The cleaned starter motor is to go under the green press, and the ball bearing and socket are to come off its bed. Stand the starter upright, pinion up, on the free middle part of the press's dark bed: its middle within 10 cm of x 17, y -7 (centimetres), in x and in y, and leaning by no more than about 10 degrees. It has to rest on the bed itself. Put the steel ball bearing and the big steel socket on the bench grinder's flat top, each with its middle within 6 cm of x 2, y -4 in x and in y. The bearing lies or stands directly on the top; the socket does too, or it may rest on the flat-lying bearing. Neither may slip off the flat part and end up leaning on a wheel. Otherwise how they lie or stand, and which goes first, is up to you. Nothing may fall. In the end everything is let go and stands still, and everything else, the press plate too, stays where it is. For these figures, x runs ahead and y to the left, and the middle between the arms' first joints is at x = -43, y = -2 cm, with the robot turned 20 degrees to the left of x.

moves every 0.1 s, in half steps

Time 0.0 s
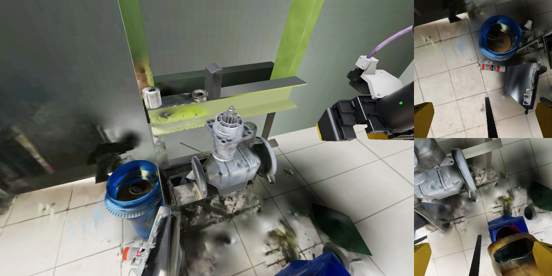C543 R572556320496589546600501507093 L394558308499588547600498506093

R493502504503494503500 L519496507503500500500
R486504512506490506500 L534494513507500501500
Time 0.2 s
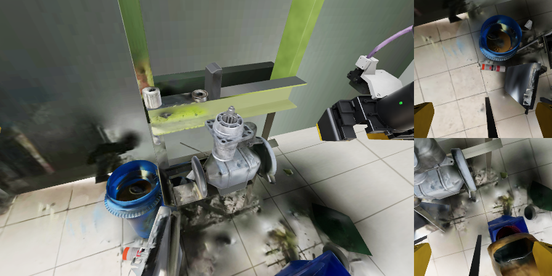C543 R572556320495589546600501508093 L395558309499588547600498505093

R475506520513482510500 L560488524513502501500
R465504528519474515500 L573484528517500500500
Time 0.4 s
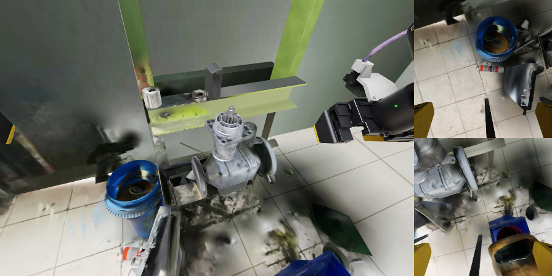C543 R570559321493589545599503510093 L401558311501588548600498502093

R462498530523472517500 L568478527520496500500
R458488532527470518500 L567472528523492500492
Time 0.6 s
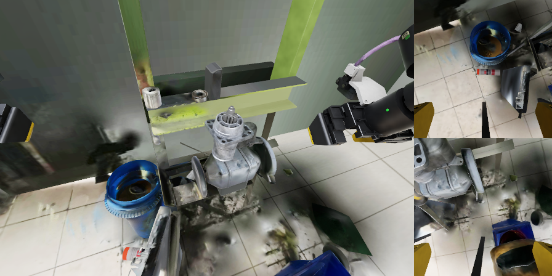C543 R568560323487588546599507516093 L408558313502586551600498499091

R457484533530470518500 L566472530523490500493
R454484533531468519500 L571472533525490500500
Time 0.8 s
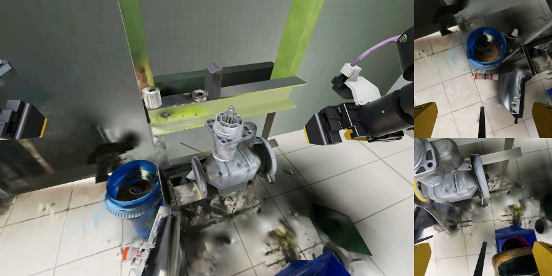C543 R567561324482586548598509520093 L413557315502585553600499498086

R454486533531468519500 L573474534525490500500
R454484533533468518500 L570474537525490500500
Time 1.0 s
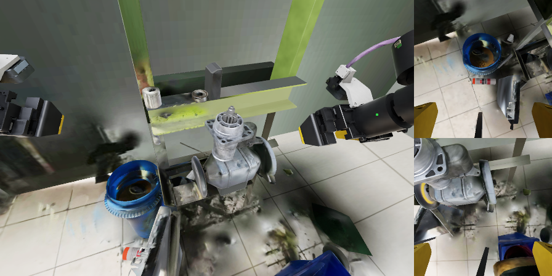C543 R563562327474582551595513528093 L422555317503581558600499497086

R454482533534468519500 L570472540525488500500
R454480533534466519500 L569474544524488498493
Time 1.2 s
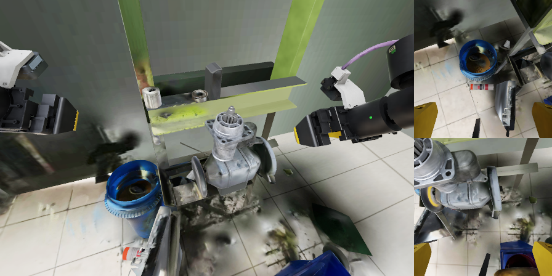C543 R561563328468579553593515534093 L428554319503579562600500496085

R453478535534466519500 L572476550524488498493
R453478535534466519500 L572468550525490497500
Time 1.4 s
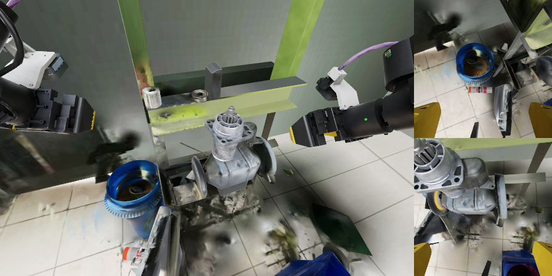C543 R558564330462575554590517541093 L435555322502577564600500496080

R453480535534466519500 L575458549530490495500
R453482532533464521500 L575452549531490497500
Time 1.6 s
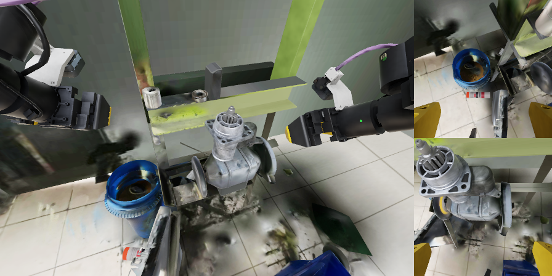C543 R556564332455570556587518547093 L441554325502574567600501496080

R451484533533464521500 L576454548531490497500
R451486533530464521500 L575458552531492497493
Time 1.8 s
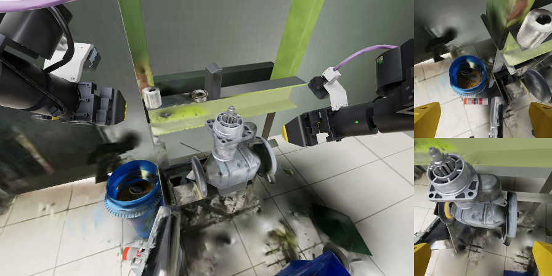C543 R553564334449565556583518553093 L448552328502570571600501495078

R453490535530464521500 L573460554530492495493
R451490533530464521500 L575458555530492495500
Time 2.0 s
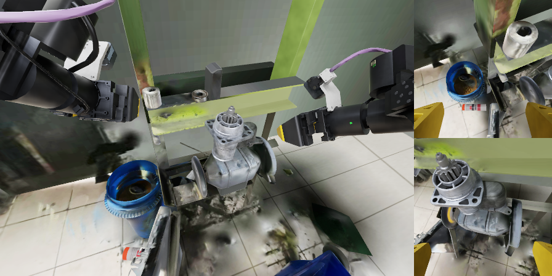C543 R551565336443561556578519559093 L454552331502567574600502495074

R450490532532462522500 L571458565531494494500
R445488531532460522500 L566462572532494495500
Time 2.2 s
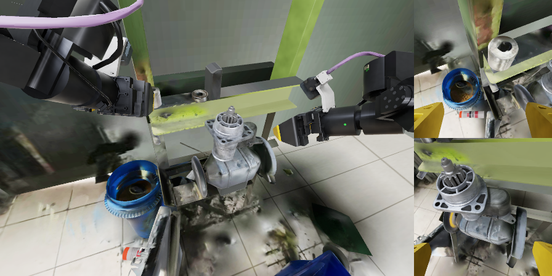C543 R549566339438555555574519565093 L460551335503563578600502495074

R447488527530462521500 L551466568530494495500
R441490527533460523500 L535468564527496495494
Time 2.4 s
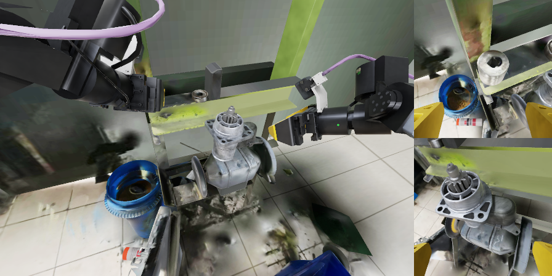C543 R546566341432550553568519570093 L464551340502560580600502496072

R437492528534456525500 L522468560525498497494
R433492530536452526500 L512466545523498497500
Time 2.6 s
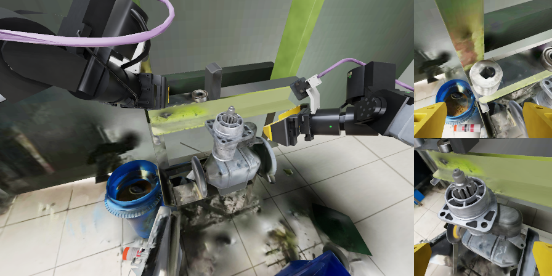C543 R543568344425544550562518577093 L466551343503557582600501496068

R435492527536454526500 L506468531517498497500
R445488517533460523500 L500472520513498498500
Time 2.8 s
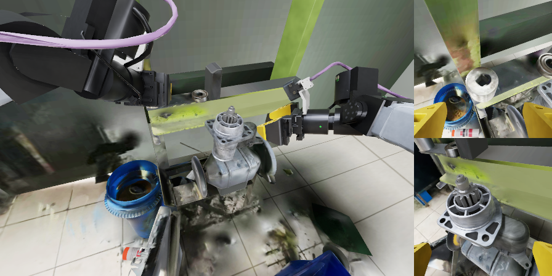C543 R539569346419537545554517582093 L467550344504555584600500496068

R453484508530466521500 L498478517510498501500
R459482505527468518500 L496478516508498500500
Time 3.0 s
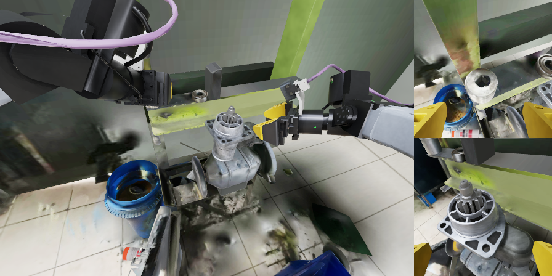C543 R537569348415532543549514586093 L467549345504554584600500495068

R462486502523470517500 L497480514508498500500
R465492502519472515500 L496482513508496500500
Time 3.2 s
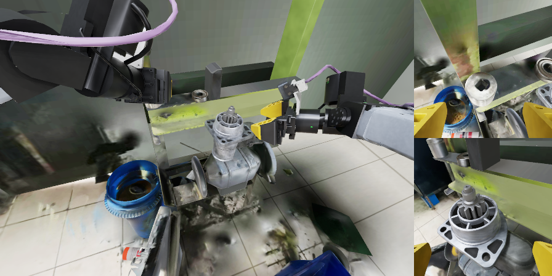C543 R535569349413528540544512589093 L467548346504552585600500495068

R467492499517476514500 L496488510506496500500
R469492498519478512500 L497496506
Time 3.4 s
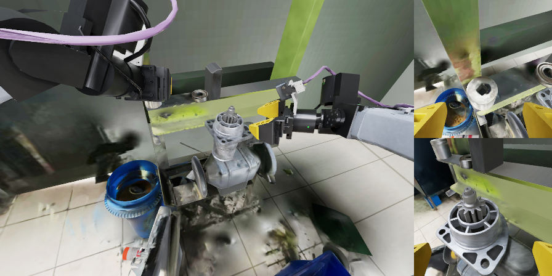C543 R534569350411525538541510591093 L467547346503551586600500496068

R470492496517478514500
R473496496513478512500
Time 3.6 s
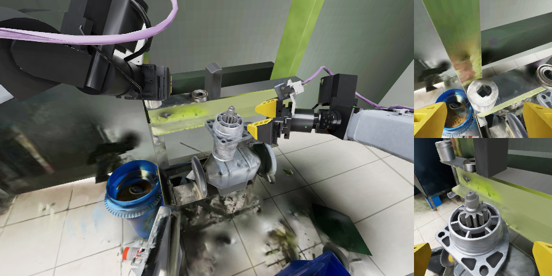C543 R533569350409522536538507592093 L467547347503551586600500497068

R479498493507482510500
R481496490504486510500
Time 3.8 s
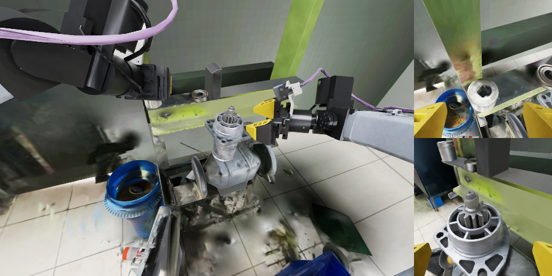C543 R532570351409521535537506593093 L467547347503551586600500497068

R486492489503488508500
R486492489503488508500
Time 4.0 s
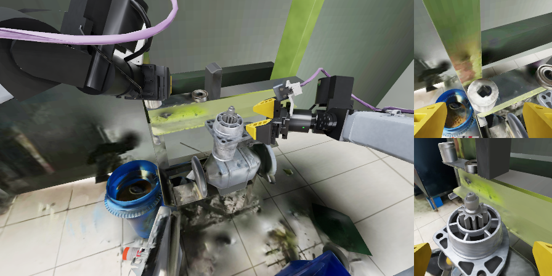C543 R532569351408520534536505593093 L467547347503551586600500497068

R484494488502488507500
R486496489500488506500
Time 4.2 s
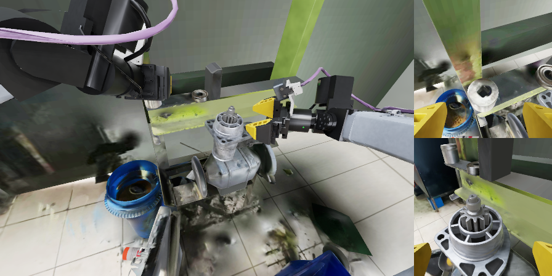C543 R531569350408519533534505594093 L467547347503551586600500497068

R488498489499492504500
R493500493499494504500
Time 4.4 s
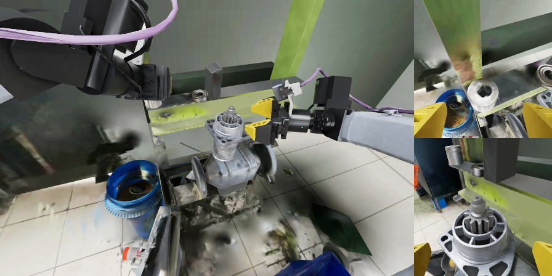C543 R531569349407518531532505595093 L467547347503551586600500497068

R497500497
hold
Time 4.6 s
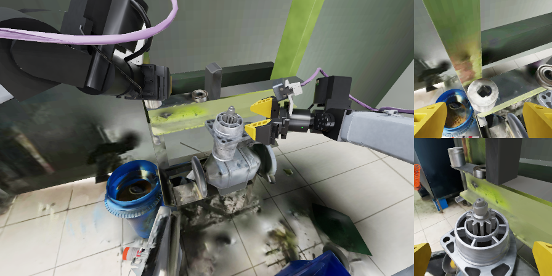C543 R530568349406517530531505595093 L467547347503551586600500497068

hold
hold
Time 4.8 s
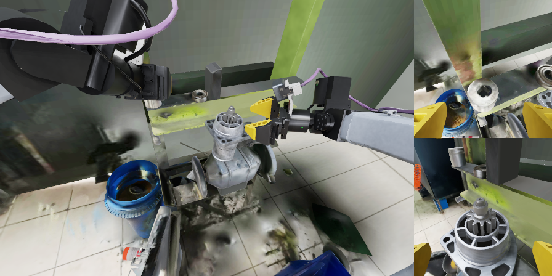C543 R530568349406517530531506595093 L467547347503551586600500497068

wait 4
R485506505 L499516510
R468510511 L499528518
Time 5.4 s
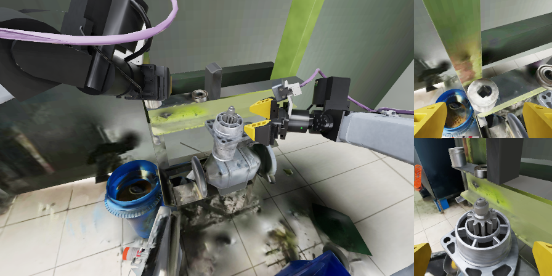C543 R529569349406517529530506595093 L467547347502551586600500497068

R459512516 L499544533
R465512522501504496500 L502550538
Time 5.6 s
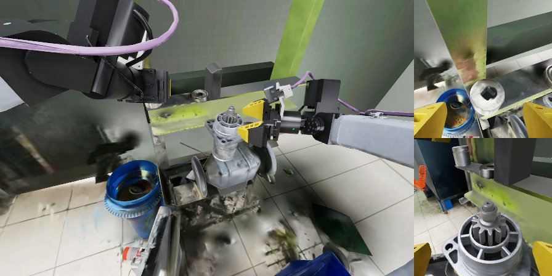C543 R525570349405516526527507596093 L465551349500551586600501499068

R476508525503508494500 L508548538
R489506523504510496500 L512534528501506499500
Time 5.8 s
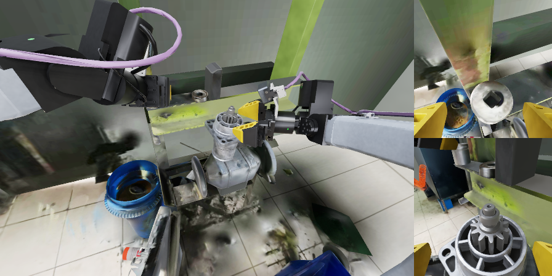C543 R522571350405517526527507596093 L465555352499552586600501500068

R488506521504510496500 L513524524501508499500
R488508521503510497500 L513516521503508497500
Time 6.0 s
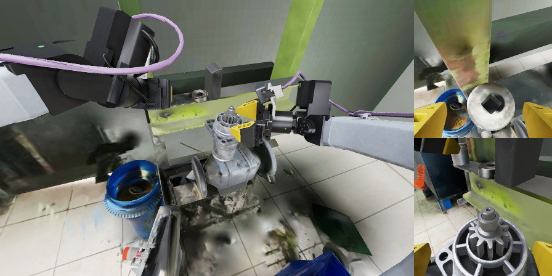C543 R521571350405517526528506596093 L465556353500551586600501500068

R486510520503508497500 L512518520501506499500
R489508517503508497500 L512522517500506500500
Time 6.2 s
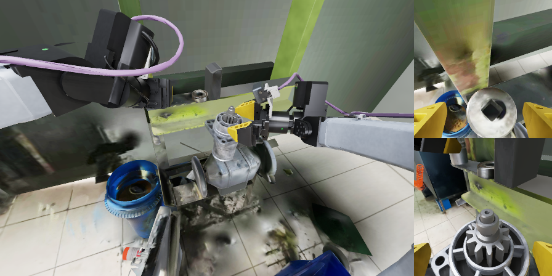C543 R519572351405517527528506596093 L465557354500551586600500500068

R490510516501508496500 L512518511499506499500
R490510516501508496500 L510514507499506499500
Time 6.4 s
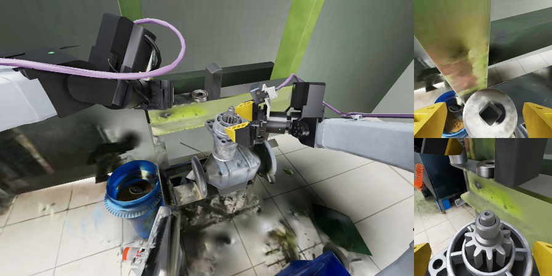C543 R518573351405517527528506596093 L466558355500551586600500499068

R489512514500506497500 L509510505499506499500
R492514514501506499500 L509508503500506500500
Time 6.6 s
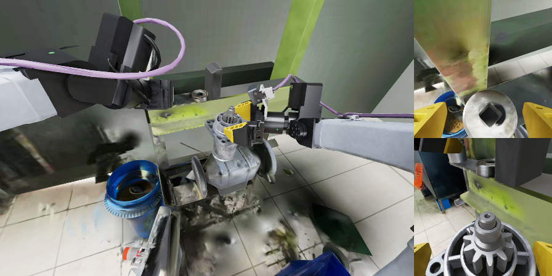C543 R517573351405517527528506596093 L466558355501550586600500499068

R496510513501508499500 L509510503499506501500
R500506511501508499500 L509510503499506501500
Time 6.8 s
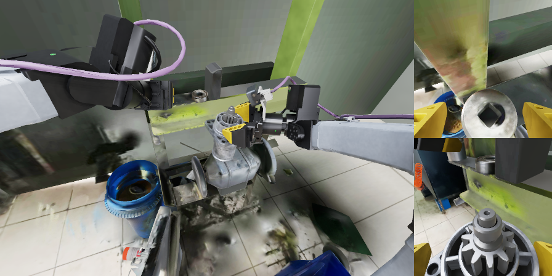C543 R517574352405517527529507596093 L466558355501551586600500499068

R500500511503506497500 L506506503
R502500510503506497500 L504506501
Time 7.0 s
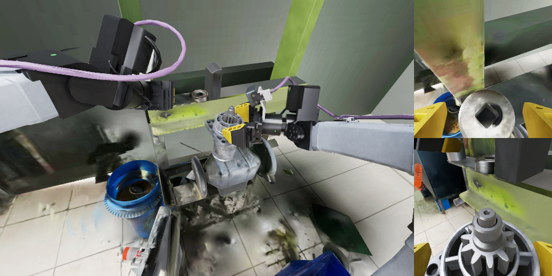C543 R517574352405517527529507596093 L466559355502551586600500497068

R503500511503506497500 L501504501
R503500511503506497500
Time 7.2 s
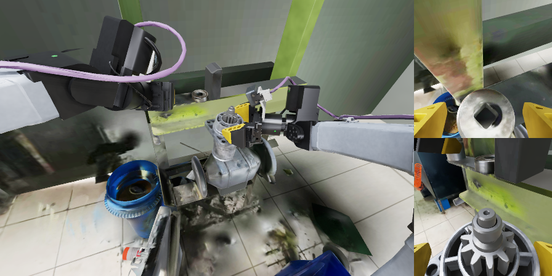C543 R517574352405517528529507595093 L466559356503551586600501497068

R502498510503506497500
R503498508
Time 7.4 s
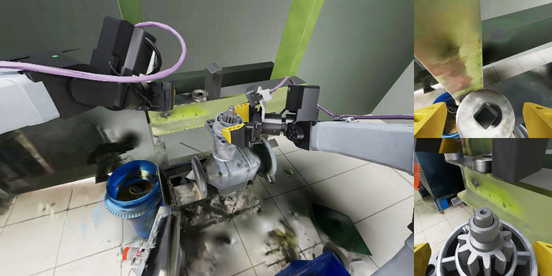C543 R517575352406518529530506595093 L467559356503551586600501496068

R503496506
R501496504
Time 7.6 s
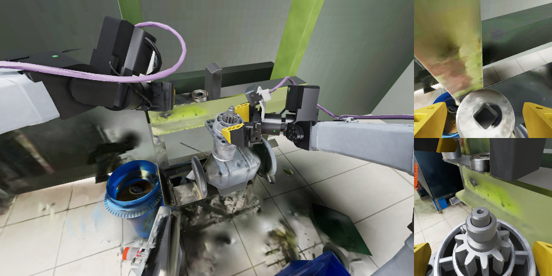C543 R517575353406518530531506595093 L467559356503551586600501496068

R501496501
R501496501
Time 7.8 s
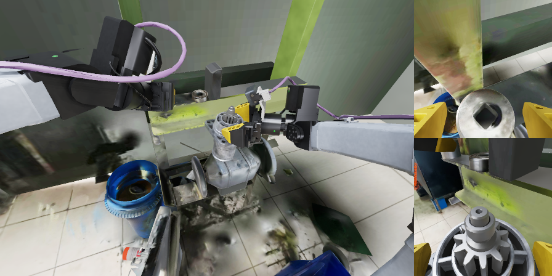C543 R517575353406518530532506595093 L467559356503551586600501496068

R500494500
R500494500
R500496500
R500494500
R500496500
R500496500
R500496500
R500496500500500500460 L500500500500500500460
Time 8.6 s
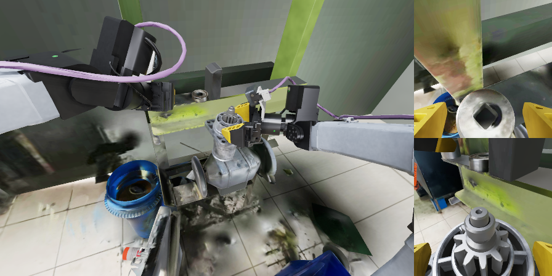C543 R517575353406518530532506595087 L467559356503551586600501496059

R500496500500498500460 L500500500500500500460
R500496500500498500460 L500500500500500500460
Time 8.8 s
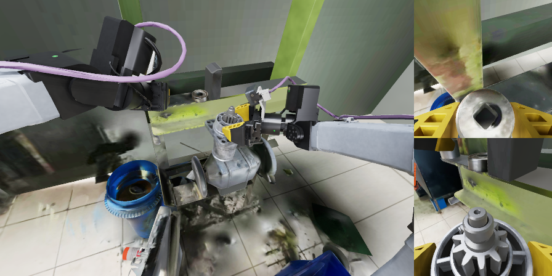C543 R517575353407518531532506595082 L467559356503551586600501496041

R499496499500498500460 L500500500500500500460
R499496499500498500460 L500500500500500500460
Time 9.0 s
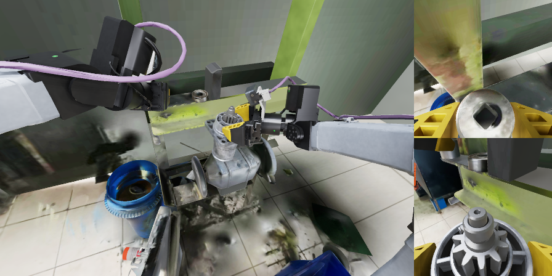C543 R517575353407518531532506595082 L467559356503551586600501496041

R499496499 L500500500500500500460
R499484499507498501490 L503486491
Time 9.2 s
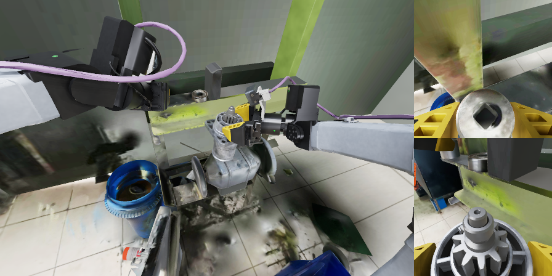C543 R517575353407519530532506595082 L467559356503551586600501496041

R500474500513498501490 L504472482
R500462500517498502490 L519468457
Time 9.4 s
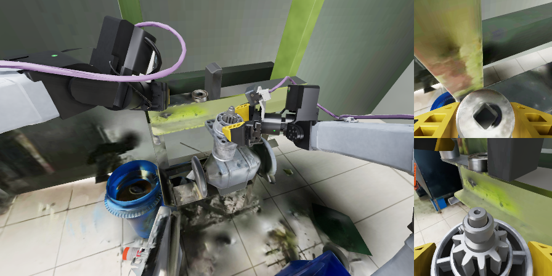C543 R517575353407519530532506595082 L466559355502552586600501496041

R500450500523498502490 L531462433
R499448499524498504490 L531460436
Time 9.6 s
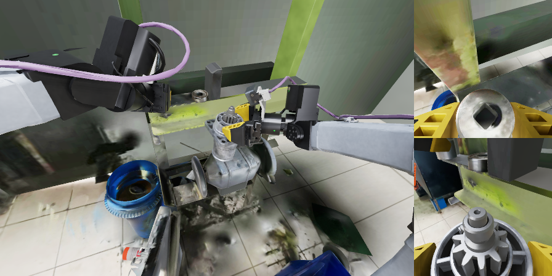C543 R517575353407519530532506595082 L469559353502552585600503496041

R499438499528498502490 L538464420
R500428497533498504490 L535466412503496494490
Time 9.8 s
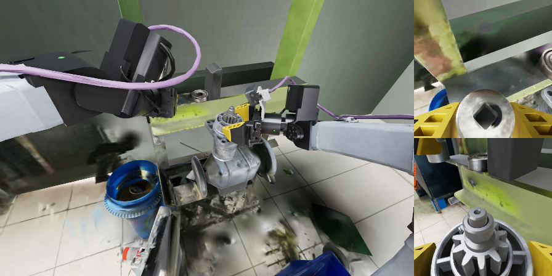C543 R517575353407519530532506595082 L473559348503553585600503495041

R500420497535498504490 L531466410503496494490
R505400483535498501490 L529464406506494494490
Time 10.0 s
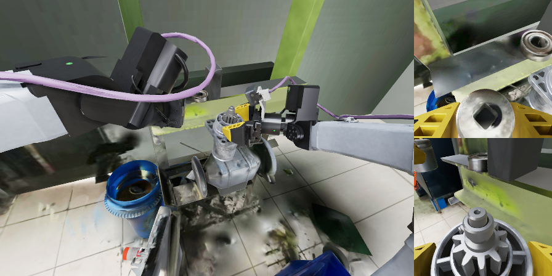C543 R517575353407519530532506595082 L479561342504555583600504492041

R509380470532498498490 L522456410510490493490
R512378467532498498490 L506448428511488491490
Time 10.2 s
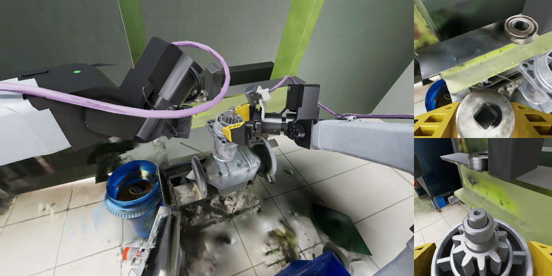C543 R517575353407521531533506594082 L483563336505556583599505491041

R519352463531498499490 L497446442513488490490
R513352466534494505490 L481444465513486490490
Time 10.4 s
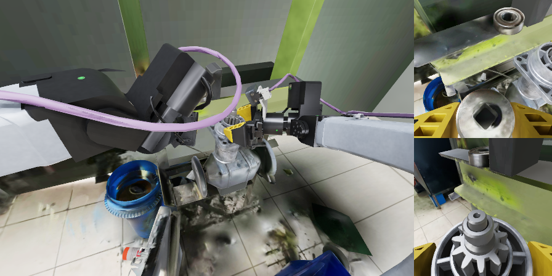C543 R518575351409525532535509593082 L485563333505557582600505491041

R508352472538492506490 L474440475514486491490
R502354474544490509490 L474440481514488491490
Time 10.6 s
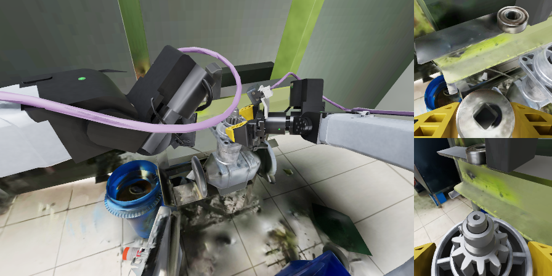C543 R519575351409528532536512593082 L484563333503557582600505493041

R500354477548488510490 L477438481514492491490
R498354476550488512490 L481438482515492490490
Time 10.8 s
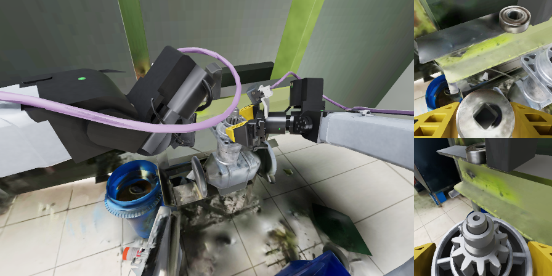C543 R519575351409528532536512592082 L484563332502556583600505494041

R498354476550488512490 L481438482515494490490
R497354477550488512490 L483444483513494490490
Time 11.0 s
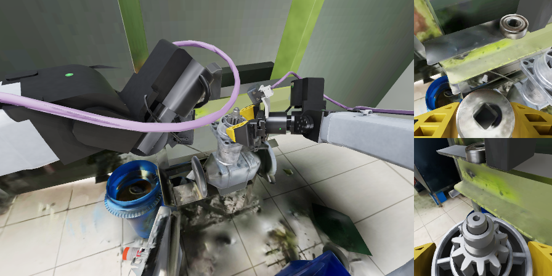C543 R520575351410529532537513592082 L483559331503553584600503495041

R495356479550488512490 L486462492508496494490
R502332474550488512490 L500486489
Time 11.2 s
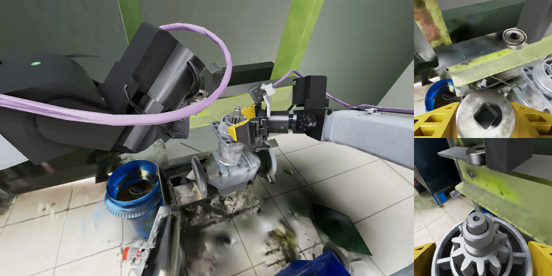C543 R520572350410529532537514592082 L481554330502551586600500497041

R502340477551488510490 L508506491
R502354477547488509490 L513510490
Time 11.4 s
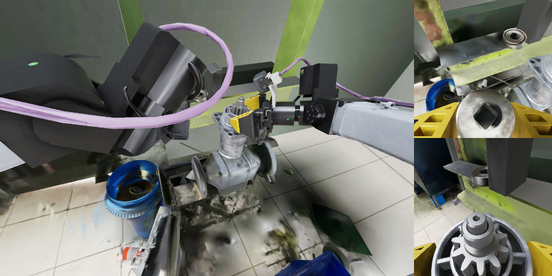C543 R522564350410526534538510592082 L482554329502550586600501497041

R510366484541488509490 L511510497
R518376493528488508490 L507508501
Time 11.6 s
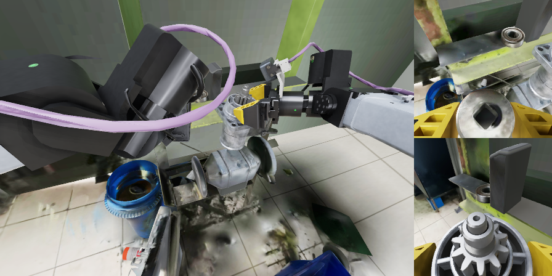C543 R523556349410524535538507592082 L482554328502550586600501497041

R527378501524490507490 L506508503
R531374508526492508490 L507508501
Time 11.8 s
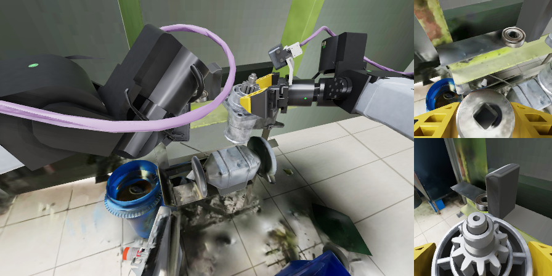C543 R526548350410524536539509592082 L482554328502550586600501497041

R533382515527492507490 L509508503
R529398519523490508490 L509508503
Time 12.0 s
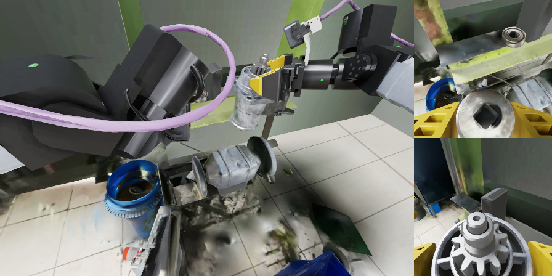C543 R529540350410522539541506591082 L482554328502550586600501497041

R516440518516488507490 L509508503
R512458522511488505490 L509508503
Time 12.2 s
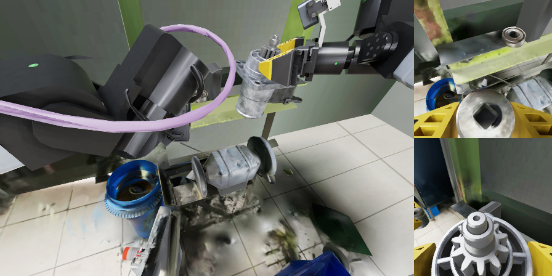C543 R532531351410519540541504591082 L482555328502550586600501497041

R512470525507488504490 L509506503
R512468528507488504490 L507506504
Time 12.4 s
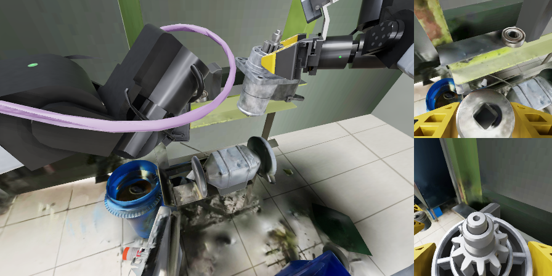C543 R533529352410520539541508591082 L482554328502550586600501497041

R515464525516490504490 L506508503
R513464518518490504490 L506510503
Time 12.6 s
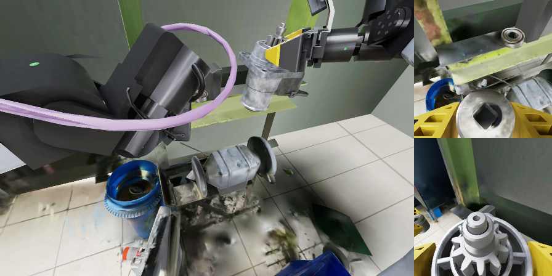C543 R535526354411520540543509590082 L482554328502550586600501497041

R504474513518488504490 L504508501
R499478513517486502490 L504506501
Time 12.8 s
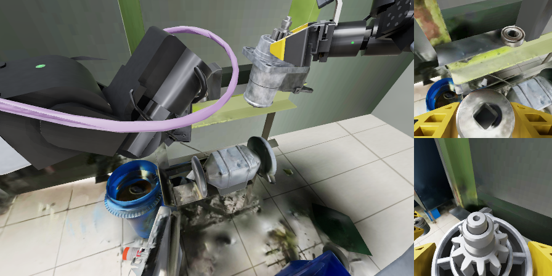C543 R536524353411520542544508590082 L483555329502551586600501497041

R497484514516484504490
R499486518516486504490
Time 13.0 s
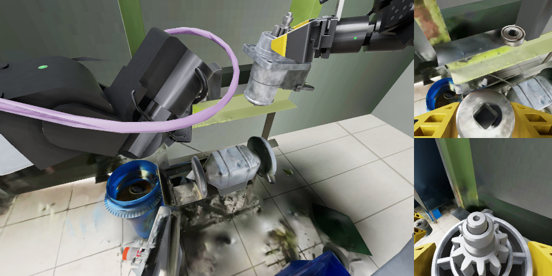C543 R537522354411520541543509590082 L483555329501551586600502497041

R502486518517486505490
R503484520518486504490
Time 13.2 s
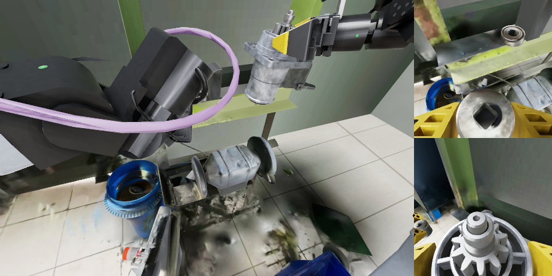C543 R537521354411520541544509589082 L483555329502551586600502497041

R503482520518486504490
R499488518518486504490
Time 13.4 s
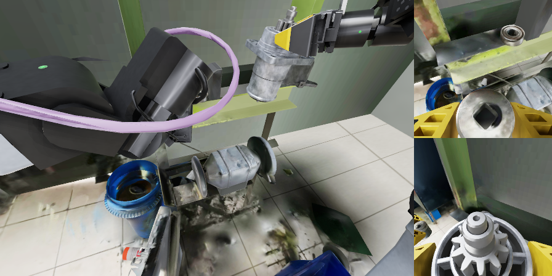C543 R538520355411520542544509589082 L483555329502551586600501497041

R496494513518486504490
R492500511516484504490
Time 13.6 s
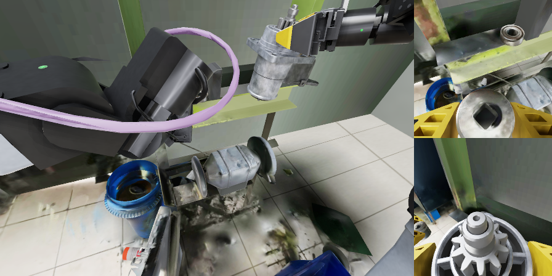C543 R538520355412520542544509589082 L483555329502551586600501497041

R492500511516484504490
R493498513516484504490
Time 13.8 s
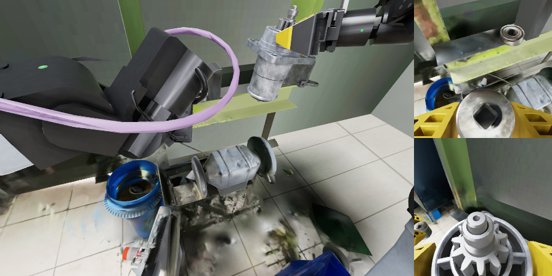C543 R538520354411520541544510589082 L483555329502551586600501497041

R492496514518484504490
R493496513518486504490
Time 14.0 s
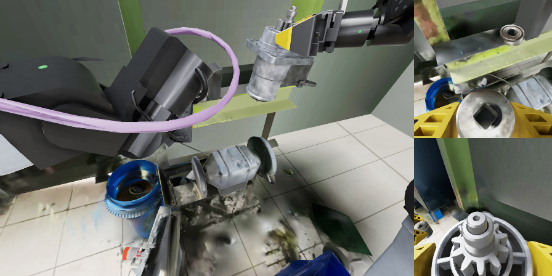C543 R538521355410519539542510590082 L483555329502551586600501497041

R495494511517490502490
R496488507518492501490
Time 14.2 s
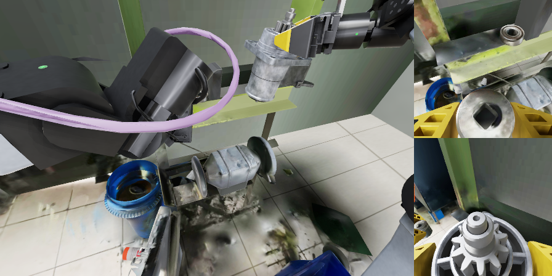C543 R538521356410519538541510591082 L483555329502551586600501497041

R496488504516494501490
R497492503513496501490
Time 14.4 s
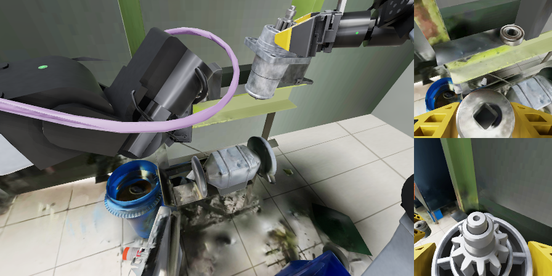C543 R538520356409517538539506592082 L483555329502551586600501497041

R497496503508498500490
hold
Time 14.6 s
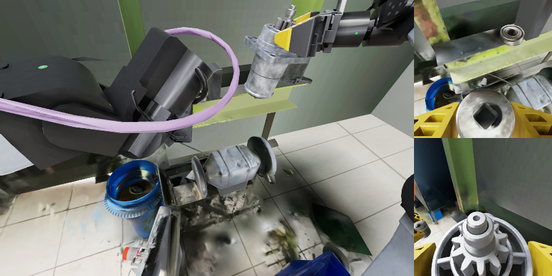C543 R538520356409516537538505592082 L483555329502551586600501497041

hold
R501496501
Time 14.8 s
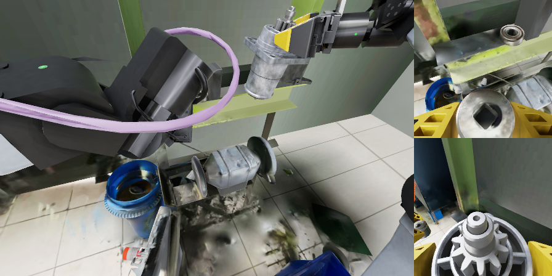C543 R538520356409516537538506592082 L483555329502551586600501497041

R501494501
R500492500506500500490
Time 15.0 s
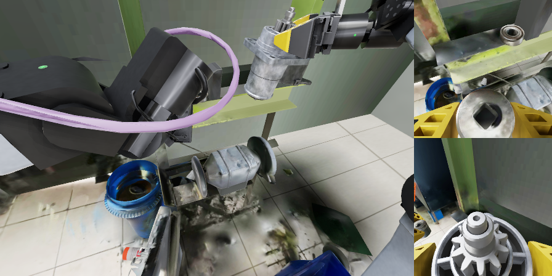C543 R538521356409516537538506592082 L483555329502551586600501497041

R500490500506500500490
R500490500506500500490
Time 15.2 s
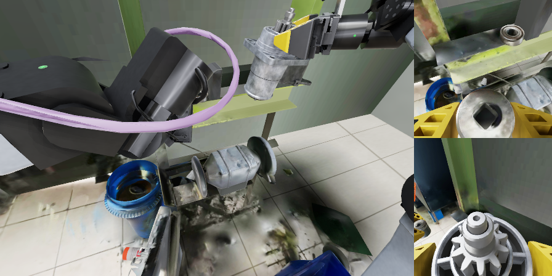C543 R538521356409516537538506592082 L483555329502551586600501497041

R500488500507500498490
R500490500507500498490
R496488516507500498490 L514512508501504499490
R491490533507502498490 L531524516501508499490
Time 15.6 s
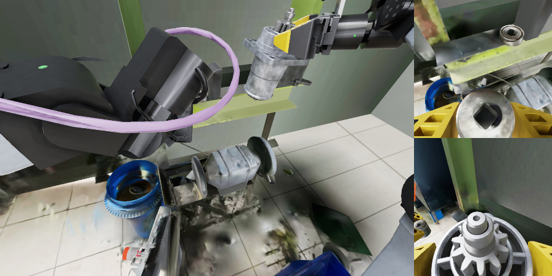C543 R538521357409516537538506592082 L483555329503551586600501496041

R488492550507502498490 L551540527500512500490
R483494564507504498490 L566560535499516501490
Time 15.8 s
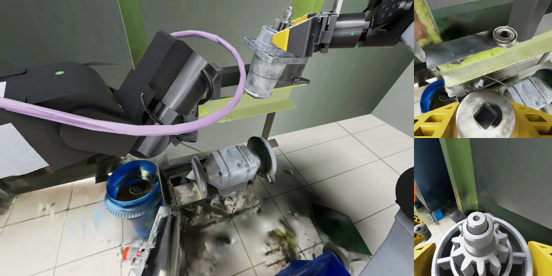C543 R537521359408516536538506592082 L487558331505551586600500494041

R480496570507504498490 L574568538499520501490
R480500570507506498490 L574564538500522500490
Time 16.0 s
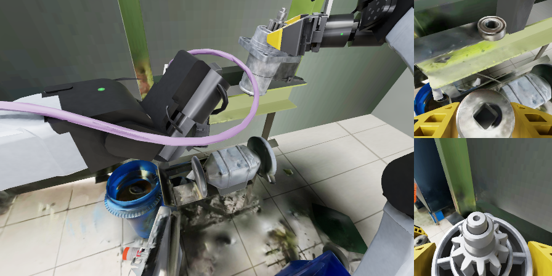C543 R535522363408516535536507593082 L493563333508552585599501490041

R484500568508510497490 L573558540501522499490
R486498567510512496490 L573558540503522500490
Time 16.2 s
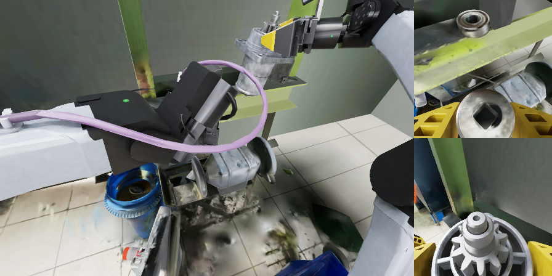C543 R534524367408516535536509593082 L498568336513552585599501485041

R490490554510512496490 L559546531503518500490
R491490550513512496490 L559542531501518499490
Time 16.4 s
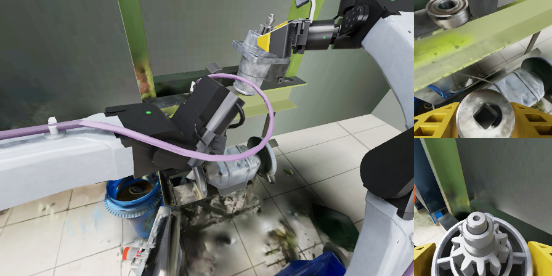C543 R533526371408516535537509592082 L503573338515553583598502480041

R490492548513510496490 L561536534504518496490
R488494550513510496490 L572536541506520494490
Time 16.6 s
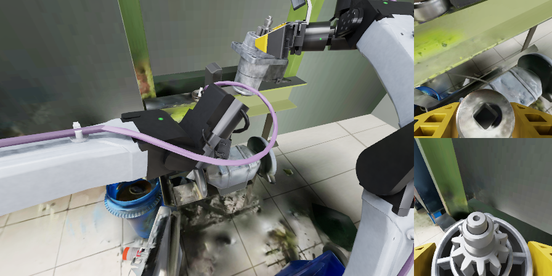C543 R532527373408516535537510592082 L507577339518554582597503476041

R488490547514510494490 L559526537506516494490
R491498538513512493490 L560524538504516493490
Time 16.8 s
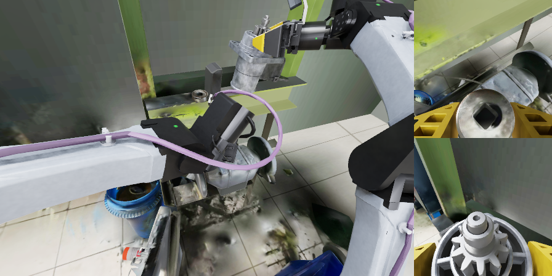C543 R531527375408516535536508593082 L512582341521554581596503473041

R492508534510512493490 L560522541504518493490
R495516534507512493490 L570524548505520491490
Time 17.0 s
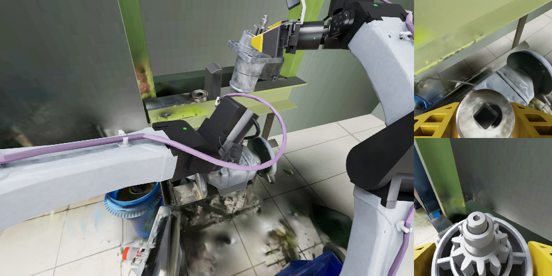C543 R531527375408516535536507593082 L516584344525554580595502469041

R495518534507512493490 L553522540506516494490
R496524535505512491490 L550532540504516496490
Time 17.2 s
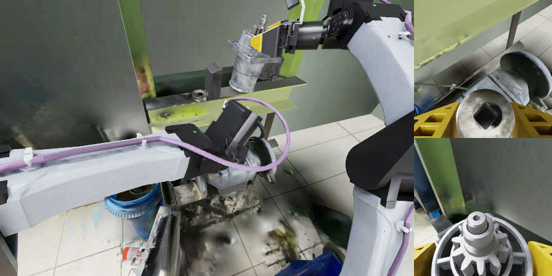C543 R530527375408516535536507593082 L521588346528554579594502465041

R496532535505512491490 L552536541504516496490
R496538535504514490490 L560538550505518491490
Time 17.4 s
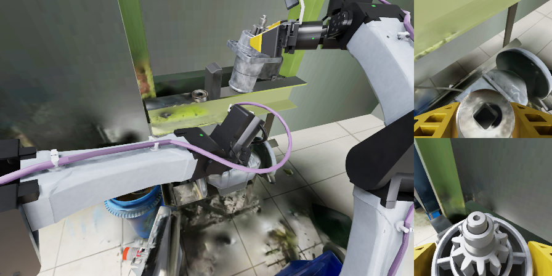C543 R530527376407515534535506593082 L525592348531554578592503462041

R496538535504514490490 L546526542505514491490
R498538534500516489490 L529532536504510493490
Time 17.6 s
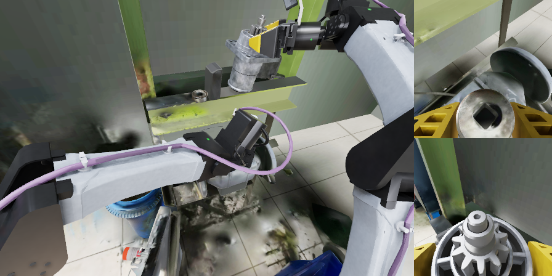C543 R529527376407514533534504594082 L528597350533555577591502459041

R502538532497518489490 L518528534506508494490
R505538532496518487490 L516524535505506491490
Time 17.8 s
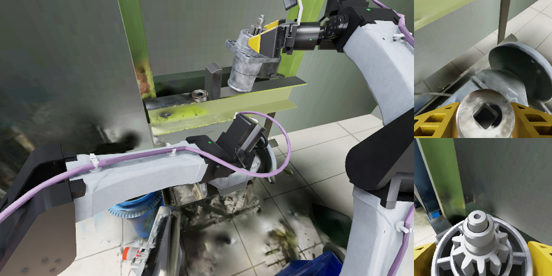C543 R529527376407514533534503594081 L529600351534555576591503458041

R505538532496518487490 L513522535505504491490
R505538532496518487490 L512518531505504491490
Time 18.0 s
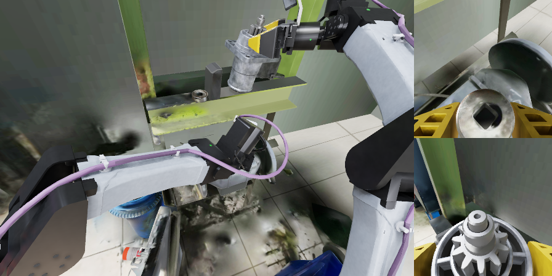C543 R529527376407514533534503594081 L529603352534555576591503458041

R505538532494518489490 L509504525505504491490
R508536532493520490490 L509500522508504491490
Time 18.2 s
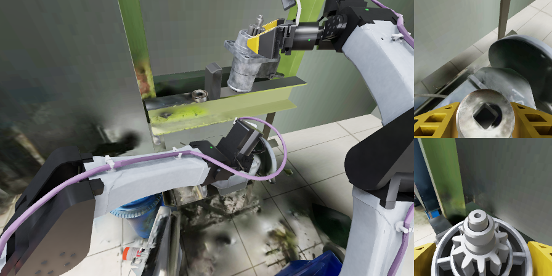C543 R528527376407514533533501594081 L530605353534555576590502457041

R511536532491520492490 L506500520508504491490
R513536532491520492490 L503506520507502493490
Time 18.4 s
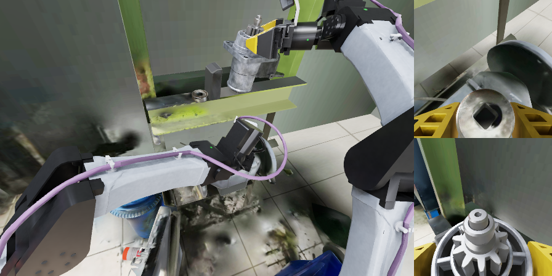C543 R528527376407514533534501594081 L531604354536553577590501457041

R515534531491518492490 L500520517503502494490
R516534529490518493490 L496532516
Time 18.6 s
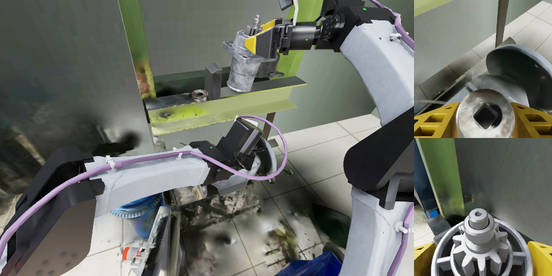C543 R527527376407515534534500594081 L531603354536552577590501457041

R518532528490516493490 L495538514
R516532524491514495490 L495534514
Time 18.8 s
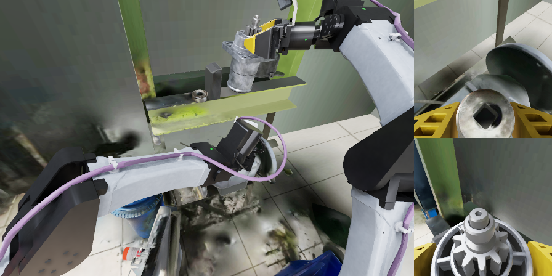C543 R527527376407515535535500594081 L531605354536552577590501457041

R515530522491512495490 L493528513
R516530521490512496490 L495522511
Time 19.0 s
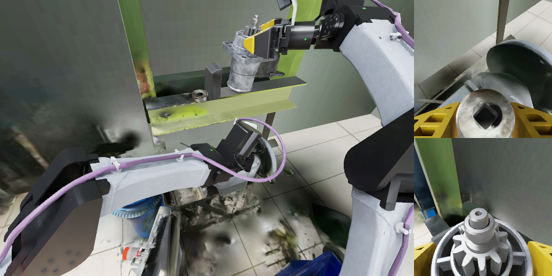C543 R527527377408516536536500593081 L531606354536552577590501457041

R515530520491510497490 L495518511
R515528520491508497490 L495518511
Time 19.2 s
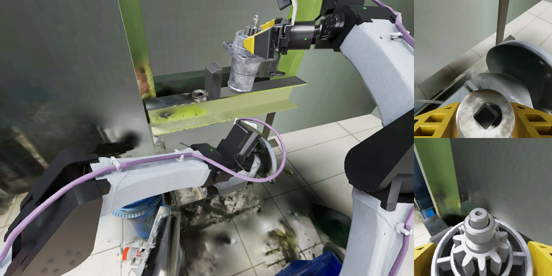C543 R527527377409516537537499593081 L531606355536552577590501457041

R513528518491506497490 L495518511
R512528517490504499490 L495518509
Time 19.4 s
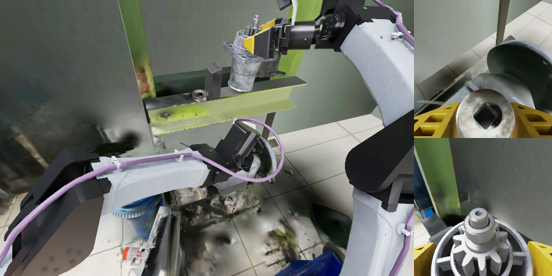C543 R527527377409516538538499592081 L531606355537551577590500457041

R510526515490504499490 L497514506
R509526514492504500490 L499512501
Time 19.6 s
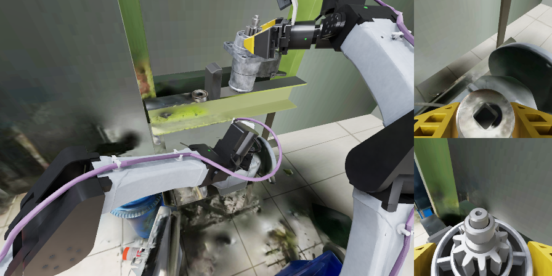C543 R527527377409517538539499592081 L531606356538550578590499457041

R507524513492502500490 L500512497
R507524513492502500490 L499512496
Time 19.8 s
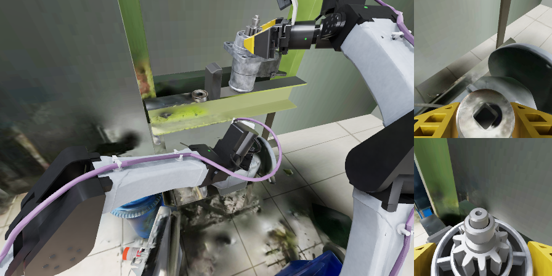C543 R528527377409517539539499592081 L531606356538550578590499457041

R507524513492502500490 L499512496
R506524511492502500490 L499512496
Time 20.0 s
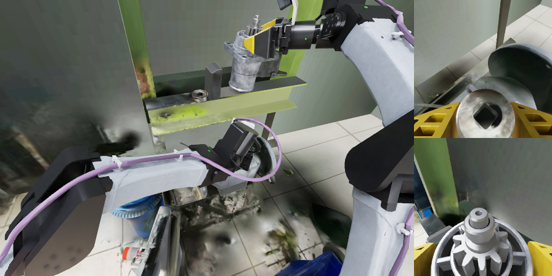C543 R528527377409517539539499592081 L531606356538550578590499457041

R504522510492500500490 L499512496
R503522508493500502490 L499510496
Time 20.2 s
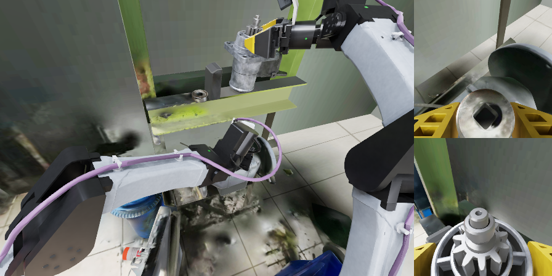C543 R528527378409517539539499592081 L531606356538550578590499457041

R503522508494500500490 L499512496
R502522507494500500490 L499510496
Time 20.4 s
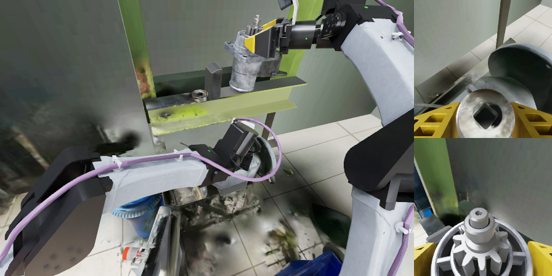C543 R528527378409517539539500592081 L531606356538550578590499457041

R502522507494500500490 L499510496
R503522506494500500490 L499510496
R502522507494500500490 L497510497
R502522507494500500490 L497510497
R502522507 L497510497
R502522507494500500490 L497510497
R502522507 L497510497
R502522507494500500514 L497510497499500504524
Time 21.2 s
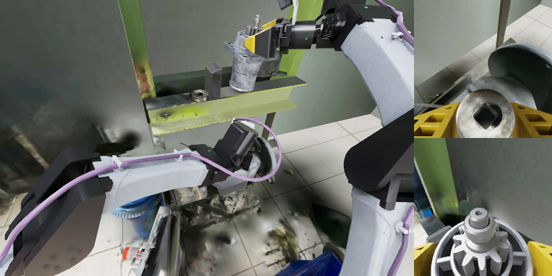C543 R528527378409517539539500592081 L531606356538550578590499457041

R502522507494500500513 L497510497499500504524
R502522507494500500512 L497510497499500504522
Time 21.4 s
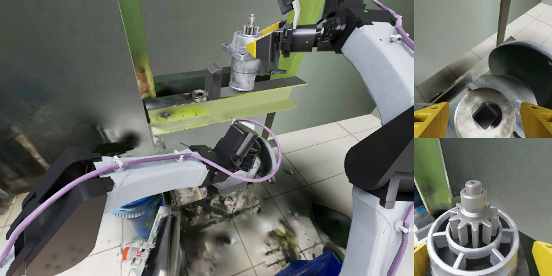C543 R531530381411518542543498590093 L530608356537551577590500456063

R483504489493494504500
R476496482493492504500 L501492499
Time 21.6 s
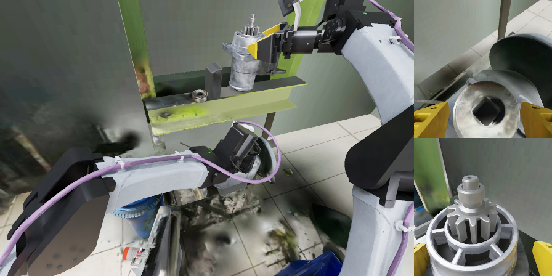C543 R532531381411518542543498590093 L530609356537552577590501456063

R476496482493492504500 L503486500
R491492478492496503500 L501470493501502499500
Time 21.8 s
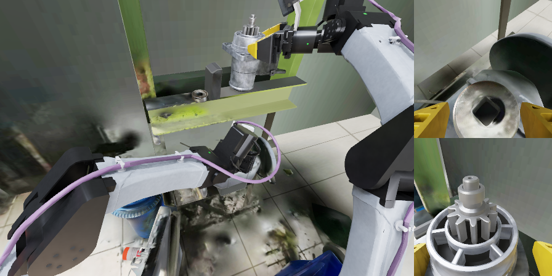C543 R532531381411518542542498591093 L530609356537552577590501456063

R508488472492498503500 L498452484500504497500
R526482464492502503500 L492426473500508497500
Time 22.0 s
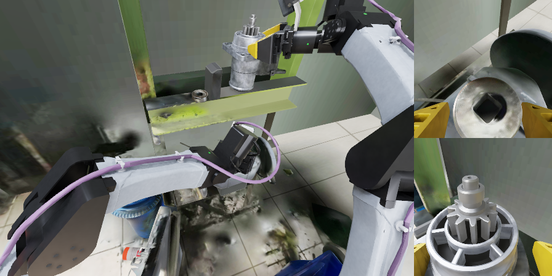C543 R532531381411518542543499590093 L529610355536554576590502456063

R540478455492504503500 L488396466501512496500
R546472452493504502500 L485376464501514496500
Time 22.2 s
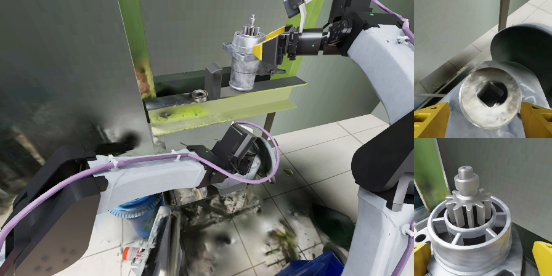C543 R536532380412519544545501589093 L528608353536556574589503454063

R548468444494508500500 L480356466505514491500
R544464434496510499500 L471352467505514491500
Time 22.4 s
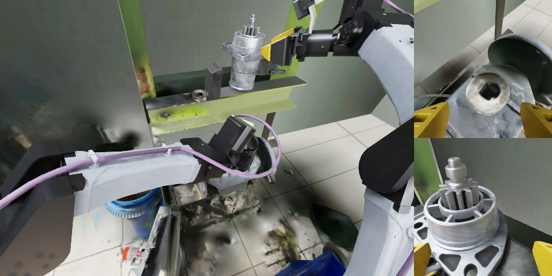C543 R542533379415521548550502587093 L527601351539556573587503451063

R542462424494512497500 L461360465504514493500
R521450432501506499500 L471390475504512493500
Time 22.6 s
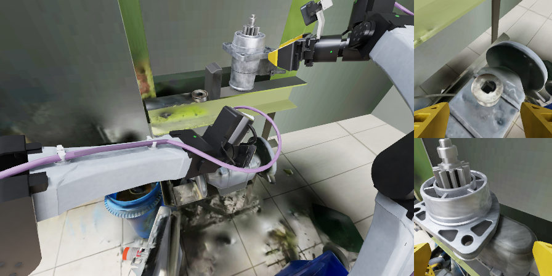C543 R547535378418525552555505584093 L525593348542555572585502448063

R517440428504508499500 L464396479503512494500
R517440422503510497500 L456398480503512494500
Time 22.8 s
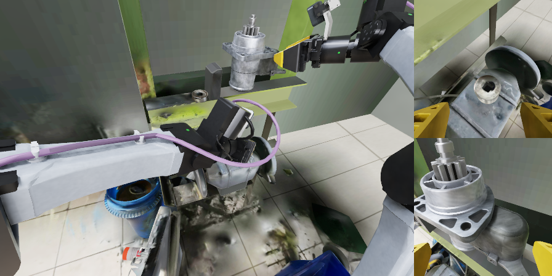C543 R550536376421527555558505581093 L523589347544556570584502446063

R527440415504514496500 L444388474501512496500
R517436428506508497500 L459394480504510493500
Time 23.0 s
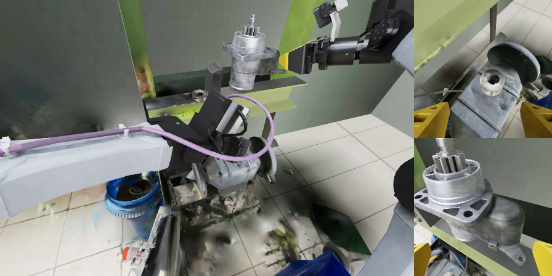C543 R554535372425529559563505577093 L519585345545557569583502444063

R516438429506508497500 L460384478505510491500
R511444433506508497500 L458388474504512493500
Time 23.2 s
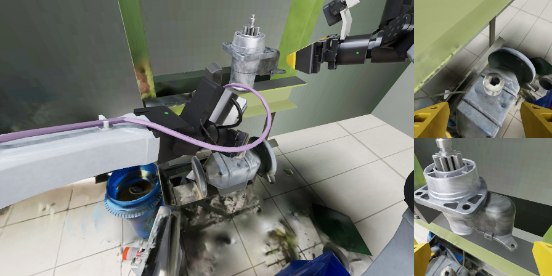C543 R557535371428531562567504575093 L517580344547557568582502442063

R517452428503510497500 L448386470503514494500
R509448433504506499500 L456398477504510493500
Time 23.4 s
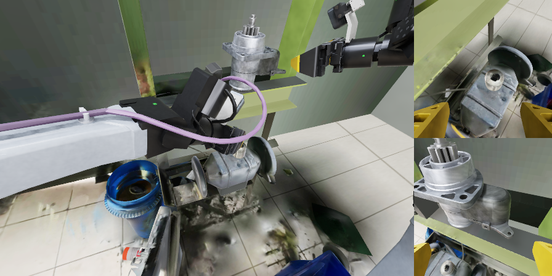C543 R561535368432533565570504571093 L514576343548558566580502440063

R499442438506502500500 L451390478504512493500
R490444444507498501500 L450390477504514493500
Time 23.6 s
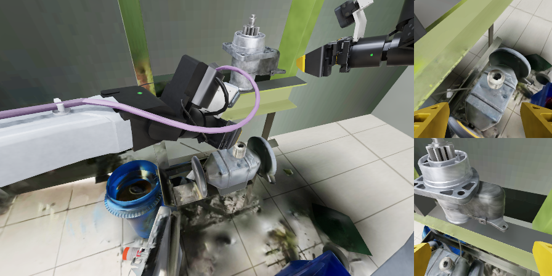C543 R562535367434534567572503569093 L511572342549559564579502438063

R490450444506500503500 L443382476503516494500
R488448446506498503500 L438370498504518490500
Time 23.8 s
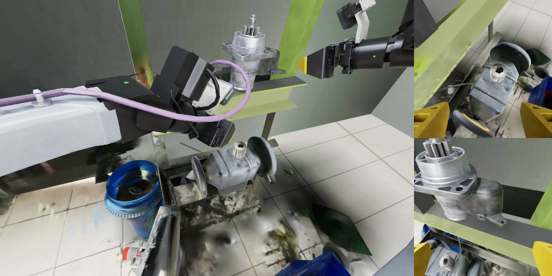C543 R564536366436536568574504567093 L507569342550561561577502436063

R481444451509494503500 L435366518507520487500
R474440455510492504500 L436380530507522490500
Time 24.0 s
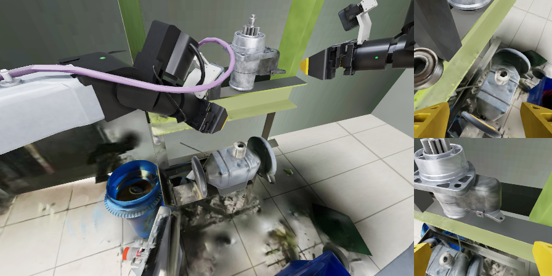C543 R565536365437537568574504567093 L502562345553559561575501434063

R472440457510492504500 L445414534504522493500
R472438457510492504500 L464444529503522494500
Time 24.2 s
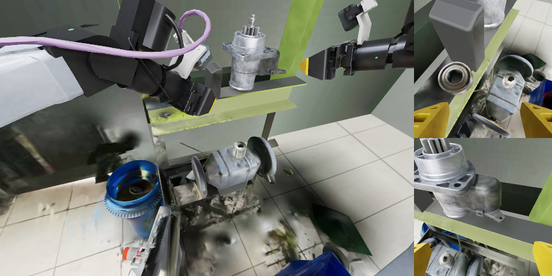C543 R565536365437537569575504566093 L496554349556557560573501432063

R472438457510490504500 L482478527500520497500
R474442461511490505500 L491502524497518500500
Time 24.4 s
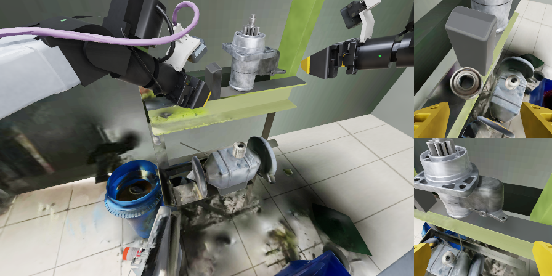C543 R564533363437536569574503567093 L495554353558557558571500429063

R475450471510492504500 L493496521499514499500
R483468483507492504500 L496478513501512496500
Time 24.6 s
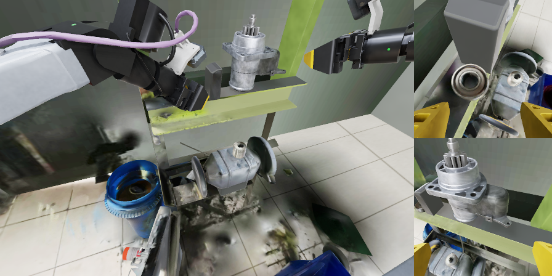C543 R562529360436533569573500568093 L494557355558560555569500427063

R490488496501496504500 L496466510504510493500
R497504503 L496464510504508493500
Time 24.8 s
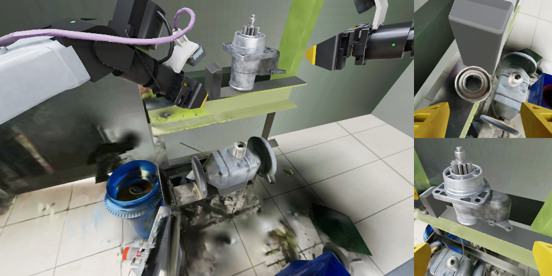C543 R562527359434532569572500569093 L494556356559559554568500426063

R500510506 L495470511503508494500
R502512507 L492476514504506496500
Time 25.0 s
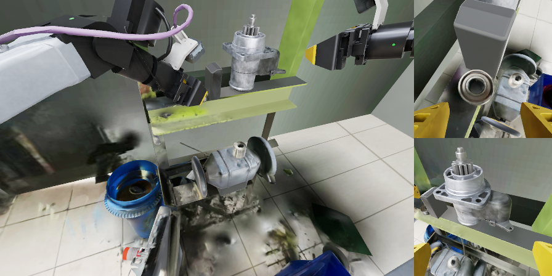C543 R561527359434532568572500569093 L493556357560559554567499426063

R502510507 L492480514503506497500
R502510507 L492480511503506494500
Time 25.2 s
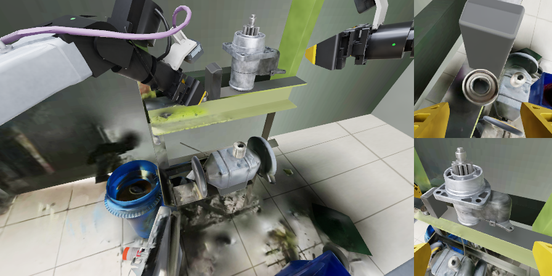C543 R561527359434532568572501569093 L493556358560560553566500425063

R502510507 L496474507503506494500
R502510507 L497474500503504494500
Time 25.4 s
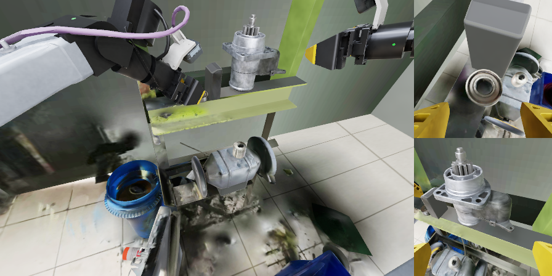C543 R561527359434532568572501569093 L492557359560560553566499425063

R502510507 L501472499506504494500
R502510507 L500474497506504494500
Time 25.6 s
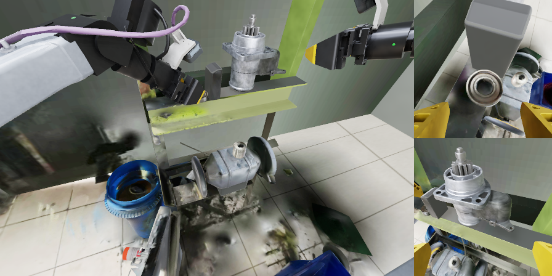C543 R561527359434532568572501569093 L492556359561560552566499425063

R500510506 L500474497506504494500
R501508504 L500474497506502494500
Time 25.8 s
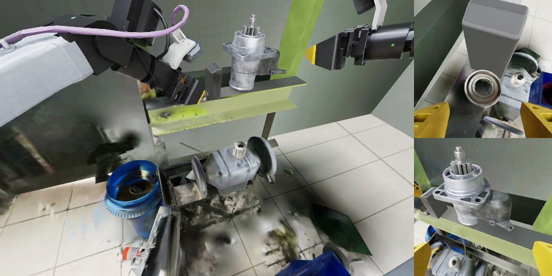C543 R562527360434532568572502569093 L492556359561560552565499424063

R501506504 L500474500504500496500
R500506503 L499476501504500496500
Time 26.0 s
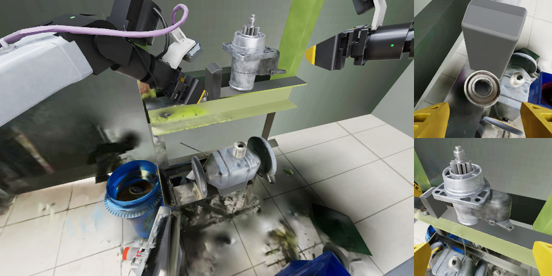C543 R562528360434532568572502569093 L492555359562559552565499424063

R500504503 L497478500
L497494500
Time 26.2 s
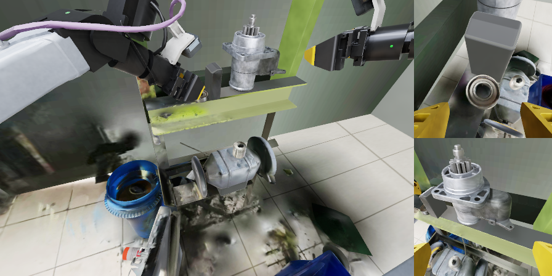C543 R562528360434532568572502569093 L492554359563557552565499424063

hold
hold
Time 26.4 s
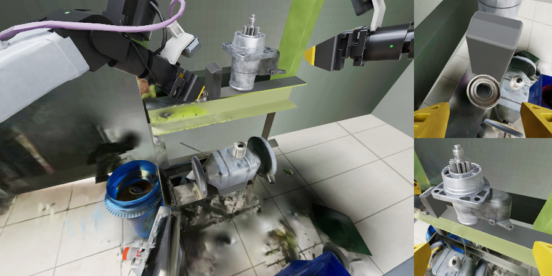C543 R562528360434532568572502569093 L492553359563557552565499424063

hold
L507510504
L512520511500496500500
L519532518
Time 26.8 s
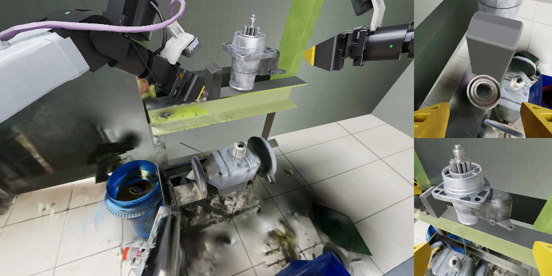C543 R561528360434532568572502569093 L492554359563557553565499424063

L523540522500494500500
L525544524500492500500
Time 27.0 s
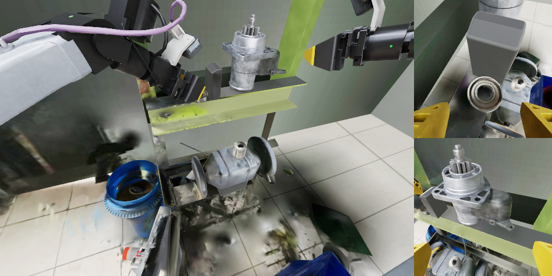C543 R561528360434532568572502569093 L493554360563556553565499424063

L522546526499490501500
L523546525499490501500
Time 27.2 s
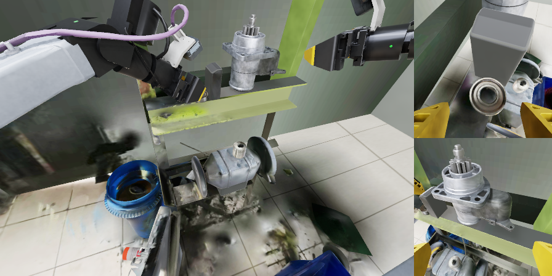C543 R562528360434532568572502569093 L493556362562556554566500425063

L526546522497492503500
L526546519497492503500
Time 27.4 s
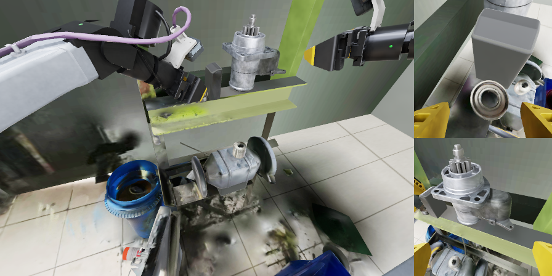C543 R562528360434532568572502569093 L494557362562556555567500425063

L526550519496494501500
L524546518496492501500
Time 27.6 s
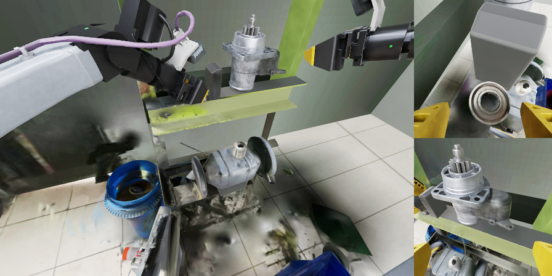C543 R562528360434532568572502569093 L494558363562556555567500426063

L522542515497494503500
L520540514497494503500
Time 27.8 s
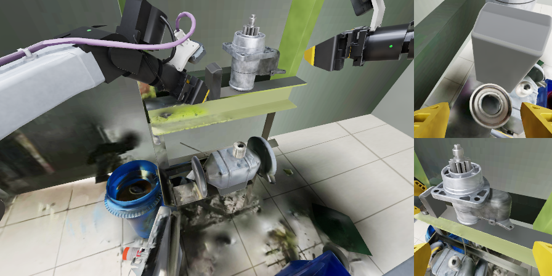C543 R562528360434532568572502569093 L495558364561556556567500426063

L517538511497494503500
L517538511496496501500
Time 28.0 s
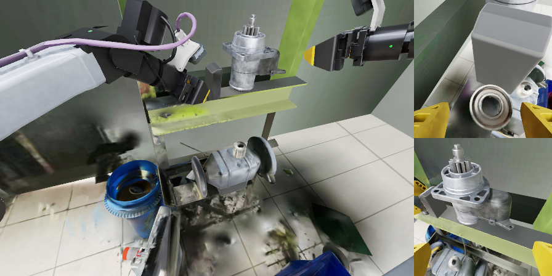C543 R562528360434532568572502569093 L495558364561556556568500426063

L517538508494496503500
L517536508496496501500
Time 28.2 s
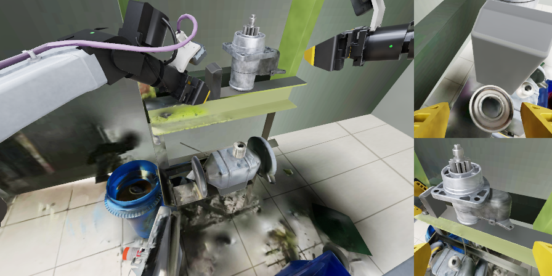C543 R562528360434532568572502569093 L496560364561556556568500427063

L514532505497496503500
L507520504
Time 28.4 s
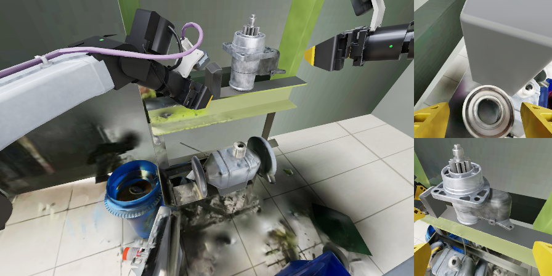C543 R562528360434532568572502569093 L497563364560557556568499427063

L501504504
L499498504
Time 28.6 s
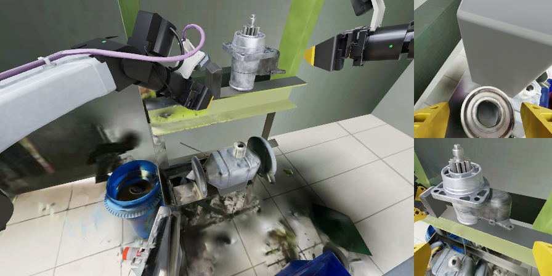C543 R562528360434532568572502569093 L497563365560557556569500428063

hold
hold
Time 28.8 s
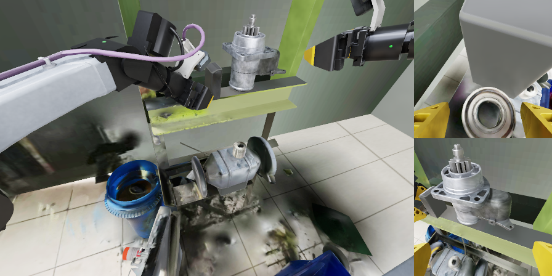C543 R562528360434532568572502569093 L497563365560557557569500428063

hold
hold
L500500500499500501460
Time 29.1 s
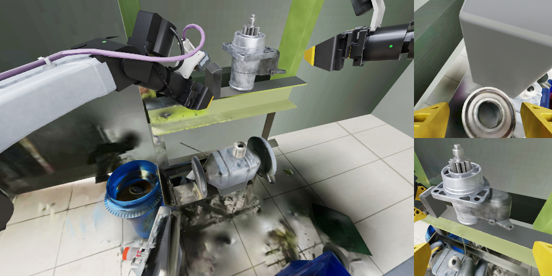C543 R562528360434532568572502569093 L497563365560557557569500428055

L500500500499500501460
L497498500500500500460
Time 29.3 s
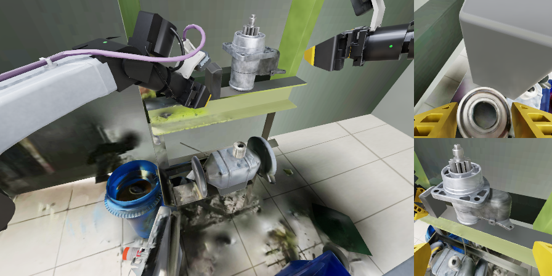C543 R562528360434532568572502569093 L497563365559557557569500428046

L497498497497500500460
L497500497497500500460
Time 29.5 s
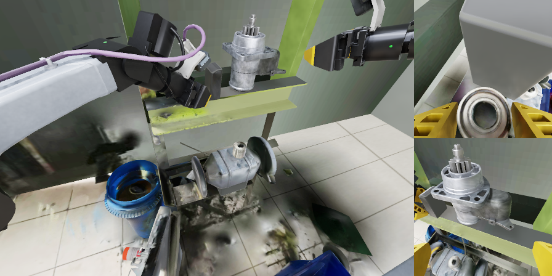C543 R562528360434532568572502569093 L497563365559557557569500428046

L500484486
L502470477500496500490
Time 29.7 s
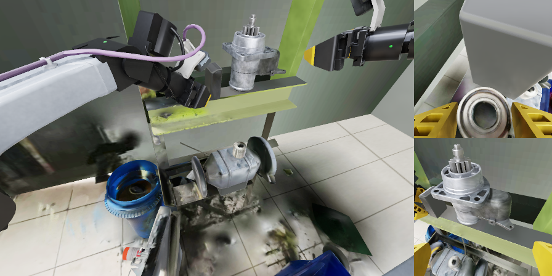C543 R562528360434532568572502569093 L497563365559558557569499428046

L516466452500492500490
L530464429501490499490
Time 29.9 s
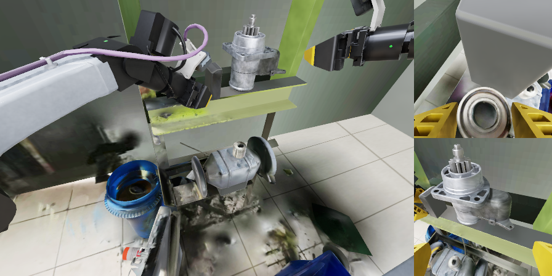C543 R562528360434532568572502569093 L498563364557558558571500430046

L532462417501492499490
L536466407503492497490
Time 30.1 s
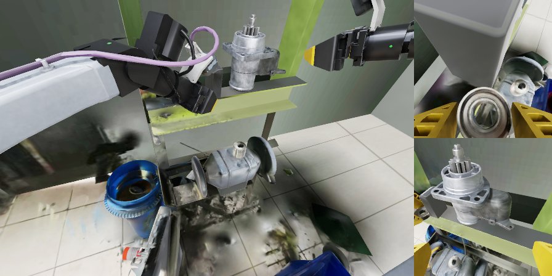C543 R562528360434532568572502569093 L502563357556560558572500431046

L538470409504490496490
L529470415506486494490
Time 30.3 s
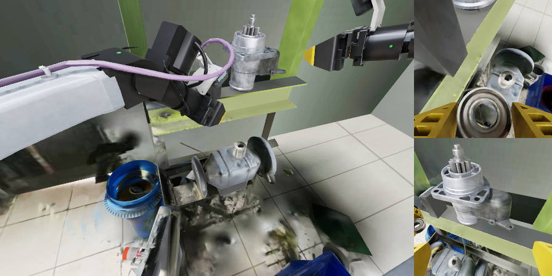C543 R562528360434532568572502569093 L506568349553564555572499431046

L528470436513482490490
L527468454518478484490
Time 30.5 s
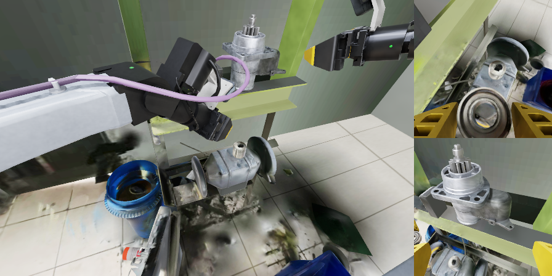C543 R562528360434532568572502569093 L510573343550567555574500433046

L523468470521478481490
L521480493521478481490
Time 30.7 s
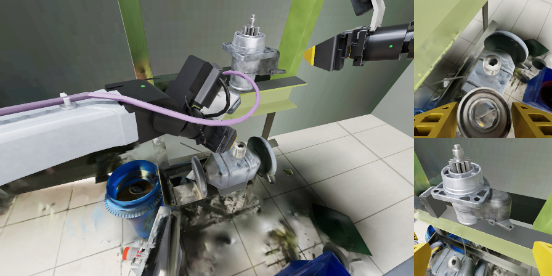C543 R562528360434532568572502569093 L512578339547567557576501435046

L517486511521480481490
L515492522522480480490
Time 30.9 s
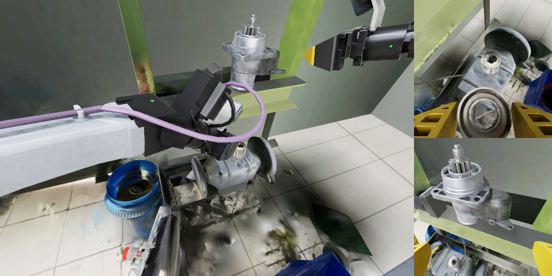C543 R562528360434532568572502569093 L513582339546566560579501438046

L518506528521482481490
L522524526517484483490
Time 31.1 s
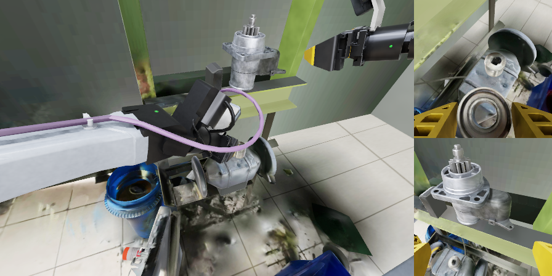C543 R562528360434532568572502569093 L513585340544564563581501442046

L527536526514484486490
L527550526512486487490
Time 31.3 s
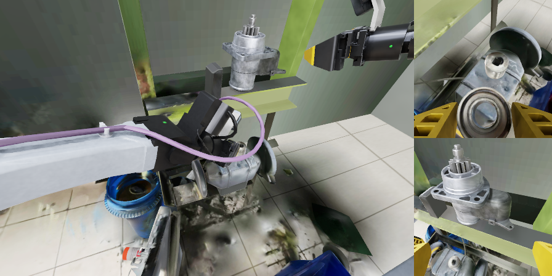C543 R562528360434532568572502569093 L515590342543563565583501444046

L525558526513486490490
L522548526513488490490
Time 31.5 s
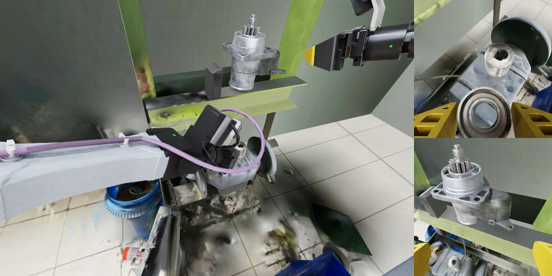C543 R562528360434532568572502569093 L516598343541563566584502446046

L518534528514492488490
L515520525512494487490
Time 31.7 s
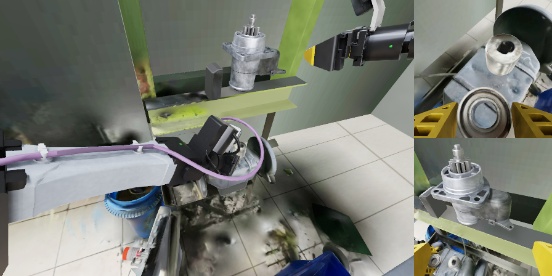C543 R562528360434532568572502569093 L517604344540563566585502447046

L510510524512496487490
L508504524512496487490
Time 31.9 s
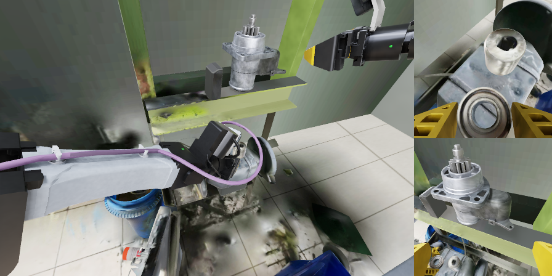C543 R562528360434532568572502569093 L518607345541562567585501447046

L505502521513496490490
L505494515511496491490
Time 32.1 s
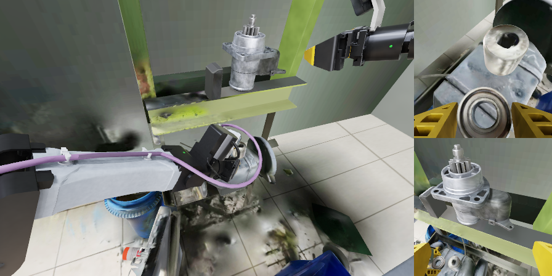C543 R562528360434532568572502569093 L518609345541562567585501447046

L504492513511496491490
L502492513510496493490
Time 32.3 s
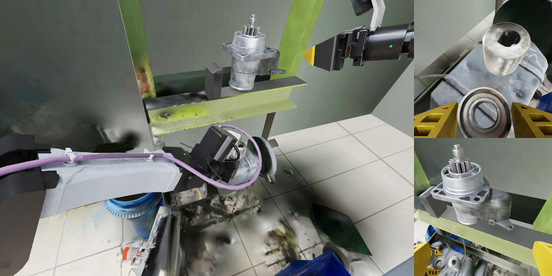C543 R562528360434532568572502569093 L519609345541561568585501447046

L499496513510496493490
L499500513508496494490
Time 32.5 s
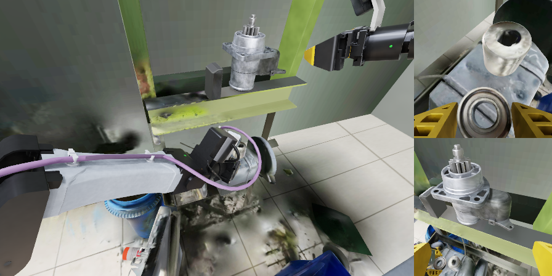C543 R562528360434532568572502569093 L519610346542560568585501447046

L499502510508496494490
L499502510507496496490
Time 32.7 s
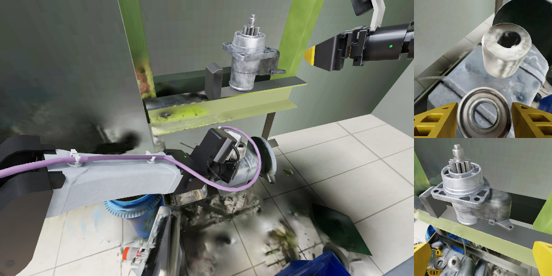C543 R562528360434532568572502569093 L519610346542559569585500447046

L496502507506496497490
L494502506506496497490
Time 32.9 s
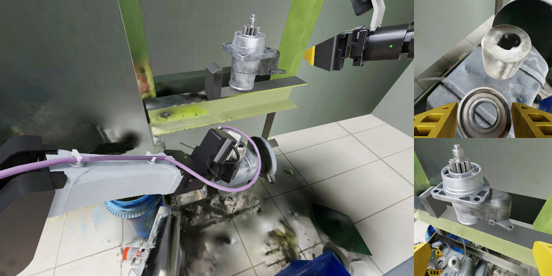C543 R562528360434532568572502569093 L519610346543559569585500447046

L493502504
L493502504
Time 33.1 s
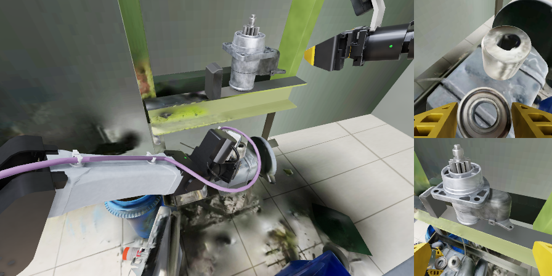C543 R562528360434532568572502569093 L520610347543558569585500448046

L492502506
L493502504
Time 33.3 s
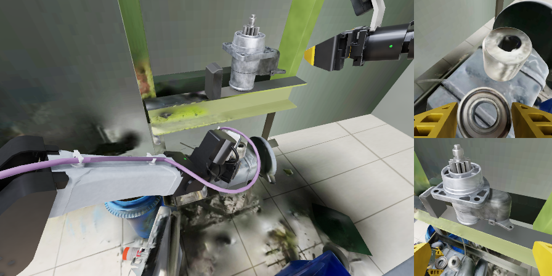C543 R562528360434532568572502569093 L520610347543557570585500448046

L493504502
L494504500
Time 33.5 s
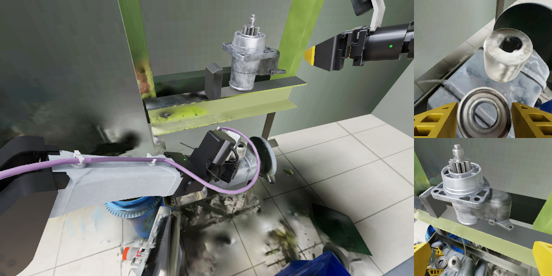C543 R562528360434532568572502569093 L519610347543556571586500448046

L494504500
L494504500
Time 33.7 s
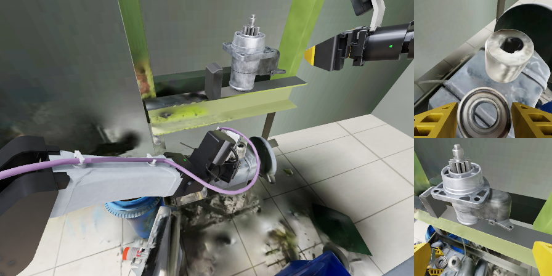C543 R562528360434532568572502569093 L519610347543556571586500449046

L496504499
L496504499
L496504499
L496504499
L497504497
L497504497
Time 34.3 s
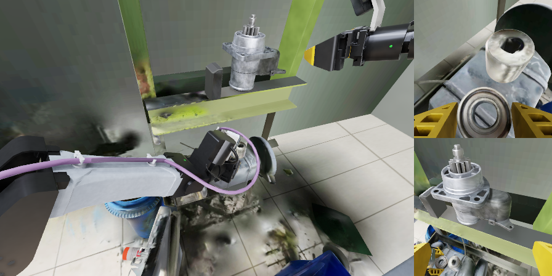C543 R562528360434532568572502569093 L519610347543556571586500449046

L497504497497502503518
L497504497497502503518
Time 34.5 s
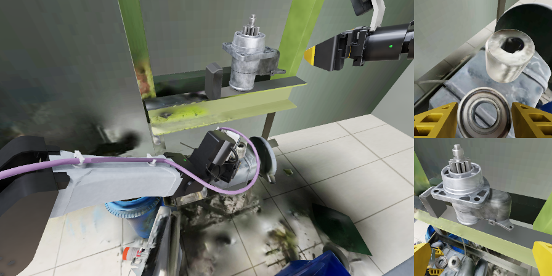C543 R562528360434532568572502569093 L519610347543556571586500449046

L497504497497502503517
hold
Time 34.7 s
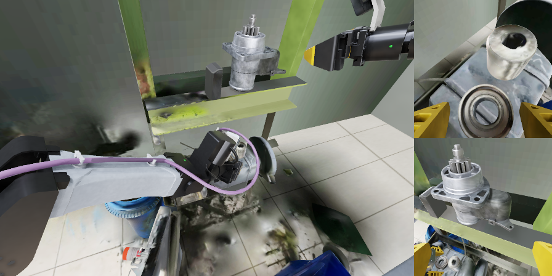C543 R562528360434532568572502569093 L519611347542557571586500449062

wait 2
L498478493
L495458485
L491422463
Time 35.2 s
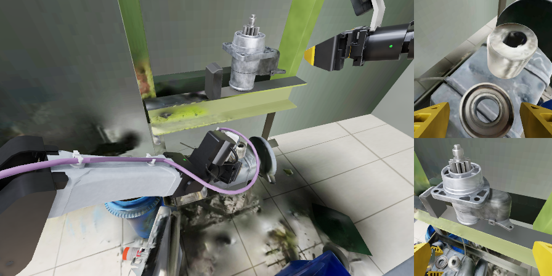C543 R562528360434532568572502569093 L518611346541558570586501449062

L486384445
L487350432504500493500
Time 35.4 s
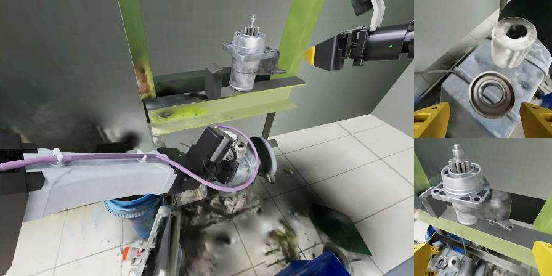C543 R562528360434532568572502569093 L515606343539561569586502449062

L498366451508500489500
L500372442508500489500
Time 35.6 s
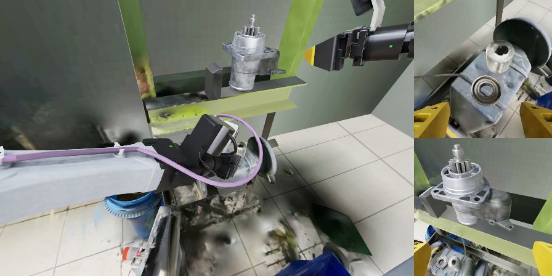C543 R562528360434532568572502569093 L514595339541559570586502448062

L498404448504498493500
L493418449
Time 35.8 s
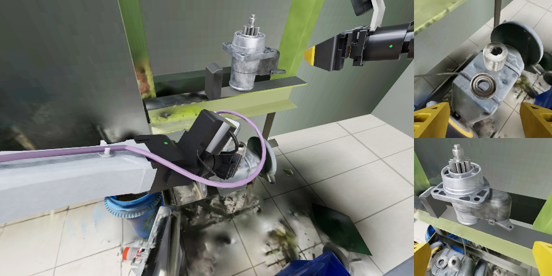C543 R562528360434532568572502569093 L514591336540560569585502448062

L498428465504498493500
L502436480507498490500
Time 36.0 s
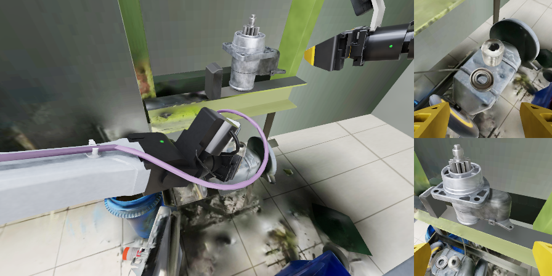C543 R562528360434532568572502569093 L513590334540561568585503448062

L507444490508498489500
L510448493508498489500
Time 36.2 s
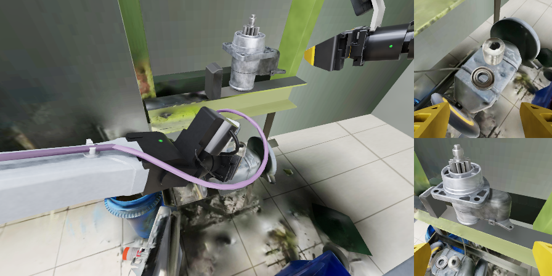C543 R562528360434532568572502569093 L512589333539562568585503448062

L511446494508498486500
L511446494508498486500
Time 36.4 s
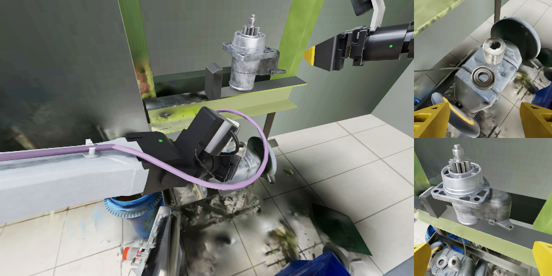C543 R562528360434532568572502569093 L512589333539562569586503449062

L513448496508498486500
L511456497508500489500
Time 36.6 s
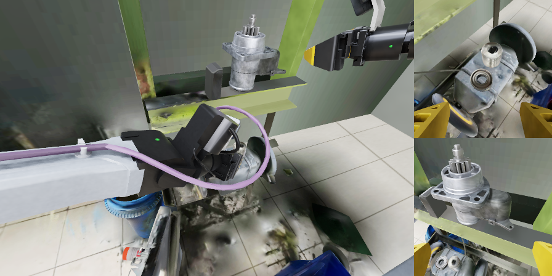C543 R562528360434532568572502569093 L513586332540560569586502449062

L510470501505500491500
L509484505504500496500
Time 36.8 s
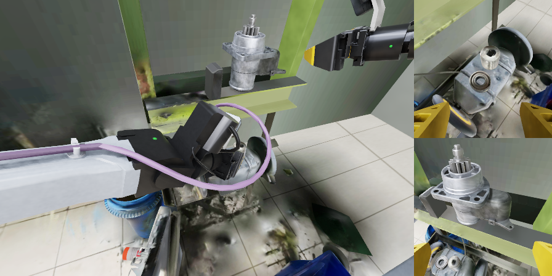C543 R562528360434532568572502569093 L513584332541559570586501449062

L507490507
L507490507
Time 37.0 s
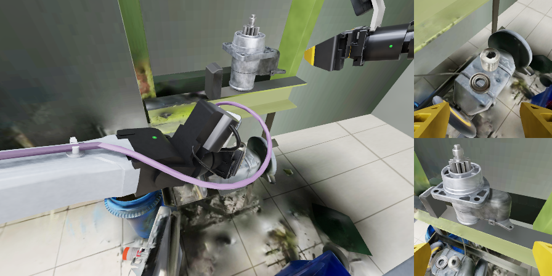C543 R562528360434532568572502569093 L513583332541558570586501449062

L506496506
L503502503
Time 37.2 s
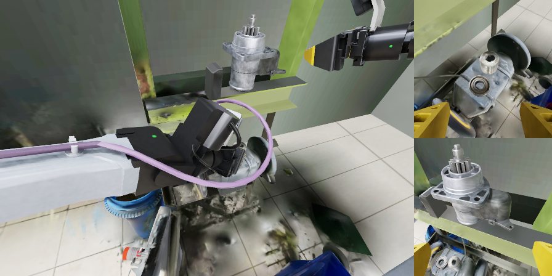C543 R562528360434532568572502569093 L514582332542557571586500449062

L501506501
L501508501
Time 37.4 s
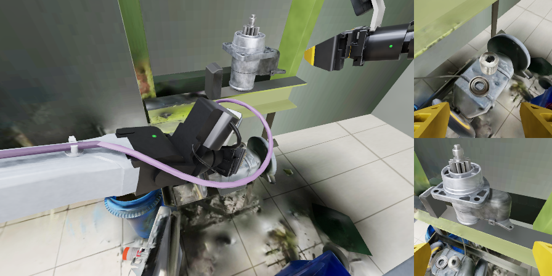C543 R562528360434532568572502569093 L514582332542557571586500449062

L500508500
L500508500
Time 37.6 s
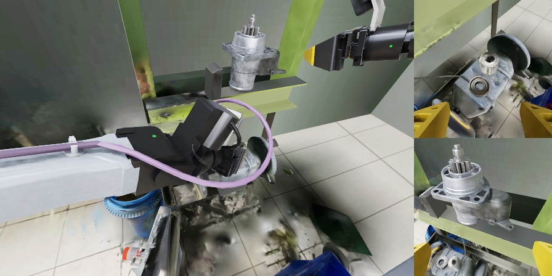C543 R562528360434532568572502569093 L514582332542557571586500449062

L500508500
L500508500
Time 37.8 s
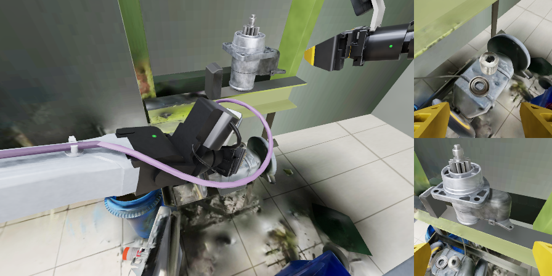C543 R562528360434532568572502569093 L514582332542557571586500449062

L500508500
L500508500
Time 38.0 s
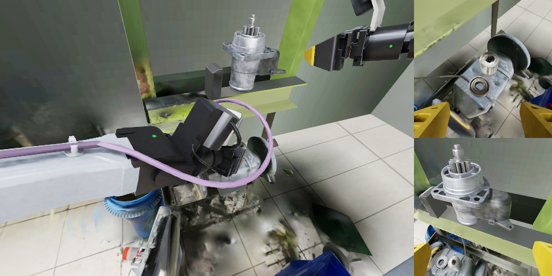C543 R562528360434532568572502569093 L514582332542557571586500449062

L500508500
L500508500
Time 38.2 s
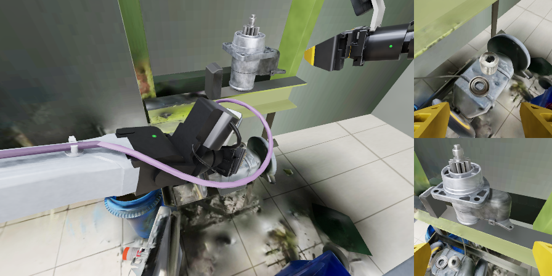C543 R562528360434532568572502569093 L514582332542557571586500449062

L500508500
L500506500
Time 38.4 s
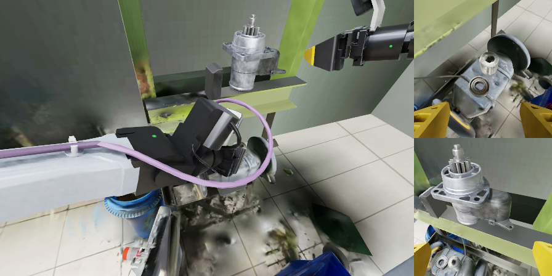C543 R562528360434532568572502569093 L514582332542557571586500449062

L500506500
L500506500
L500506500
L500506500
L500506500
L500506500
done
